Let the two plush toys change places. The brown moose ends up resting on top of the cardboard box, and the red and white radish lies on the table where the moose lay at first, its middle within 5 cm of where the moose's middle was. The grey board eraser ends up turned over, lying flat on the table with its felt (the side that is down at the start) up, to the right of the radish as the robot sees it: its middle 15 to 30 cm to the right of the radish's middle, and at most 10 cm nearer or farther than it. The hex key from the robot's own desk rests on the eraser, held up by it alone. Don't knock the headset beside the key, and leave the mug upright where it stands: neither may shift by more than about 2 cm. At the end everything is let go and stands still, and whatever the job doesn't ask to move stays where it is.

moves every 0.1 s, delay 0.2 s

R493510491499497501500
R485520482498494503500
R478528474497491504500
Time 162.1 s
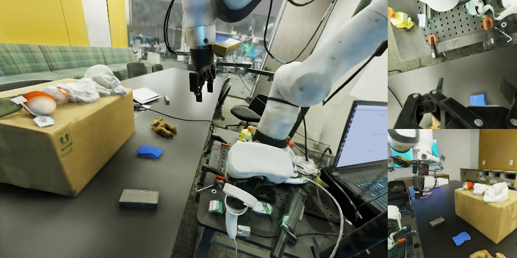C530 R518543381525596509454520413088e611437358

R476534468496489504500
R475536467496488504500
R475536467496488504500
R474535467495488504500
R474535467495488504500
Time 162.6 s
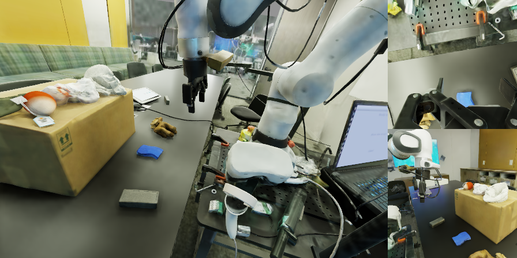C530 R510554371519598510464516408088e604435360

R474534467495489504500
R474534467495489504500
R473534466495489504500
R472533466495488504500
R471533465494488504500
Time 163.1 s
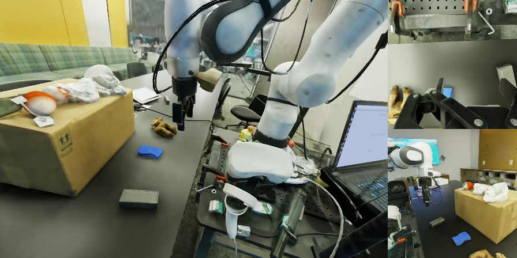C530 R502567361512599508476511404088e590433361

R470533465494488503500
R470533466495488503500
R469534466495488504500
R468534466496488504500
R469534467496488504500
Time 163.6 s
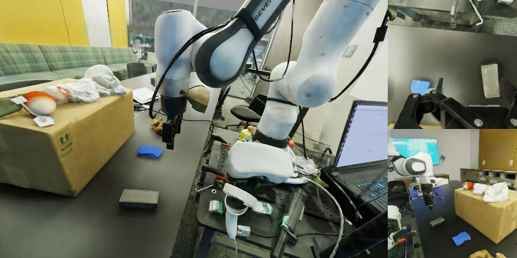C530 R493578349506600504489505401088e574434362

R469535468496489503500
R470536468497491503500
R472535470497493503500
R477528476498495502500
R480525481498497502500
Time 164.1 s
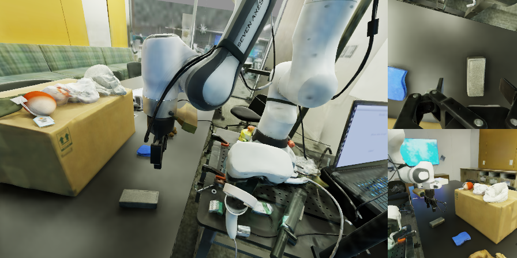C530 R485590338502600501503501400088e557439363

R481521486
R483518488
R485516490
R486513491
R488510493
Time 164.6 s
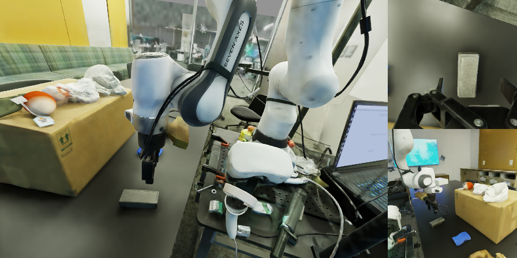C530 R481599333502600499506499400088e546444363

R488508493
R489508494
R489508494
R489508494
R490506495
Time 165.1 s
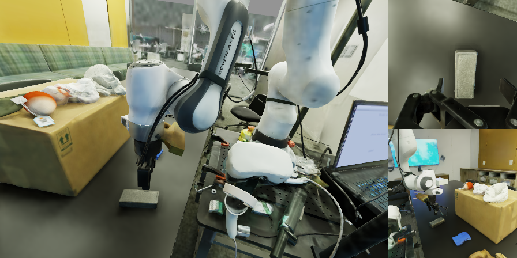C530 R480602331502600499506499400088e542447362

R491504497
R492502498
R493500499
R495500499
R497499499
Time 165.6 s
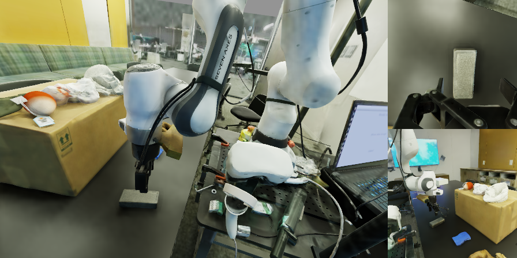C530 R478604330501600499505499400088e540448361

hold
hold
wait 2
R506514501
R511528502
R517540502
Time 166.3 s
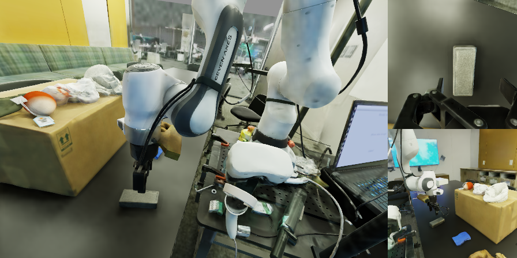C530 R477604330500600500505500400088e538450360

R518548502
R515551502
R509545501
R503538500
R498527499
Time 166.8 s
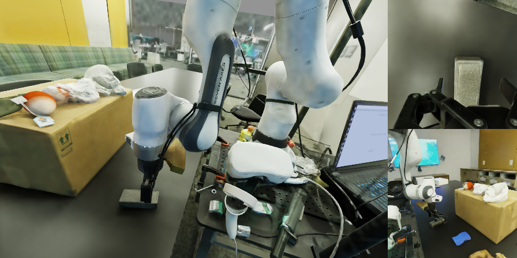C530 R482619331500600500506500400088e531457357

R496519498
R496511499
R497506499
R498502499
hold
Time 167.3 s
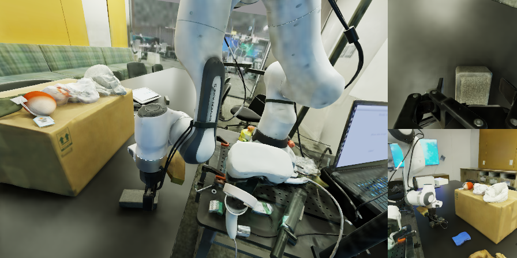C530 R482627331500600500506500400088e525463354

R500500500500500500460
R500500500500500500460
R500500500500500500460
R500500500500500500460
R500500500500500500460
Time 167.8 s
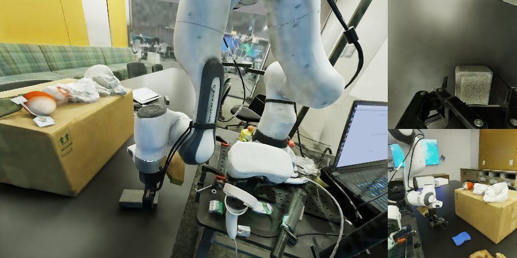C530 R482627331500600500506500400065e525464354

R500500500500500500460
R500500500500500500460
R501500500500500500460
R501500500500500500460
hold
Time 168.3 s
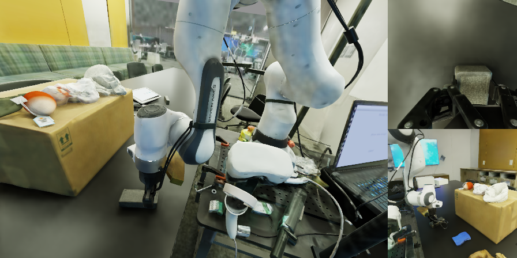C530 R482627331500600500506500400049e526463354

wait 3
R501478500
R500456500
R501456500
R505462504
R509474507
R511484507501500497490
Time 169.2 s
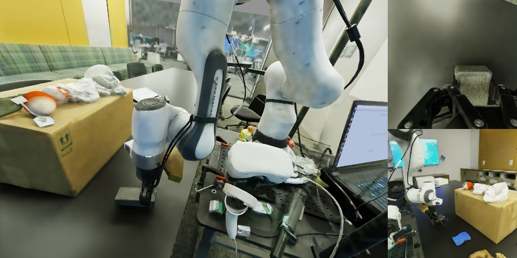C530 R479620329498600499506499400049e528460356

R511490506501500497490
R510492505501500497490
R507492504
R504493503
R502495502
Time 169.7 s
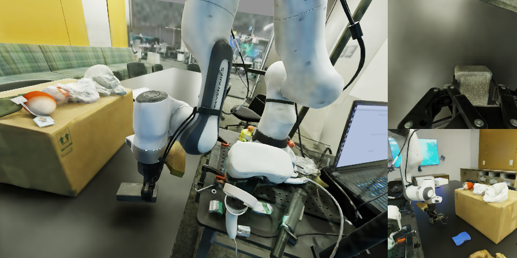C530 R482618330500600500505500400049e531456357

R500497501
hold
hold
R499502499
R499502499
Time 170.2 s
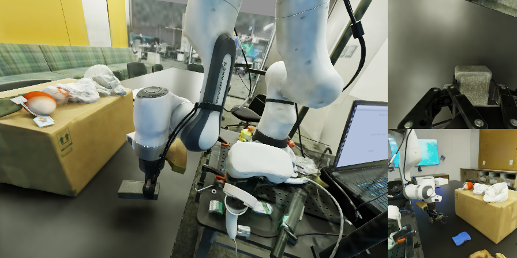C530 R482616331500600500506500400049e533454358

R499502499
R499502499
R499502499
R499502499
R499502499
R494483510501499499490
R488464520502498498490
R485460526507494494490
R483461528512490490490
R486472523515487487490
R488482516515485486490
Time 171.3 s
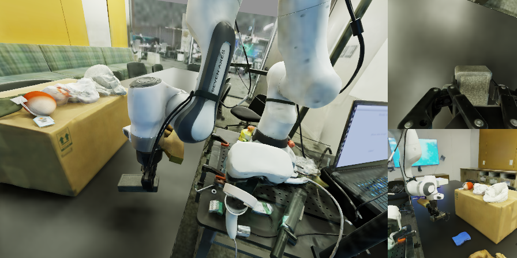C530 R480608338506600506511505401049e536451361

R488490514516483485490
R486495515517483485490
R484499515518483485490
R481502516518483485490
R480503517518483485490
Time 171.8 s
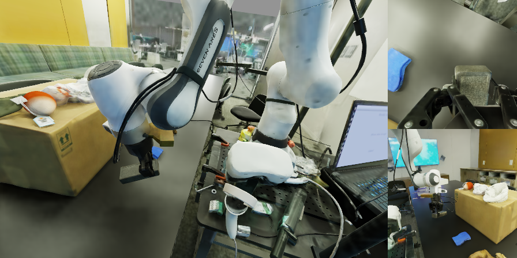C530 R479600344523593527532519407049e536452359

R478503519518483486490
R477502520519483486490
R477501520519482486490
R477500520519482486490
R476500519519482486490
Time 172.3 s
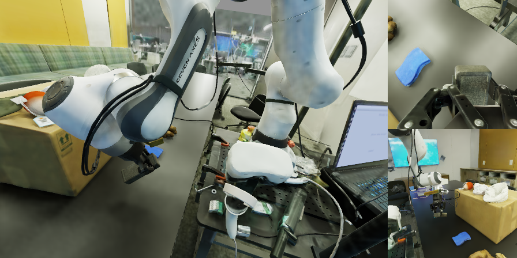C530 R477599349533579551556527422049e528460354

R476500520520483486490
R476499520520483486490
R475499519520482487490
R475499519520482487490
R475498519520482487490
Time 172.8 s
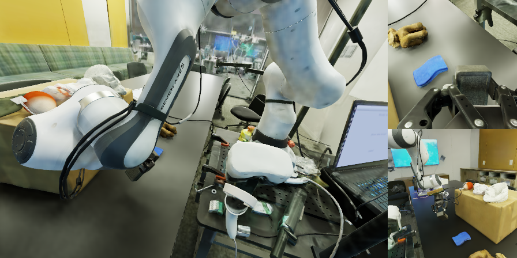C530 R474596356535558573577527442049e522471347

R475497518520482487490
R475497518520482487490
R475496518520481487490
R476496517520481487490
R476495517520481487490
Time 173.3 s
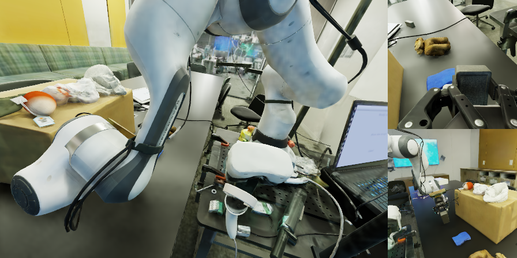C530 R470595362527534590592519465049e519481340

R476494516519481487490
R476494515519481487490
R478503512516484491490
R480510508513487494490
R482515506510490497490
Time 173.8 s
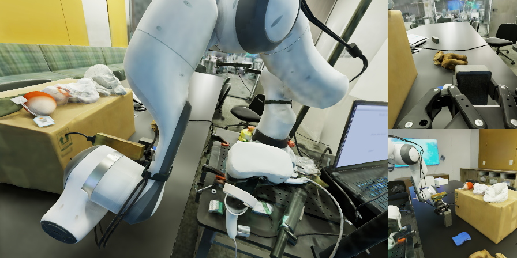C530 R467593368512511599599504488049e518490335

R483515504508491498490
R483513502507492499490
R483510501507493500490
R483508500505494502490
R484508499504495503490
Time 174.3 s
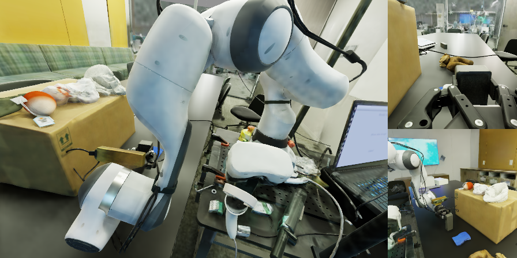C530 R466599370506504600600497494049e518496332

R484508499504495503490
R485507499504495503490
R485505499504495503490
R486503499504495503490
R485501499503496503490
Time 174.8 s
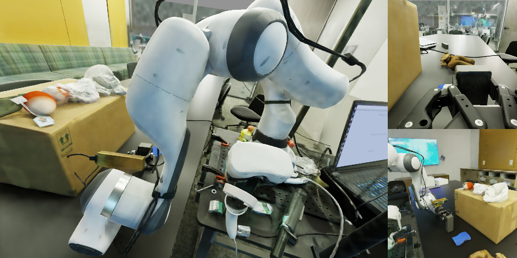C530 R466602370505503600600497495049e517500332

R485500499503496503490
R486499499503496504490
R487499499503496504490
R490500499503496503490
R493501499502497502490
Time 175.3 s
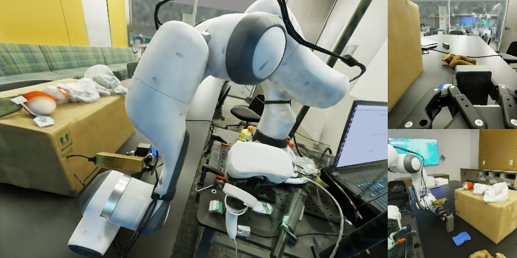C530 R464602370504502600600498496049e517501331

R497501499
hold
hold
hold
hold
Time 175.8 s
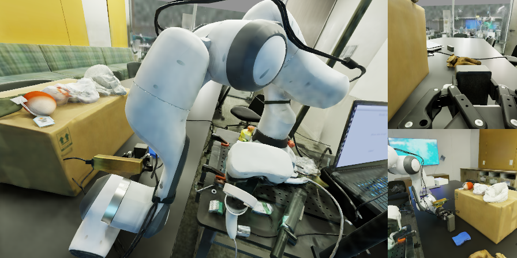C530 R462602370501500600600499499049e518503330

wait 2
R501504501
R501509501
R501508501
R501508500
R500506500500500500540
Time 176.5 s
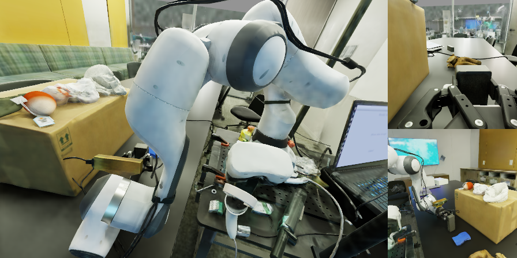C530 R462603370501500600600500499049e518503330

R499505500499500500540
R499504500499500500540
R499504499499500500533
R499504500499500500523
R500504500499500500514
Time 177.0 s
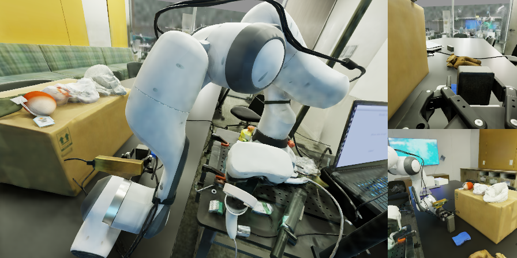C530 R462603370501500600600500499074e517504330

R500503500
R500503500
R500502500
hold
hold
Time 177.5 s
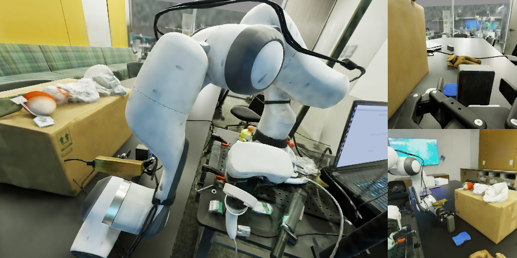C530 R462604370501500600600500499088e517504330

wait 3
R500478500
R500455500
R501449501492501500500
R503449503484501499500
R507463506476500498500
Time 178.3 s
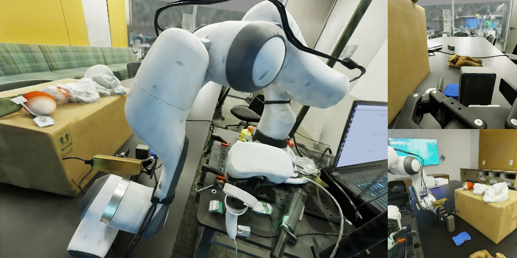C530 R460600369501501600600502499088e518499332

R511476508471500497500
R516485509470500497500
R518489508470500497500
R519492506471500497500
R519493505471500497500
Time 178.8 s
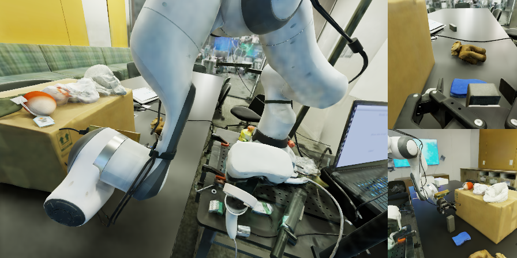C530 R457593369500533594600503499088e521477341

R518493504471499497500
R518492503471499497500
R517492503471499497500
R517492503471499498500
R517492502471499498500
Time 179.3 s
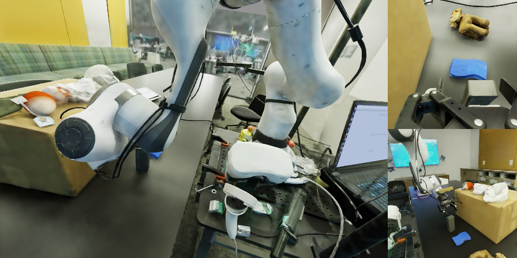C530 R458594370500565576600502498088e528461355

R517493502471498498500
R517493501471498498500
R516493500471498499500
R515493500471498499500
R514493500472498500500
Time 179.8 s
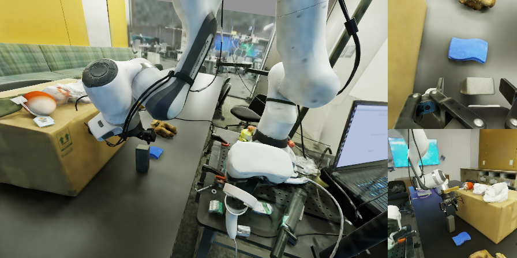C530 R458594371501589546600501497088e535451366

R513494499472498500500
R513494499472497500500
R512495499472497501500
R511495499473497501500
R510496500473497502500
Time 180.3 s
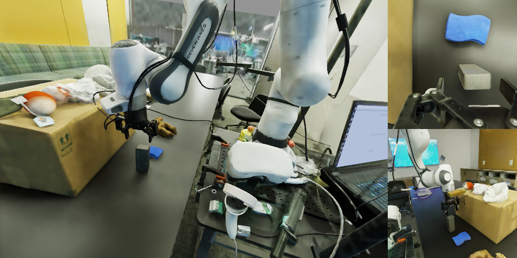C530 R459593370501600510600499496088e541447377

R509497499473497502500
R508499498472497502500
R506502497472497502500
R506504495471497501500
R505503493470497501500
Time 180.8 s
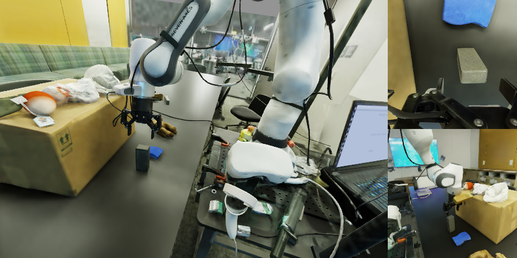C530 R461591372499597476600500496088e545447391

R502501491469497501500
R499500490468497501500
R497499490467497502500
R495498489466497503500
R495497489467497503500
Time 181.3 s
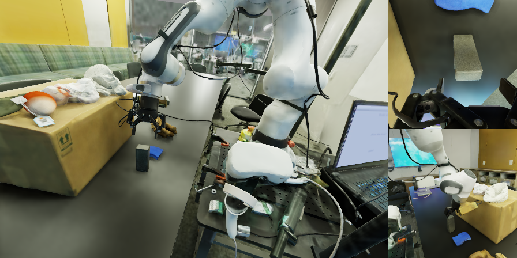C530 R463592373500584445600498496088e547454409

R494496489468498503500
R494496489476498503500
R494495489484498503500
R495494488491498503500
R498492488494497502500
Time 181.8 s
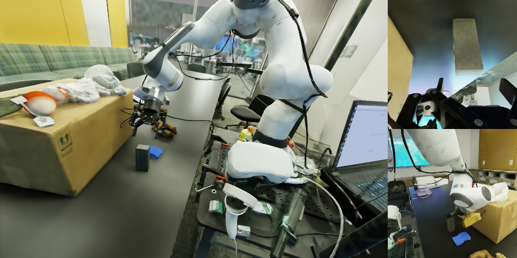C530 R463594373499564423600498496088e548466425

R500491489496497502500
R501492492496497502500
R502495495497498501500
R502498498
R502500500
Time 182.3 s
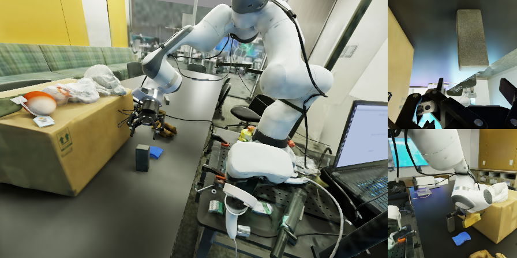C530 R461592370499560420600499498088e548469427

hold
R501501501
R501501501
R501501501
R501501501
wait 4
R502515497501498500500
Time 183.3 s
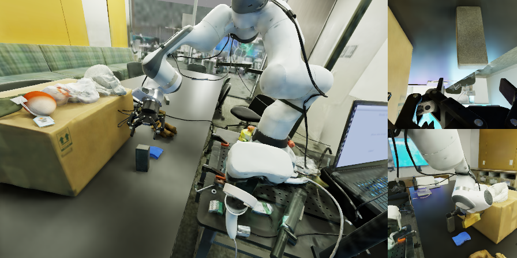C530 R462592370499559419600499498088e547469427

R504529494
R503539493501497500500
R500543493
R496538496
R494531498
R493521500501500502460
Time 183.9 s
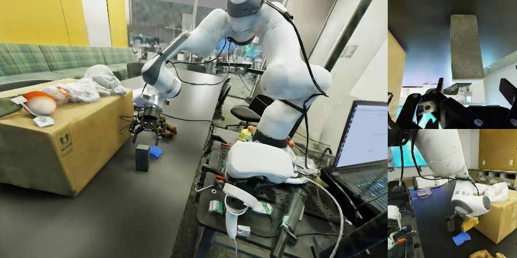C530 R465601368502559419600498501088e544473427

R493514501502500502460
R494510501502500502460
R495509501503500502460
R496509500503500501460
R496509500503500501460
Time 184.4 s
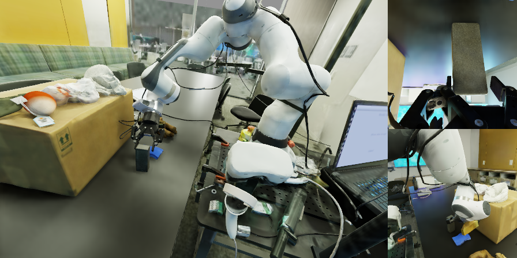C530 R464604368502558419600499501055e542477429

R497509500502500501460
R497509500502501501460
R497509500501501500460
R497509500
R497509500
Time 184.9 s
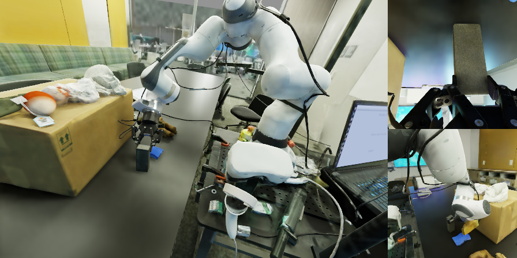C530 R464604368502559419600500503049e542476428

R497508500
R497508500
R497486500
R498464500
R498465500
R502470502
R509480501
R513486499500501497490
R514488498500501497490
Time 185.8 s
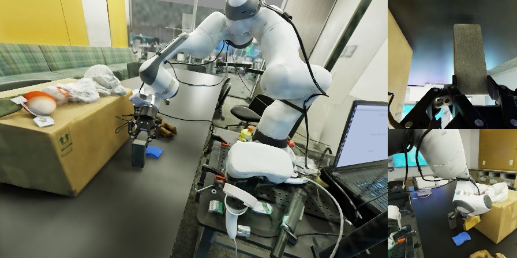C530 R460598369500560420600503502049e544474428

R511489499
R507491500
R503494500
R500497499
R498499499
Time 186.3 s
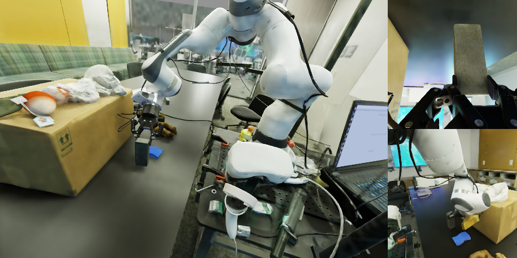C530 R463595369501560420600500501049e546471427

R498500499
R498501499
R498501499
R498501499
R498501500
R498501500
R498501500
R498501500
R496493512504504495490
R494485524509509491490
R492477536514512487490
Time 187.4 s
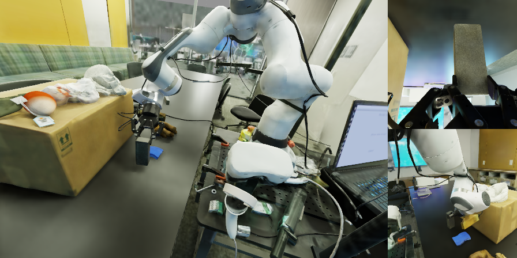C530 R463595369501560420600499500049e547468426

R493472543518514485490
R495469546520514484490
R497469546520514483490
R498470546521514483490
R498472546521514483490
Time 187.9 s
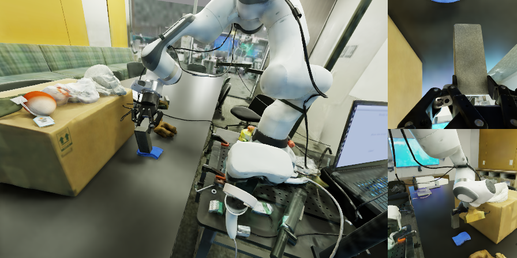C530 R459586382499572431597484481049e549459418

R500476549521514483490
R501478551521515483490
R504483553520515482490
R505486554520515482490
R507491554519515483490
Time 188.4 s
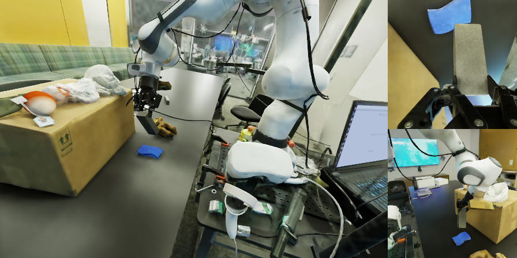C530 R458576398503586450586472458049e550450406

R508495555519515483490
R510500554518515484490
R512504554518515484490
R514509553517514485490
R515513552516513486490
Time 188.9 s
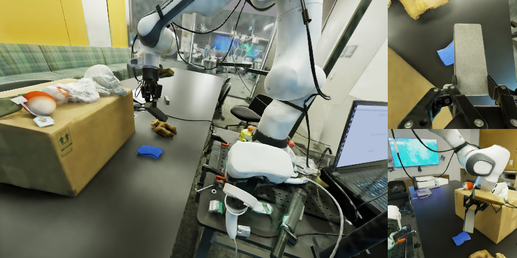C530 R461573416514594468570468436049e548449402

R515518551515512486490
R515522551514512487490
R513523548513511487490
R513524548513511488490
R513524549513511487490
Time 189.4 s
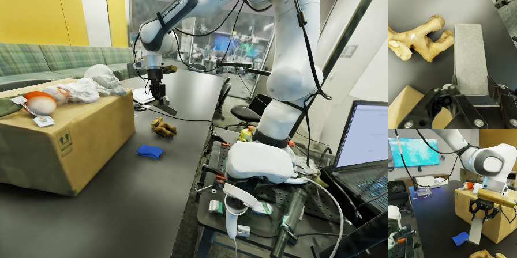C530 R468576433524595482554471421049e545451403

R513524547513510488490
R513524548513510487490
R513524549514511487490
R513523548513510488490
R513524549514510488490
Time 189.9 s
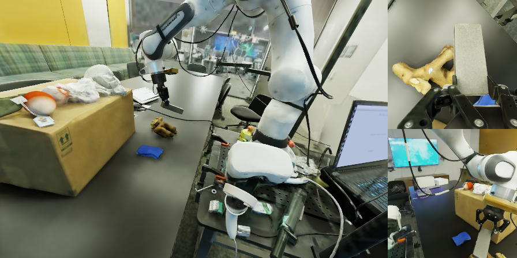C530 R474582449536593492538477411049e540457407

R514524550514511487490
R514524549514510487490
R513526549513510487490
R513529549513510488490
R513530550513510488490
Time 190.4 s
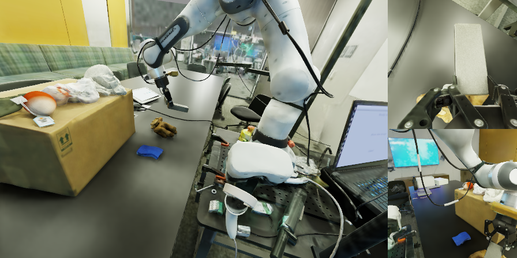C530 R480587464547588499523486404049e535466411

R511536548512508489490
R510540546511506490490
R508544544509505491490
R506548540507503493490
R505550537506501495490
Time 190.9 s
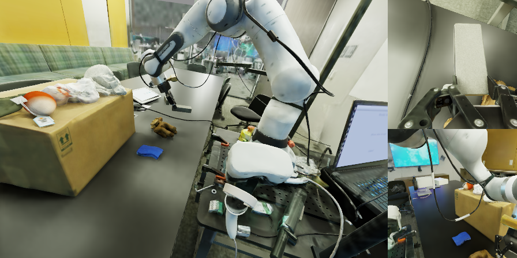C530 R485596478556583502511495401049e529478416

R504549533505500496490
R502540527504500497490
R501536523504499498490
R501532520503499498490
R501530518503499498490
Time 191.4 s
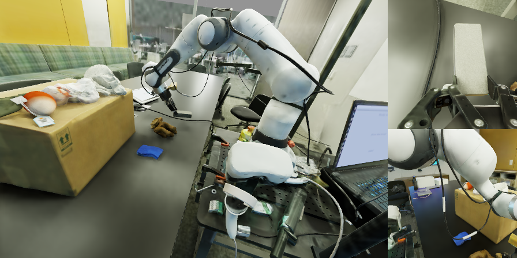C530 R486610486559581503509497400049e526492420

R502528516503499498490
R503526515503499498490
R504523514503498498490
R505521513503498498490
R505520513503498498490
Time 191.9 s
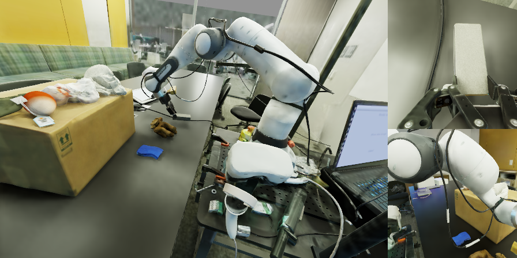C530 R485617488559581503509498400049e524499422

R505520513503498498490
R504519513503498499490
R504517512502498499490
R504515511502498499490
R504513511502498499490
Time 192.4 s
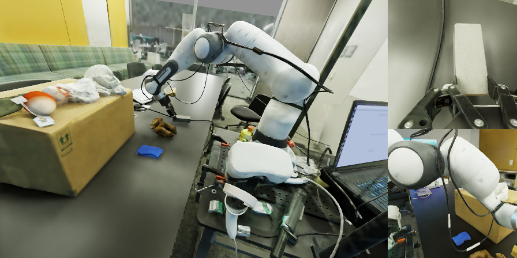C530 R486620489559581503509498400049e524502422

R505512511502498499490
R505511510502498498490
R505511510502498498490
R505511508
R503508506
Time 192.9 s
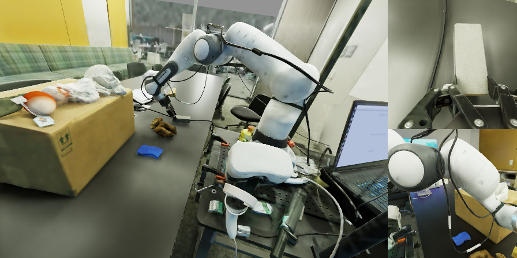C530 R486621490559580504509499400049e524504422

R501505504
R499501502
R499498501
R499497500
R500498499
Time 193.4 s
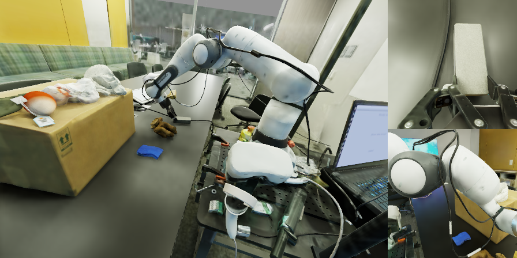C530 R487623492560580506510500401049e524507423

R501499499
R501499498
R501499498
R501499498
R501499498
R501499498
R501503498
R501508498
R501508498
R501508498
R500506499500500501526
R499505499500500501526
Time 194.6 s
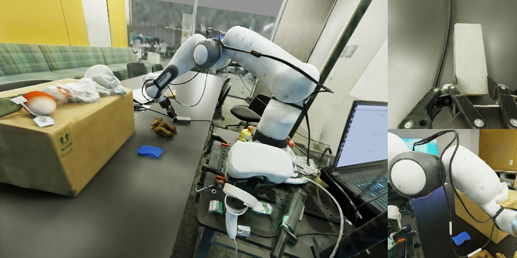C530 R487624492560580506510500401049e524507423

R499504500500500501526
R499503500500500501520
R499503500500500501511
hold
hold
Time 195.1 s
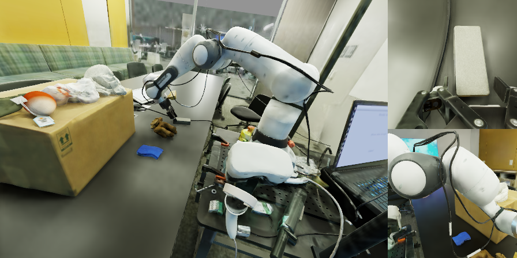C530 R487625492560580506511500401075e524507423

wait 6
R498477499
R497455499
R495441496502504501500
R496434491502507501500
R498444482505514503500
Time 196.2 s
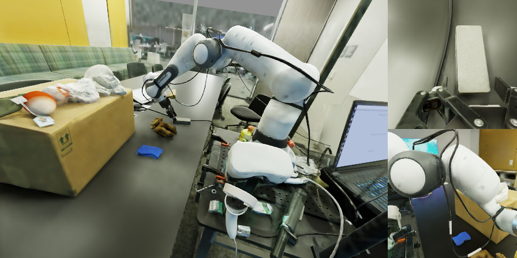C530 R484620493558581507511501401075e524503422

R499457475507520505500
R501473470509524507500
R500483470510525508500
R499488471511525509500
R498489472511525509500
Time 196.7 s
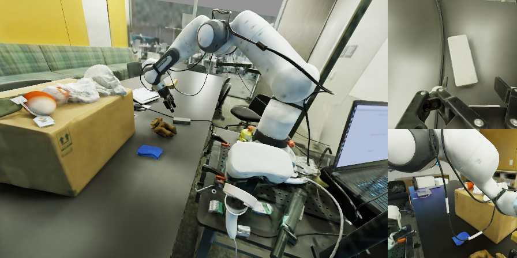C530 R481605489552585504489511401075e526490420

R498488472512525509500
R498486472512526509500
R497485472512526509500
R498485473512526509500
R499485475513525509500
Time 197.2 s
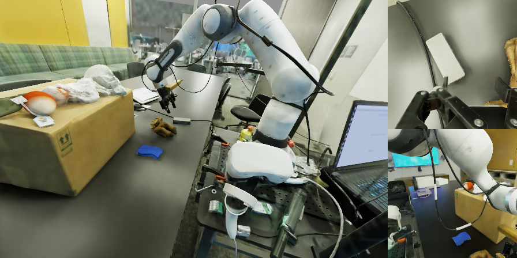C530 R478604481541591501458521412075e529479417

R499485475513525509500
R500485475513525509500
R499485475512526509500
R499485476512526509500
R499485477512526509500
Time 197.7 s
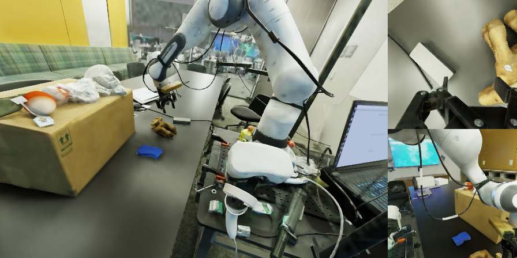C530 R474602473530595505431525433075e531470410

R499486477513526509500
R499486477512526509500
R498486476512526510500
R498486477512525510500
R498485478512525510500
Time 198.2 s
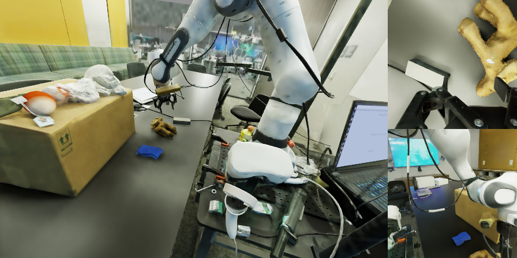C530 R471600466520597512411523462075e532462403

R498485478512525510500
R495487472512525509500
R493490469511522508500
R493491472509517506500
R494494476507511503500
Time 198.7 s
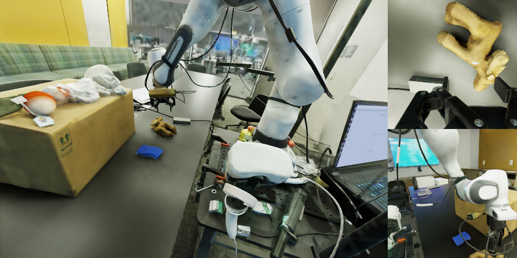C530 R468598457512597520401514494075e532458394

R496495482505506502500
R497495487503504501500
R498495491502502500500
R498494493
R498494494
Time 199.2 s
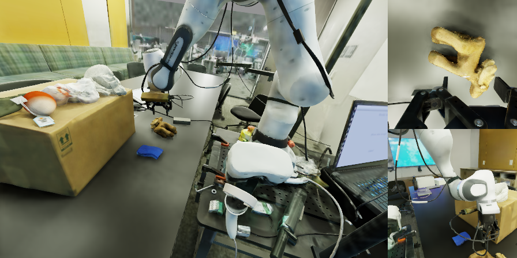C530 R465599448511597523401511503075e531456387

R498494494
R498495493
R498495493
R498495494
R499495497
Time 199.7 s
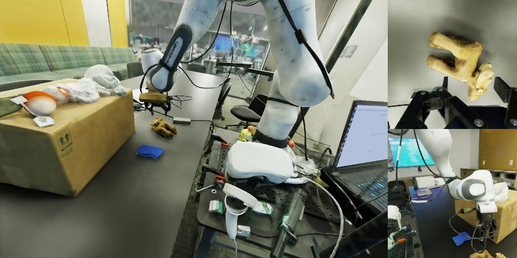C530 R464599445511597523401510503075e531456386

R501495499
R501495500
R501495501
R501495501
R501495501
R502495501
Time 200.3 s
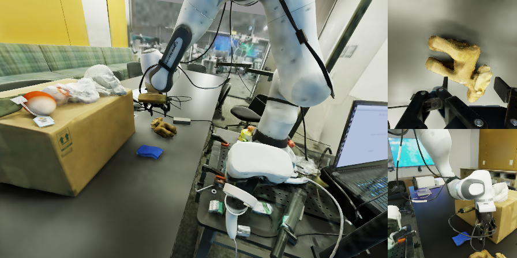C530 R463599444511597523401510504075e531456386

R502496500
R503497500
R503498500
R502499500
hold
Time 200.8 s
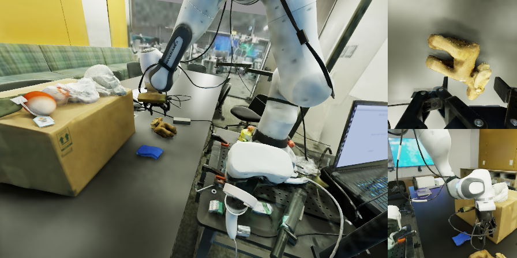C530 R463598444511596525401511504075e531456385

hold
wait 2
R500515499
R501530498500499500500
R501544497
R499555502
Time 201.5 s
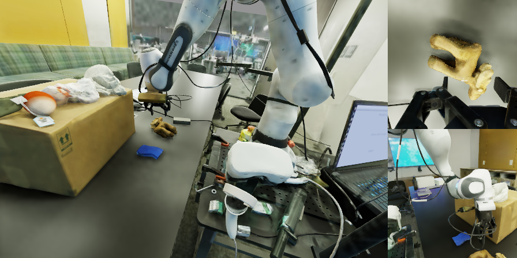C530 R465599444513596524401512504075e530457385

R497560507501498502500
R496561511501498503500
R493553513501499503500
R491544515501499503500
R489532515501500503500
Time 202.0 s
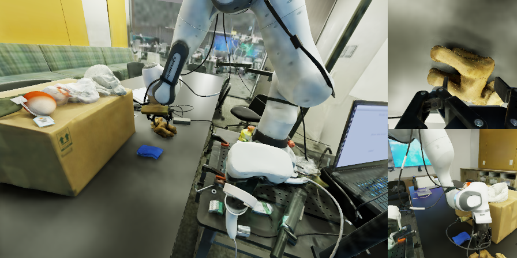C530 R469616443514596524401513503075e524465386

R488525514500500503500
R489518511500500503500
R489514509500500503500
R490512507500500503460
R490511506500500503460
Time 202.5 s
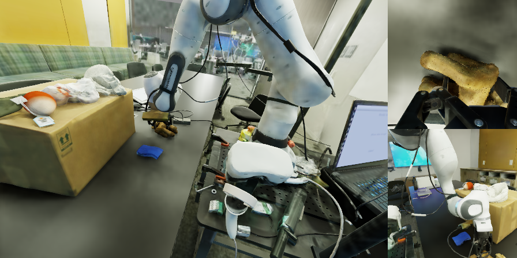C530 R468622445514596525401514503075e520470388

R490511506500500503460
R491512506500500503460
R493512505500500503460
R494512503499500502460
R496511501499500502460
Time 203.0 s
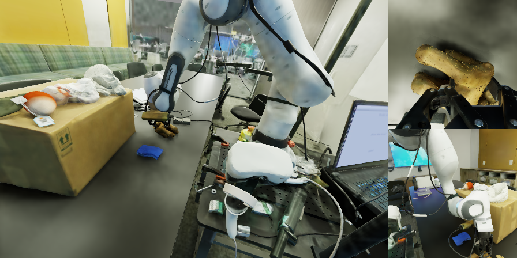C530 R467622447512596526401512503056e520471388

R496511500
R497511499
R497511499
R497511499
R497489498
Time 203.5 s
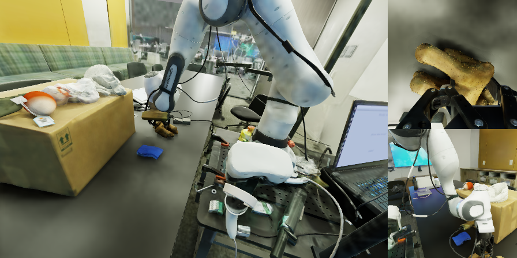C530 R467622447512596526401511503055e520470389

R497467498
R498445498
R500426497499499500460
R506436495499499498460
R512454492498499497460
R516474491498499497490
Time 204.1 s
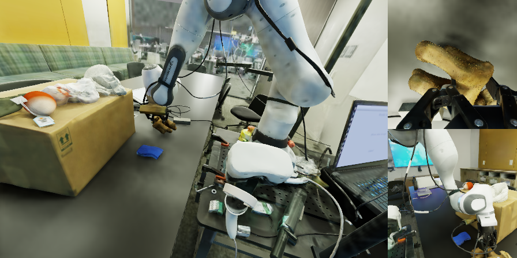C530 R462609449509596527400508504052e523466388

R517488491498498497490
R515493492498498497490
R513493493499498497490
R509491495
R506490496
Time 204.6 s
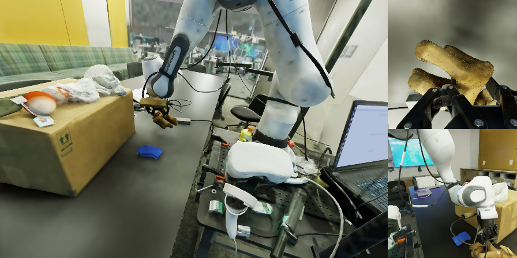C530 R464605448510596525401509503052e528460387

R503492497
R501495499
R500499500500500500460
R500502501500500500460
R499503501500500500460
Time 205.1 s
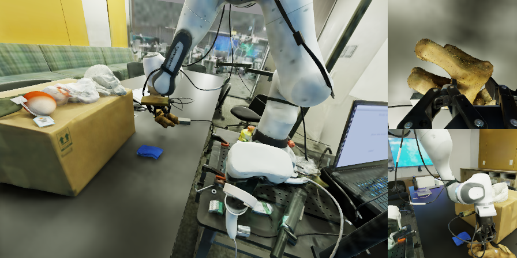C530 R466602446511596525401510502050e529458386

R499503501
R498503502
R498503502
R498503502
R498503501
R498503501
R498502501
R497502501
R497501501
R497501501
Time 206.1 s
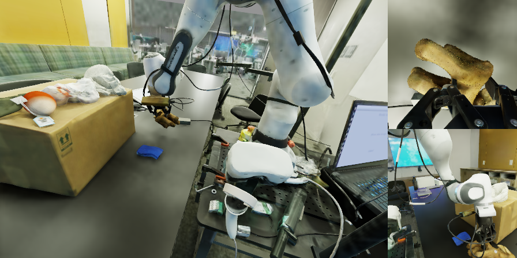C530 R467603446511596525401511502050e529458386

R496500501
R497500501
R497500501
hold
hold
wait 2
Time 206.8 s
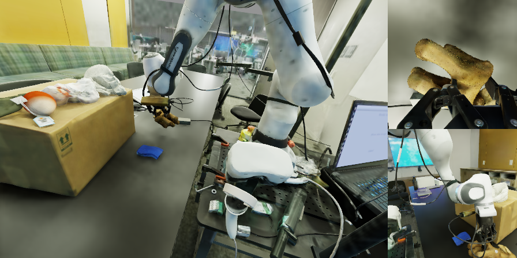C530 R466603447511596525401511502050e530457386

hold
R499481489498494500490
R498461478496488500490
R498443467494483500490
R503429458493481499490
R510423453492481498490
R515442463493487498490
R517444464493487498490
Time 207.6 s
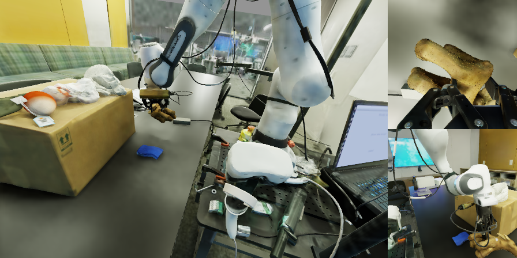C530 R460588439506597523402510482050e537451384

R518445464492485498490
R516439461492482498490
R515432458492481498490
R515429457492480498490
R514428456492479498490
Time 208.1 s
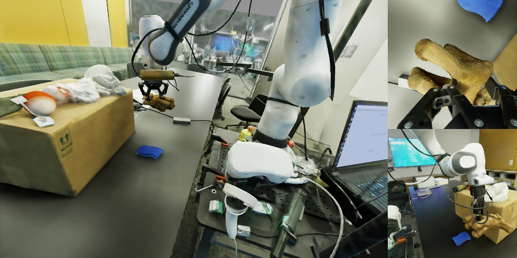C530 R460567427502599516408508462050e552441379

R512430457493478499490
R505432459494476499490
R497434460495474500490
R490443465497475500490
R486452469498477500490
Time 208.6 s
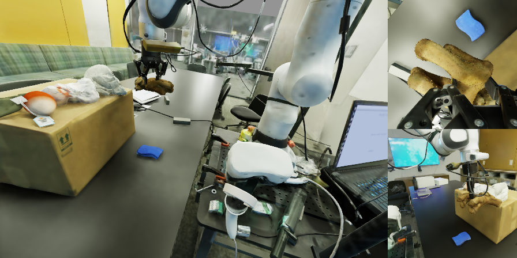C530 R458542413497600509424504436050e566435374

R482460473499477500490
R479465476499477500490
R474469478500477501490
R470471480501477502490
R465476482502476502490
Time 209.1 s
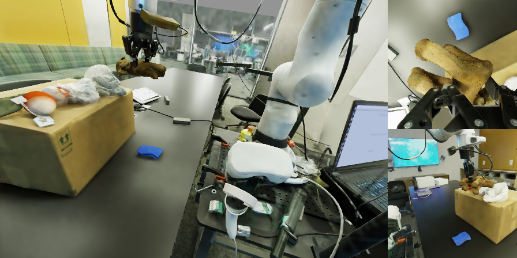C530 R450526403491599507447501415050e569434372

R462480484502476503490
R458484486503476503490
R455486488503477504490
R451488489504477505490
R448490490504477506490
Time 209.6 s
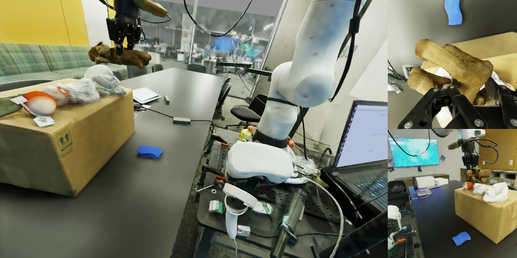C530 R436518396483598506476502403050e564436372

R447492491504477507490
R446493492504477508490
R446494493505477508490
R446494493505478508490
R445493493505478508490
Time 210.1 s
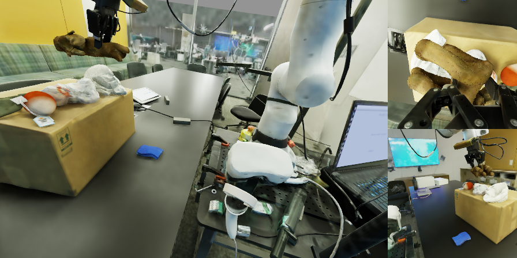C530 R418515393472596505505507400050e554439373

R445493493504478508490
R445494494504478508490
R445496495504479508490
R445503496504481507490
R445508497503482507490
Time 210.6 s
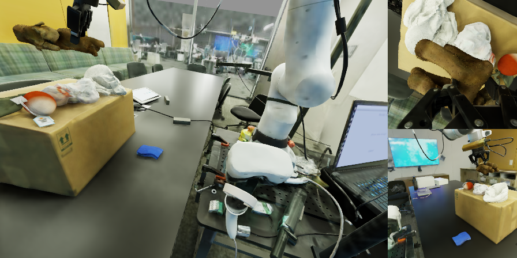C530 R400514389462592502532515406049e543446374

R445512498502483506490
R447518499501486505490
R450523501501490505490
R452526501500492505490
R456530502500494504490
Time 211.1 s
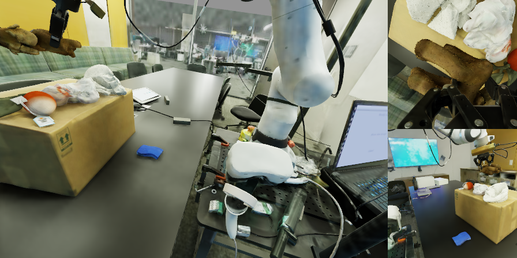C530 R384521387457590498549521415049e530456377

R460533503499497503490
R462534504499498503490
R464534504
R464534503
R466532503
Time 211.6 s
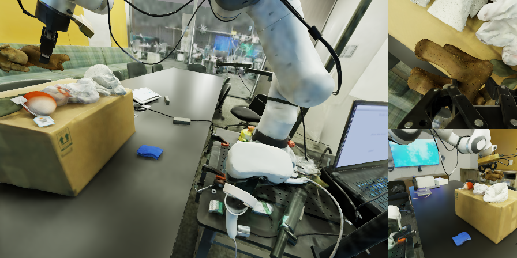C530 R372536387456590495553521418049e519470379

R472522502
R479519502
R485515503
R490513503
R492511503
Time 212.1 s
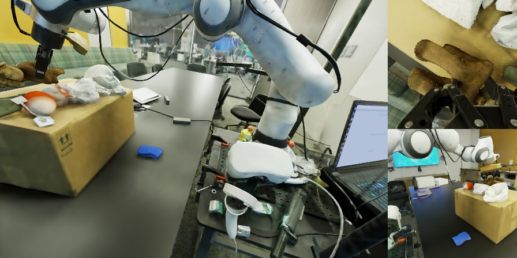C530 R364548387455589494553521418048e512483380

R493509503
R493506503
R494505503
R494504503
R494504503
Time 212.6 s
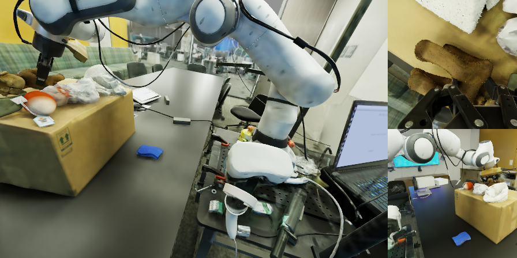C530 R363553387455589494553521418048e510487380

R494504502
R495502502
R496501502
R496501502
R496501503
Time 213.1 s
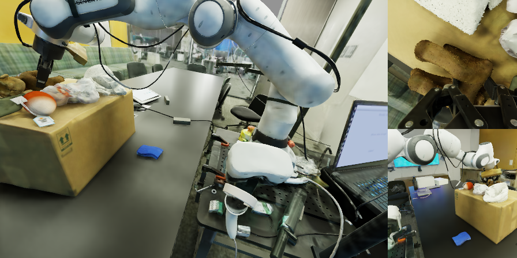C530 R363555387455589494553521418047e510488380

R497501503
R497501503
R497501502
R498501502
R499501502
R500501502
R501501502
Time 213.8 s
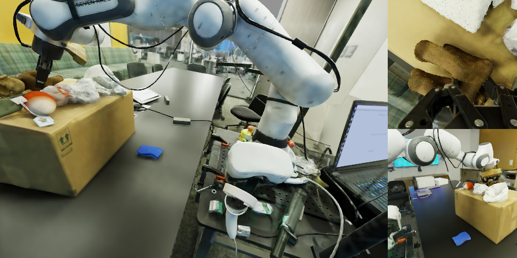C530 R362555388454589495553523419047e510489380

R501501502
hold
hold
hold
hold
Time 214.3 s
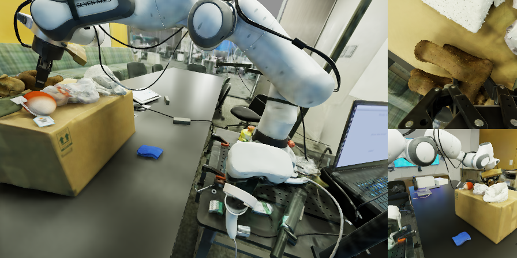C530 R362555388454588495553523418047e510489380

hold
R501504500
R501508500
R501508500500500499529
R501508500500500499529
R501508500500500499529
R501506500500500499522
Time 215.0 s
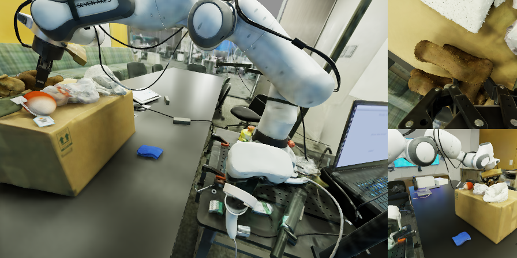C530 R362555388454589495552523418053e510490380

R500501499500500500512
R499495498
R498492498
R499493498
R500495497
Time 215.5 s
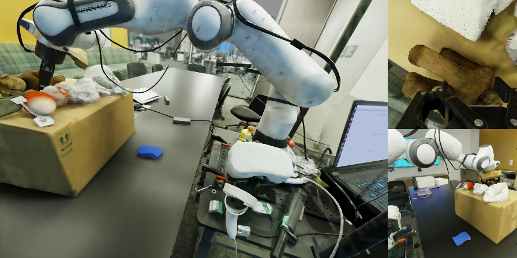C530 R362558389455589495553522418075e509491380

R501497497
R501498498
R501499498
R501499499
R510478500
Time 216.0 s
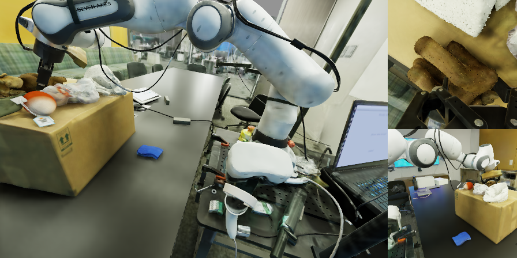C530 R362557388454589495553523418075e510490380

R519458502
R530443495498507498500
R541437489496515496500
R543456482494521493500
R542477478494524491500
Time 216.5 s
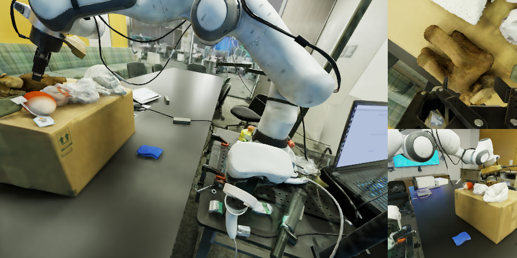C530 R363542386451587496547522415075e513482379

R538496477494526490506
R533505478494527490506
R529507479494527491507
R527504480494527491500
R526501480494527491500
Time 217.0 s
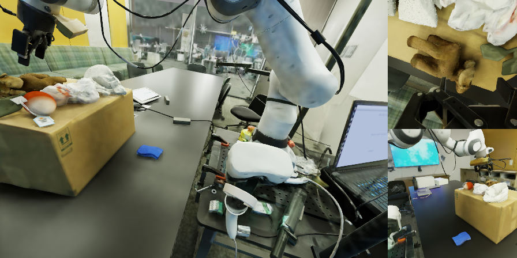C530 R372535376457591501519510402081e519469372

R526499480494528491500
R525498480494528492500
R524498480494527492500
R524499480494527492505
R523501481494527492505
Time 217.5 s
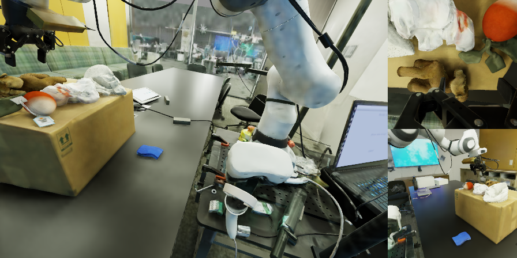C530 R379534366466594505485500401083e520467366

R523502481494527492505
R522503481494527493500
R521504482494527493500
R520504483494525493500
R518503487494519494500
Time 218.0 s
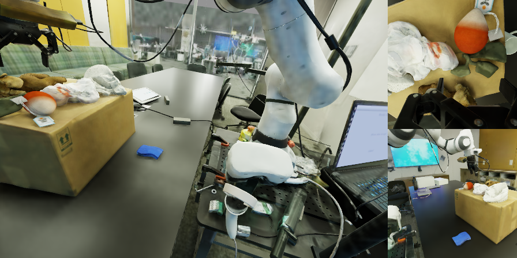C530 R385535358475596507452494413088e522466362

R516503489495516494500
R515503490495514495500
R514502491495512495500
R513502490495511495500
R514502490495510495500
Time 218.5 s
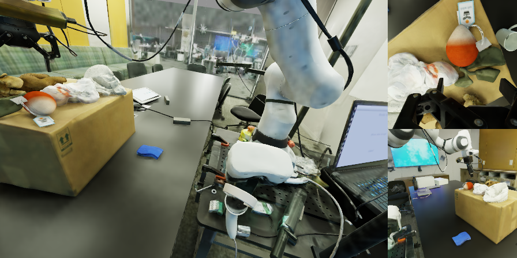C530 R389536354480598507434492426088e522466359

R513502490496510495500
R513502490496509496500
R511501492497506496500
R510501494497504496500
R509500497498502496500
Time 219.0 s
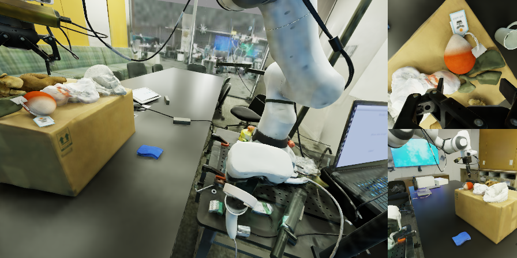C530 R391537351482598506425491434088e522466359

R508500498498501497500
R508500497498501497500
R508500497498501497500
R507500497
R504499498
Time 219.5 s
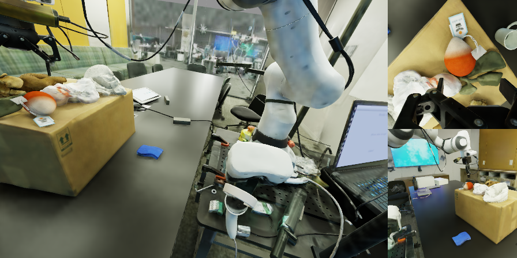C530 R392537351484599505424491436088e522466358

R502500499
hold
hold
hold
R499516502498499495500
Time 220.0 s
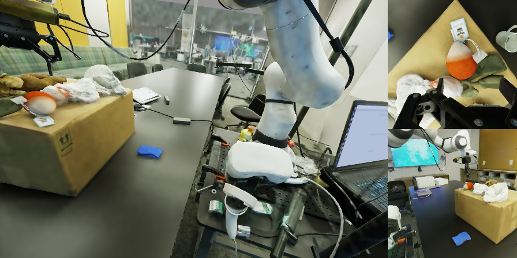C530 R394537350486599505423492436088e522467358

R499530504496499489500
R496543506495499486500
R489551507496499490500
R485555506497499494500
R486548503498498498500
R488537500
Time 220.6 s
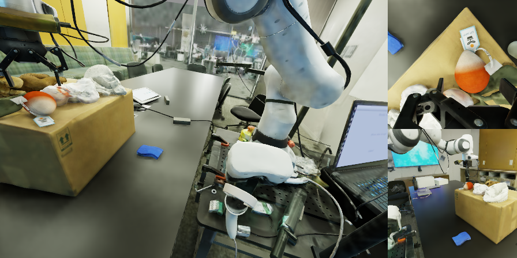C530 R396549352500600502422501437088e517474359

R489523499498498501500
R488514499498499503500
R487508501498499503500
R488506501498499504500
R488505501498499503460
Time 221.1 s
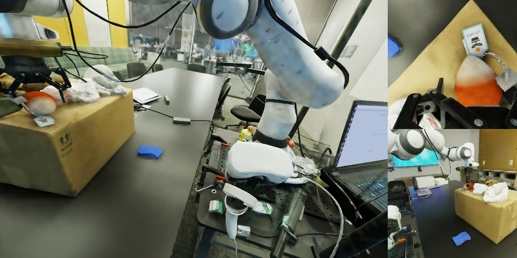C530 R397559351503600502423504437088e513481359

R489505501498499503460
R489506501498499503460
R489506501498499503460
R490506502498499503460
R492506502499499502460
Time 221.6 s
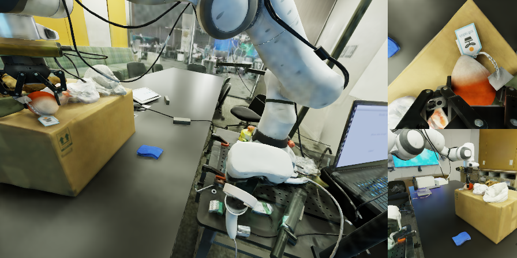C530 R396559351502600501423502437062e513481360

R494505501499500501460
R496505500500500501460
R498505500
R499505500
R500505500
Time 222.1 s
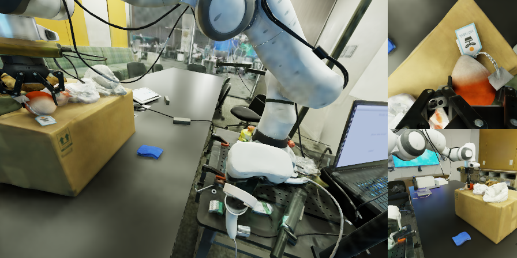C530 R394559352500600499423500436062e513482361

R500505500
R499483495
R499461490500500501490
R500457489
R505458491
R508470495
R510482498
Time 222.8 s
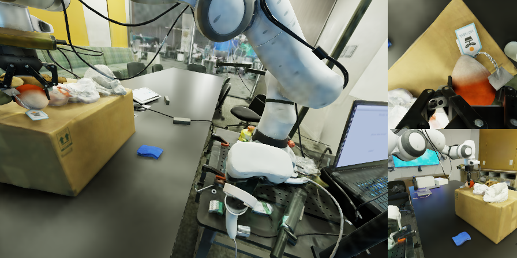C530 R391551349497600499424497435062e512482361

R510489499501502497490e504492498
R511492500501502497490
R510492500501502497490
R510491500501502497490
R510490500501502498490
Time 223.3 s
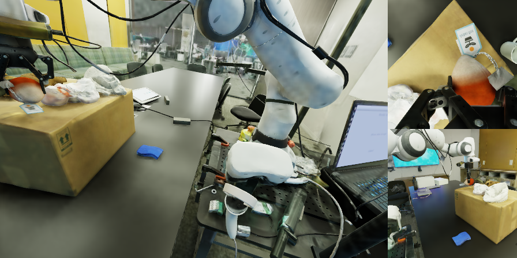C530 R391549349497600498424497435062e512482361

R507491500
R506493500
R506496500
R505499501
R504501501
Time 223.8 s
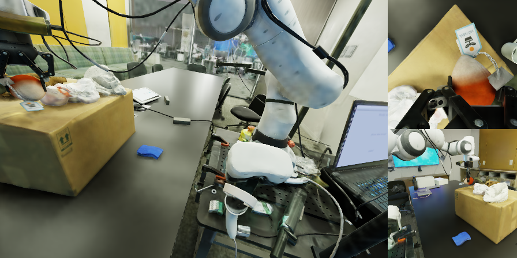C530 R392546348498600499423498436062e513482361

R503502502
R501502501
hold
hold
R498500500
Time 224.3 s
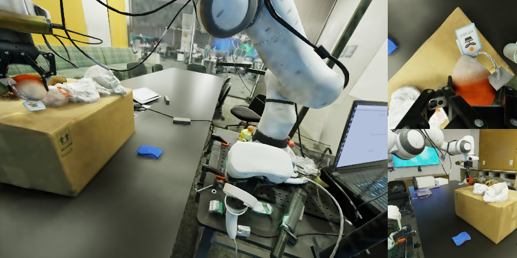C530 R394547349499600499423499436062e514480360

R497500500
R497500500
R497500500
R498500500
hold
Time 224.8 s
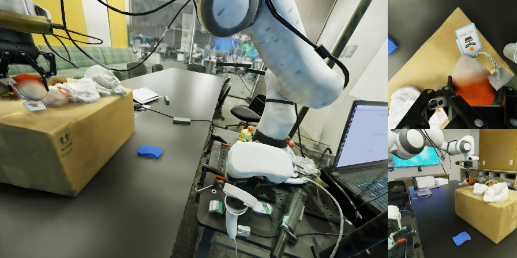C530 R393547348499600499423499436062e514480360

hold
hold
R513483499501501500490
R527466498501502499490
R541450496500504499490
R551440494500505499490
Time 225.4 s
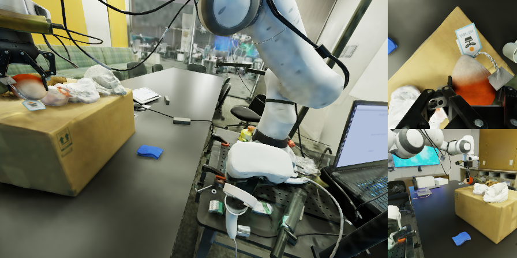C530 R394544348498600500423499437062e517475360

R560441499499505499490
R566447504499505498490
R565467514499505498490
R560484521500504498490
R555496525500504499490
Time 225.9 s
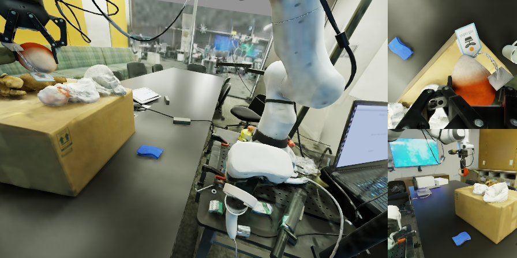C530 R411522349498600500419499441062e531456360

R547508527500503499490
R542515528
R537518529
R534520531500500501490
R531519532
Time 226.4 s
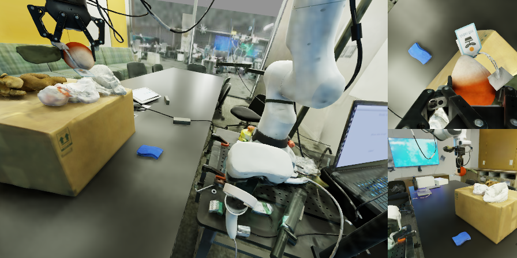C530 R428524360501600500416501445062e547443364

R530518532499499501490
R529516532
R527516533499499502490
R526515533
R526515533500499502490
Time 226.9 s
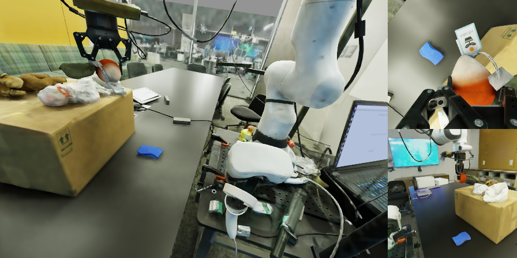C530 R440534373501600500416501446062e556439367

R525515532
R524514532
R524514533500499502490
R523514534
R523513534
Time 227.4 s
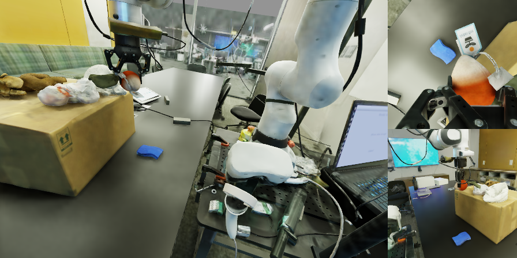C530 R451542385501600500415501447062e562436370

R522513534500499502490
R521513535
R521513535500500502490
R520513536
R520512536
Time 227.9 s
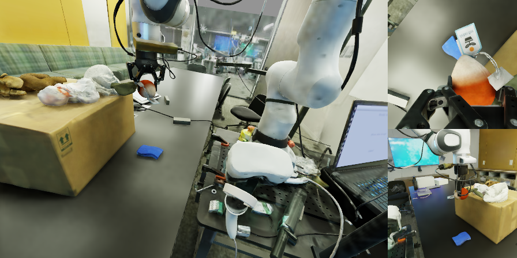C530 R462551398502600499414501449062e567435373

R520512537
R519512537
R519512538501499502490
R519512538
R518513539
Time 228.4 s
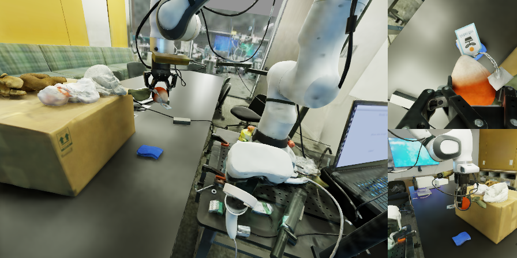C530 R473559410501600498414500449062e569434375

R518513539502500501490
R517514540
R514517541
R510521543
R507525544
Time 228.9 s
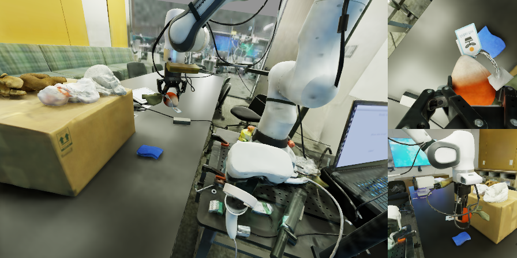C530 R484566422501600499413500450062e569435377

R501531543
R495535542501500501490
R491538542
R485541541
R478543540
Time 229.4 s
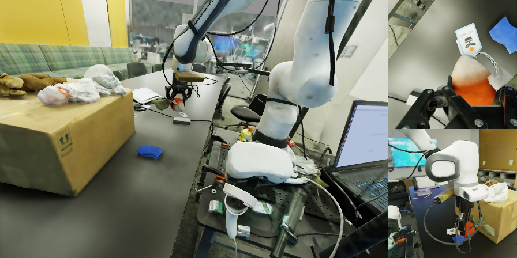C530 R490577433500600499413500451062e561437380

R472544538
R466545536
R463547534e444540527
R461548532e448542529
R461549531
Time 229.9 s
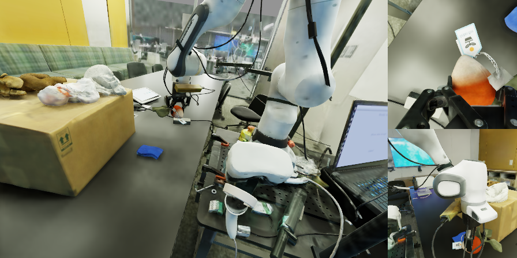C530 R488592442501600500413501451062e546445384

R461549530
R462547529
R466538524
R470535519
R474531515
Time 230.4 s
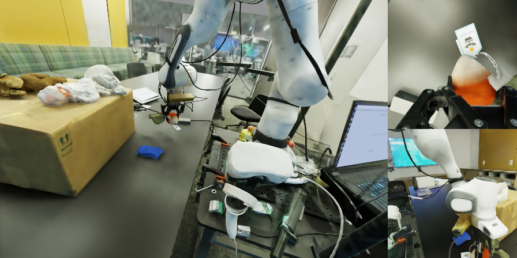C530 R482607449503600501413503451062e533455391

R476528512498500503490
R478526511498500503490
R479523511499500503490
R479520511499499503490
R479519510499499503490
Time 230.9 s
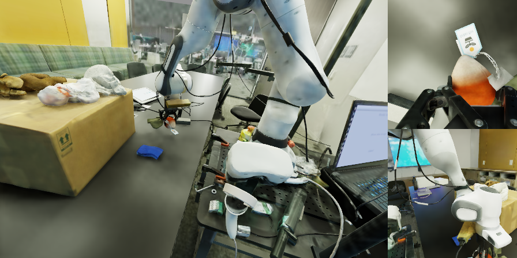C530 R480615450503600501413503451062e528462394

R480518509498499503490
R480518509498500503490
R481517509498500503490
R481514508499500503490
R482512507499499503490
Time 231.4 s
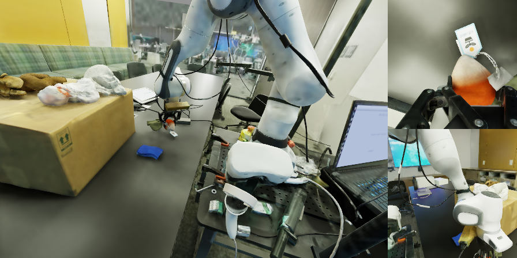C530 R479618451503600501413503451062e526465395

R482509506499499503490
R482508506498500503490
R482508506498500503490
R482508506498500503490
R485507506
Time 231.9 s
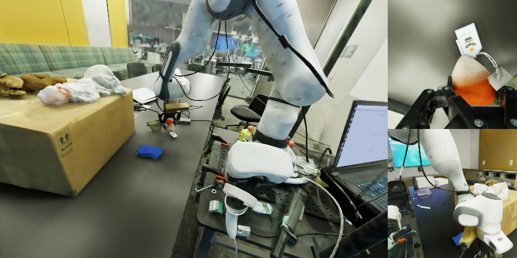C530 R478620451503600501413503451062e525467396

R488505506
R492502504
R495499501
R499497499
R501497497
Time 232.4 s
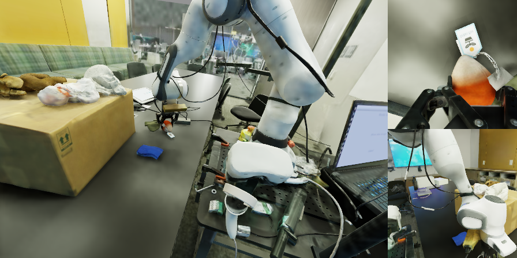C530 R474622454500600500413500451062e524470398

R502497497
R502497497
R502497498
R502497498
R501497499
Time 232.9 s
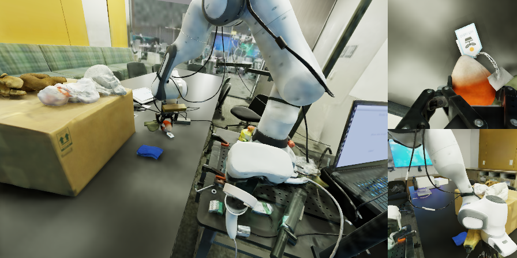C530 R474622453500600500413500451062e524470398

R501497499
R501497499
R501497499
R502498499
R502499499
R503500499
R503500499
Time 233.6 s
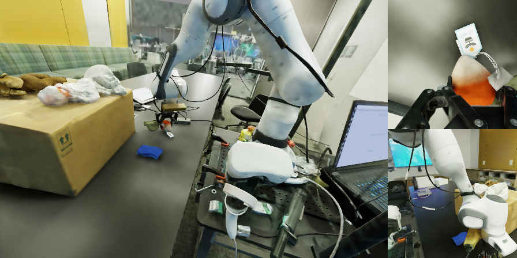C530 R474621453500600499413500451062e524469398

R503500499
hold
hold
hold
hold
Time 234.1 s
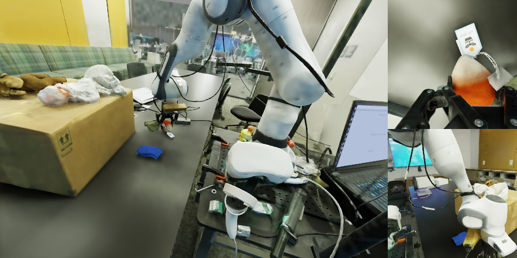C530 R474621453501600499413500451062e524469398

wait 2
R500506501
R500511501
R499511501
R498511502
R497510502501500500526
R497509503501500501526
R496509503501500501526
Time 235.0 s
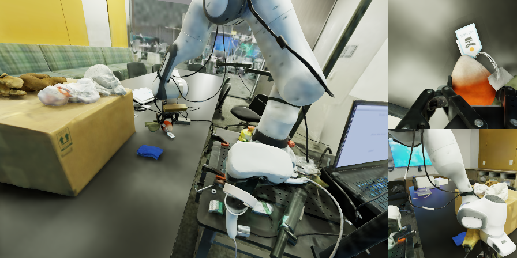C530 R475622452501600499413500451062e524469398

R496509503501500501520
R496509503501500501510
R496507503
R496505503
R496502503
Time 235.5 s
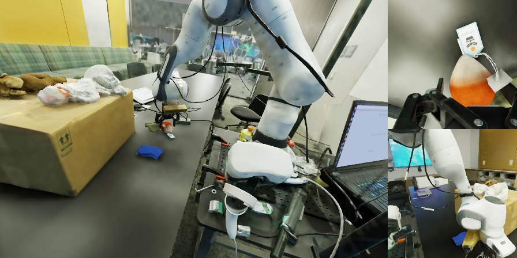C530 R475624452501600499413500451088e524470398

R497500502
R498499501
hold
hold
hold
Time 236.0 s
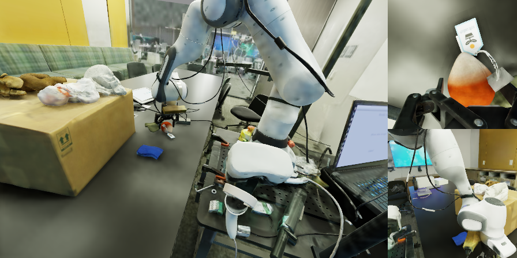C530 R474624453500600500413500451088e523471399

R501477499
R501455499
R504435490500497498500
R510422478499494495500
R518437459498490493491
R524457446497488491491
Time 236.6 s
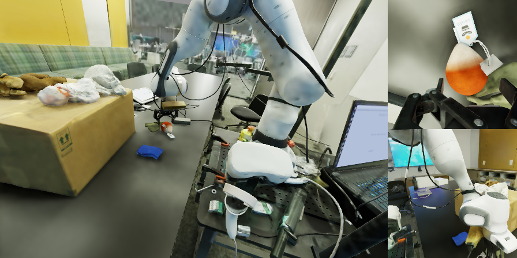C530 R471613455499600501414499448088e526466396

R529478440497487490493
R531490441498487489494
R531494444498486489494
R530493447499486489495
R528491448499486489494
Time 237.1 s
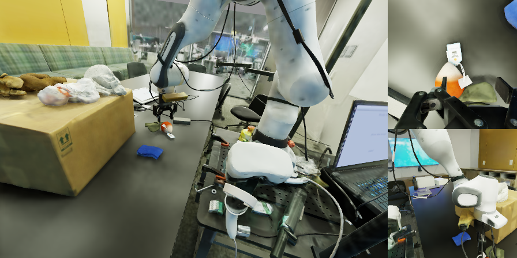C530 R475604436507600498426504433073e532455387

R527489449499486489494
R527488449499487490495
R527488449499487490494
R528488449499487490494
R527489449499487490500
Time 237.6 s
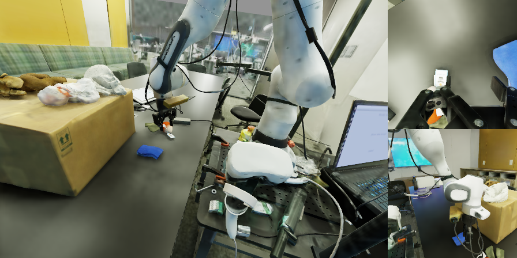C530 R480605418517598498442509419065e534452379

R527489450499487490494
R526489450500486490494
R526489451500486490495
R526489452500486491494
R526490453500487491494
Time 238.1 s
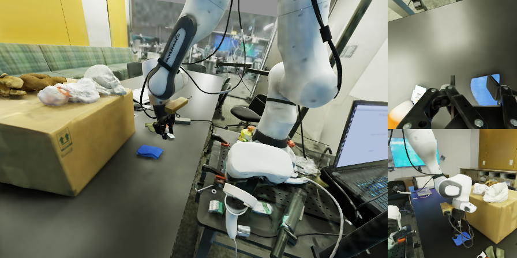C530 R485604399527596499460510409054e536450373

R526490455501487491495
R526489455501486490495
R526489456501486490494
R525489456501486491494
R525489458502485491493
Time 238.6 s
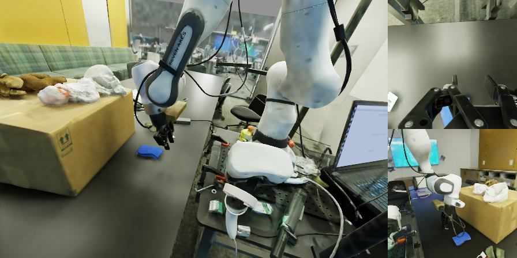C530 R490604380536593502480510403043e537449367

R524489459502485491494
R523489460502485491495
R521489460502485491494
R519489461502484491494
R518490462502484491495
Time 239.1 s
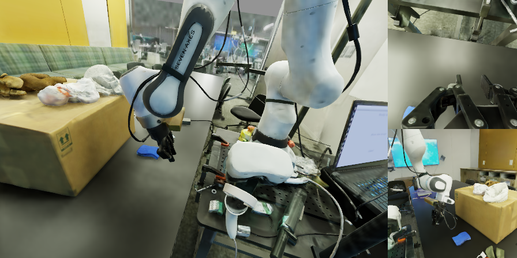C530 R497604361543590507500508400035e538449361

R517492463502484491494
R516493463502484491494
R515495464502483491494
R519500470503485492495e495507487
R521503478503487493495e495507489
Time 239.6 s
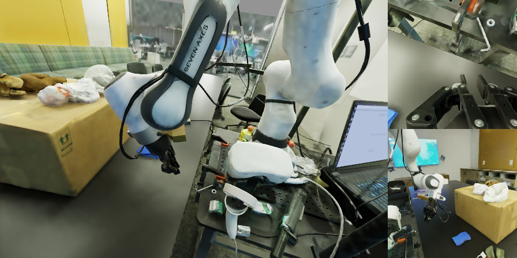C530 R502602343549586514520504402024e539450355

R522504486504490494500
R520503493504492495500
R516502497505494496500
R514500499505495497500
R513500503505496498500
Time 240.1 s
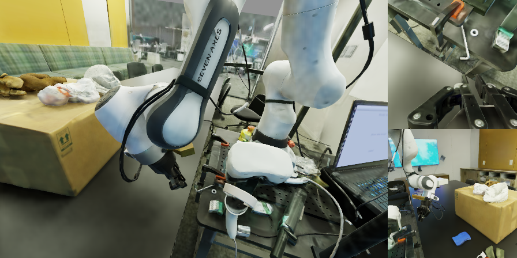C530 R509604332552584518532501405019e538452352

R513500506505497498500
R513500509505498498500
R515500510505498499500
R516501511505498499500
R515500510505498500500
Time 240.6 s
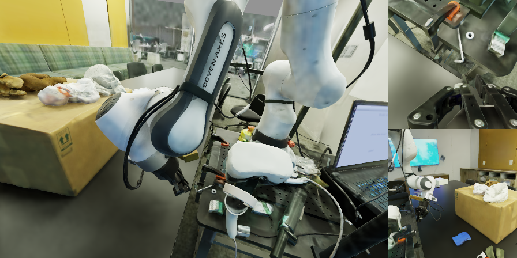C530 R512605331553583519534500406019e537453351

R511500509505498500500
R508499509505499501500
R506499509505499501500
R506499509505499501500
R506499509505499501500
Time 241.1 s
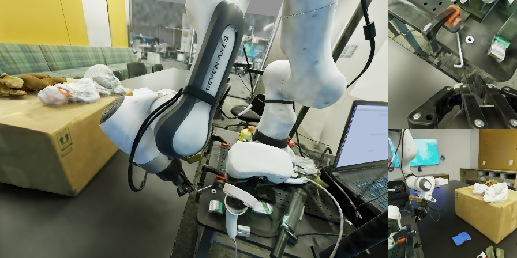C530 R514606331554582520535500406019e537453350

R505498508504499501500
R503498506503500501500
R501497504
R499496503
R499496502
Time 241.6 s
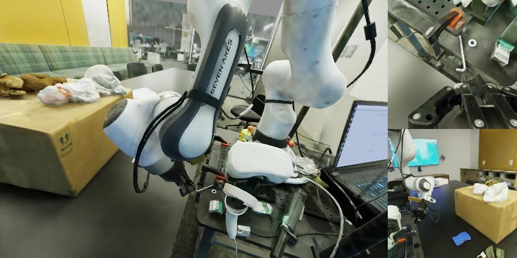C530 R516606333553581523536503407019e538452350

R499497501
hold
hold
hold
hold
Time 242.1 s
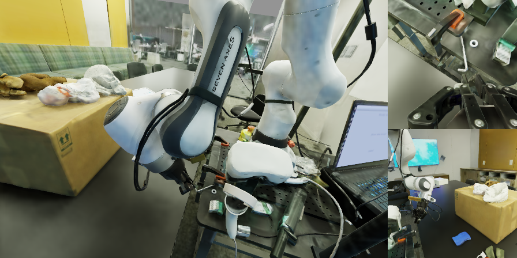C530 R515605334553582523535504407019e539452350

hold
R513505505
R523509509
R530511512
R529511511
R520506507
R513507505
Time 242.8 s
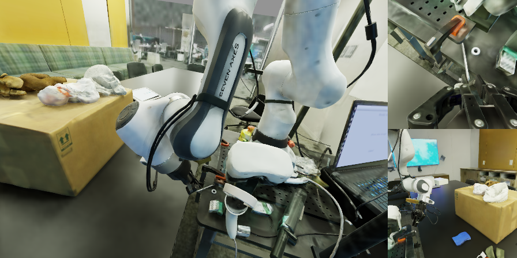C530 R523608337554581524535504407019e539451350

R509508503
R507509502
R504510501
R501511500
R499510499
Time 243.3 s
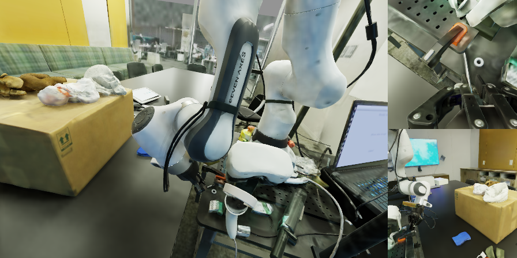C530 R527610339553581524536504407019e539451350

R499512499
R499513499
R498514499
R498515499
R498513499
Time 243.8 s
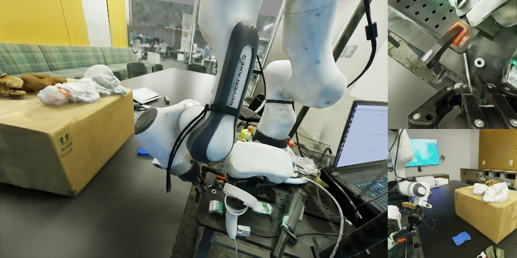C530 R528612339553582523535504407019e539452350

R497512499
R497510498
R496509498
R496508498
R496508498
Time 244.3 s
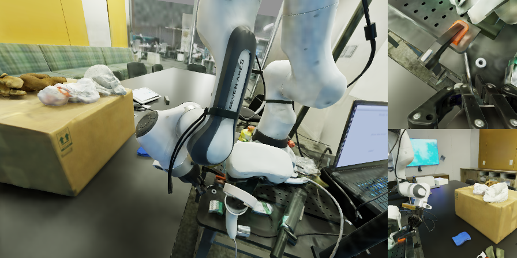C530 R528613339553582523535504407019e537453350

R496507498
R497506498
R497504498
R498503498
R498503498
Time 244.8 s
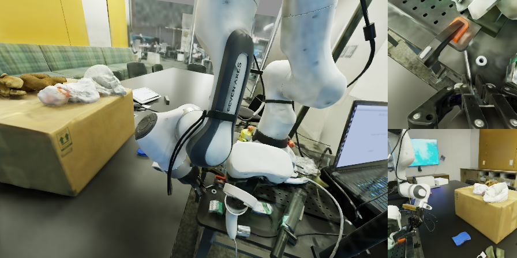C530 R528615339553582523535504407019e537454349

R498503498
R498503498
R498503498
R498503498
R498503498
R498503498
R498503498
R498503498
R498501498
R498500498
R498500498500499500481
R498500498500499500481
R498500499500500500484
R500500500500500500493
R500500501500500500495
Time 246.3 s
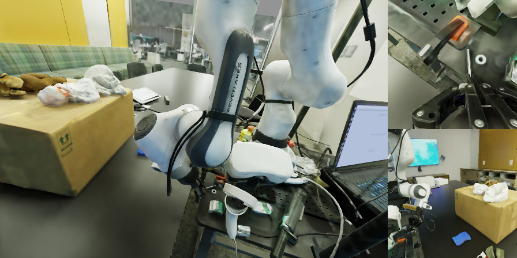C530 R527615339552582524536504407005e537454349

R500500501500500500495
R500500501500500500495
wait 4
R492479497
R484459493
R486459493
R491463495
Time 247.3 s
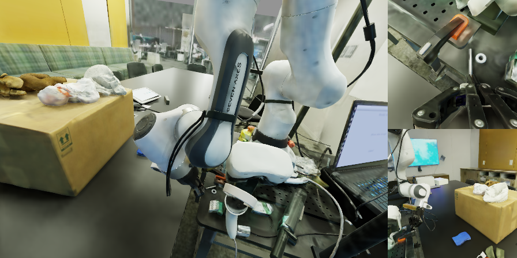C530 R525613338552582524536504407005e537453349

R499474497
R505482499
R507487499
R508488500
R506489499
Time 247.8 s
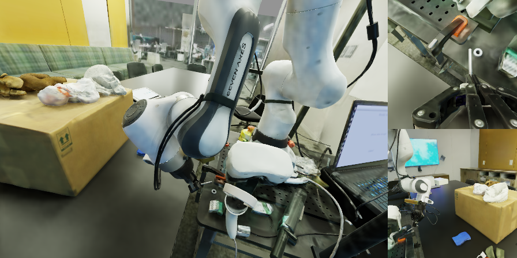C530 R522607337551582524536505407005e541450350

R505491498
R504494498
R504497499
R502499500
hold
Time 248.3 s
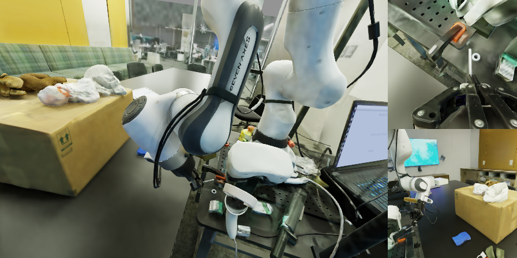C530 R523604337552582524536505407005e543449351

hold
R499502499
R499502499
R499502499
R499502499
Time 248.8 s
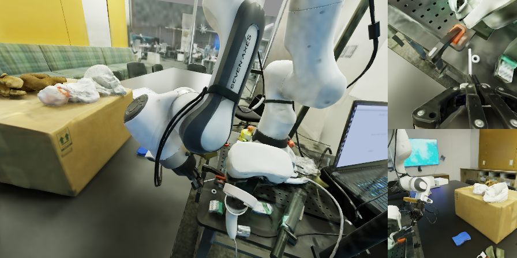C530 R523604337553582524536504407005e543448352

R499502499
R499502499
R499502499
R487502508501501501495
R475501517
R463501525502501501495
R456501532503501501495
R455502535505501501495
R456503535505500500495
R459503537506500500495
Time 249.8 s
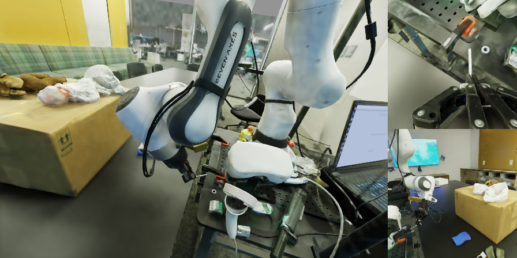C530 R513603344551583522533505406005e541449354

R462502540506500500495
R464501542506500500495
R468500546506500501495
R472498549506500501495
R475497550507501501495
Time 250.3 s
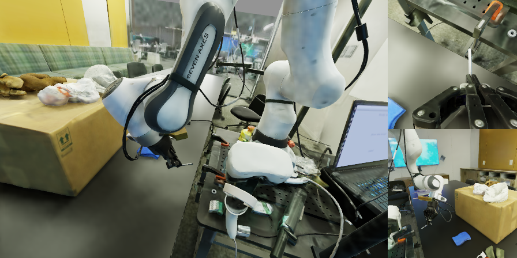C530 R500602357550583524530509405005e537451357

R479496551507501501495
R482496552507501501495
R484496553507501501495
R485496553507501501495
R484495553507501502495
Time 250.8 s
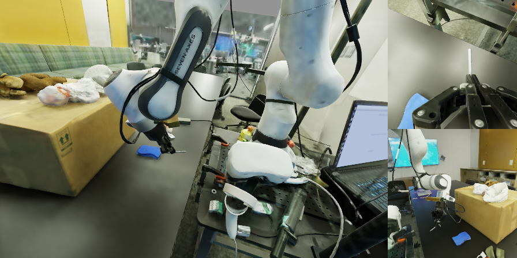C530 R494601374548583526526515405005e535452361

R484495553507500502495
R483496553507500502495
R483496554507500502495
R483497554507501503495
R482498554507501503495
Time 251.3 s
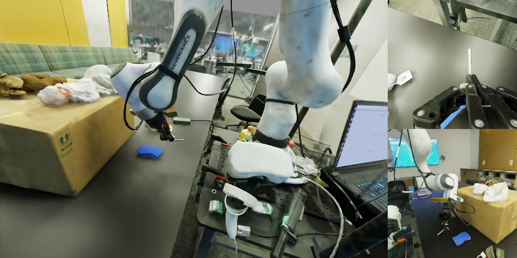C530 R490598392547583529522521405005e535452365

R481498554507501503495
R481499554506500503495
R480499554506500503495
R480499555507500503495
R480499555507500503495
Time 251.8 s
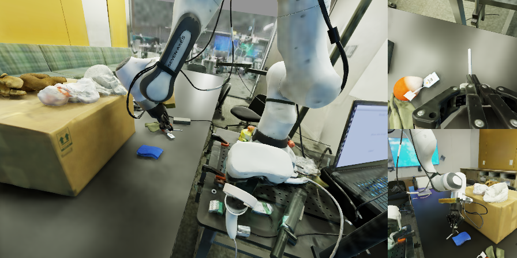C530 R486595409546583532517527405005e533452369

R480499556507500503495
R480499556507500503495
R480499556507500503495
R481500557507499503495
R482501557507499503495e487514517
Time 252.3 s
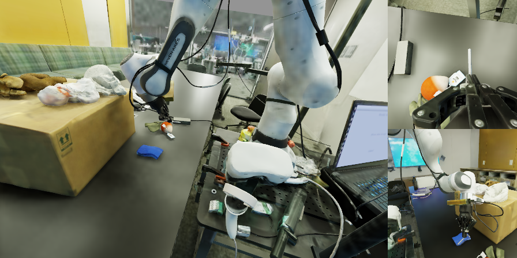C530 R482593427545582534512532406004e531455374

R483501557507499503495e487515518
R487505558506499502495
R490508557506499502495
R492511557505499502495
R496515556505498501495
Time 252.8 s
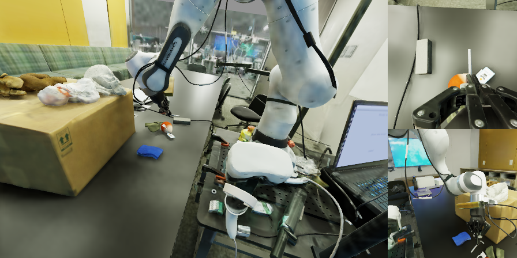C530 R479592445543582537509537408004e528458380

R500518555504498501495
R502520555504497500495
R504521554504497500495
R505522553504497500495
R506522553503497500495
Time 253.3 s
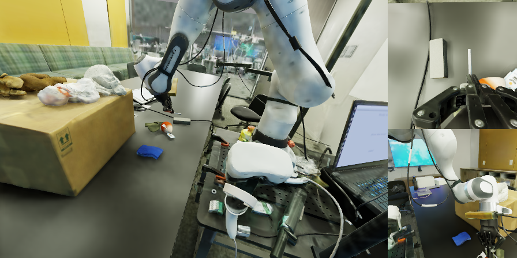C530 R482598463543582538507539408004e525463387

R506522552503496500495
R505520550503496500495
R503518545503496499495
R501515538503496499495
R497511530503496499495
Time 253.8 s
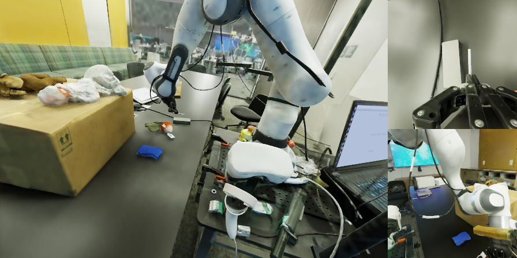C530 R488605478543582537506539408004e523469394

R496509526503496500495
R496508523503496500495
R497507522503496500495
R497507522503497500495
R497507521503497500495
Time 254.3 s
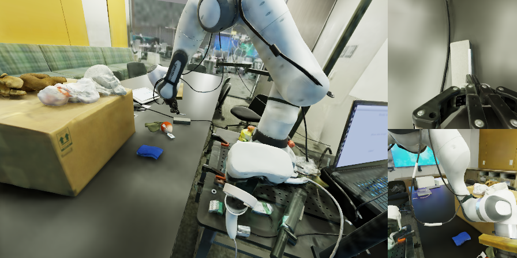C530 R489608484543582538507539408004e522473398

R497507521503497500495
R497507520503496500495
R497506519503496499495
R496504516503496499495
R495503514503496500495
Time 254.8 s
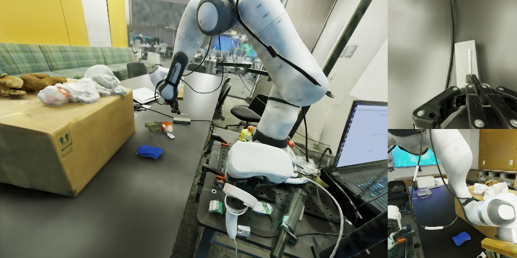C530 R490609488543582538506539408004e521475400

R495502512503497500495
R495502511503497500495
R495502511502497500495
R495502511502497500495
R496502510502497499495
R498502507
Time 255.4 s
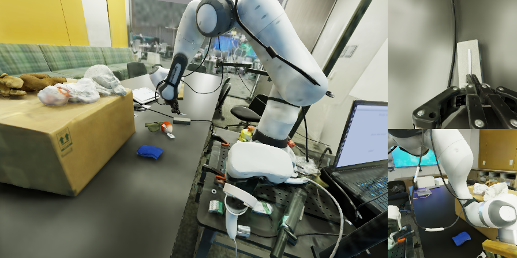C530 R490610489542582539507540409004e521476401

R498502504
hold
hold
hold
R501498499
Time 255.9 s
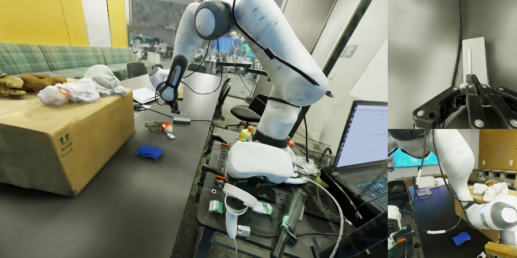C530 R489611492542581541510541409004e520478401

R501498499
R501498498
R501499498
R501499498
R501499498
R501499498
R509511499500499500495
R517523500500497500495
R519529500
R517531500
R510523500
R504515500
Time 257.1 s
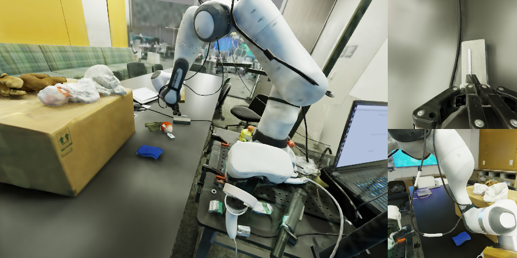C530 R493616492541581542513540409004e520479402

R501507500
R500503501
R500502501
R500502501
R500502501501501502514
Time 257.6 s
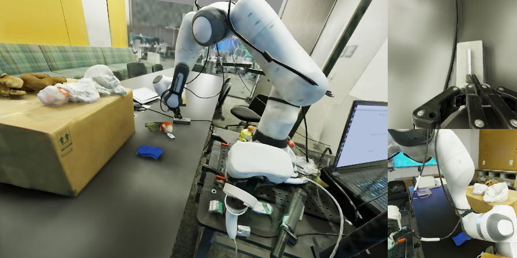C530 R494619492541581542514540409004e519482402

R501502501501501501508
R502503500500500501507
R502502500
R501502499
hold
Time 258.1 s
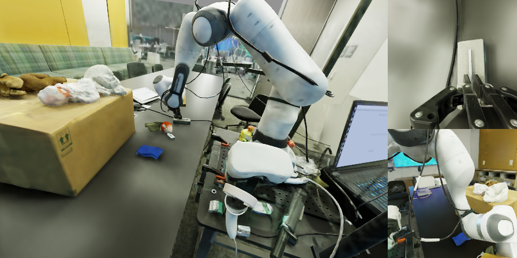C530 R494620492540581543512541410012e519482402

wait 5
R501500494
R502500490
R502495486500500500510
R503491482500501500510
R498470479500501499534
R493451476499501499526
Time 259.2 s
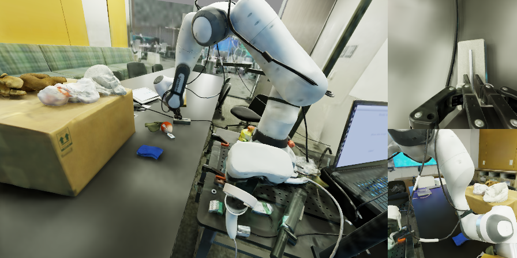C530 R494619492540581543513542410022e519480401

R479438473500501499540
R470430470500501499540
R470438470499501498540
R475451470498501498536
R487470478497502498527
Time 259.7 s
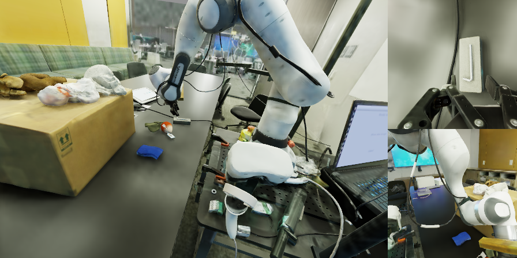C530 R485603485538581545512543411061e522472396

R497484485497502498517
R503492491497502497508
R504495493497502497500
R503495493497502497500
R502495493497501498500
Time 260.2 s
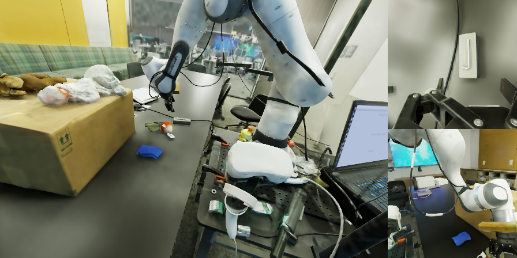C530 R481597481538581545512543411088e524467393

R500494494
R498494496
R498495497
R498496499
hold
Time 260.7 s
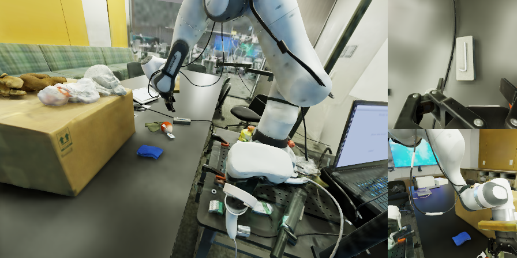C530 R482596479540581542512541410088e524466393

hold
hold
hold
hold
hold
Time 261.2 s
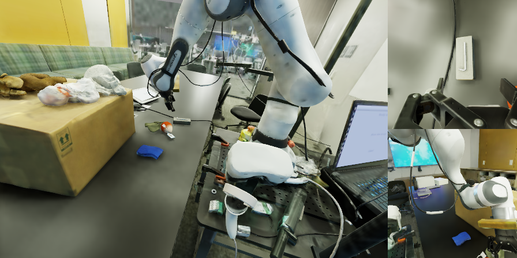C530 R482595479540581542512541409088e524466392

hold
hold
hold
hold
hold
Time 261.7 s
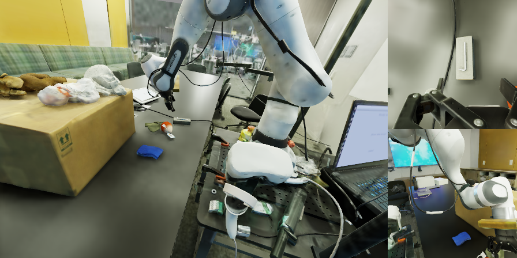C530 R482595479540581542512541409088e524466392

hold
hold
hold
hold
hold
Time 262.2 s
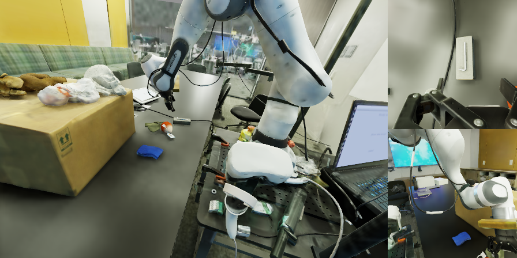C530 R482595479540581542512541409088e524466392

done
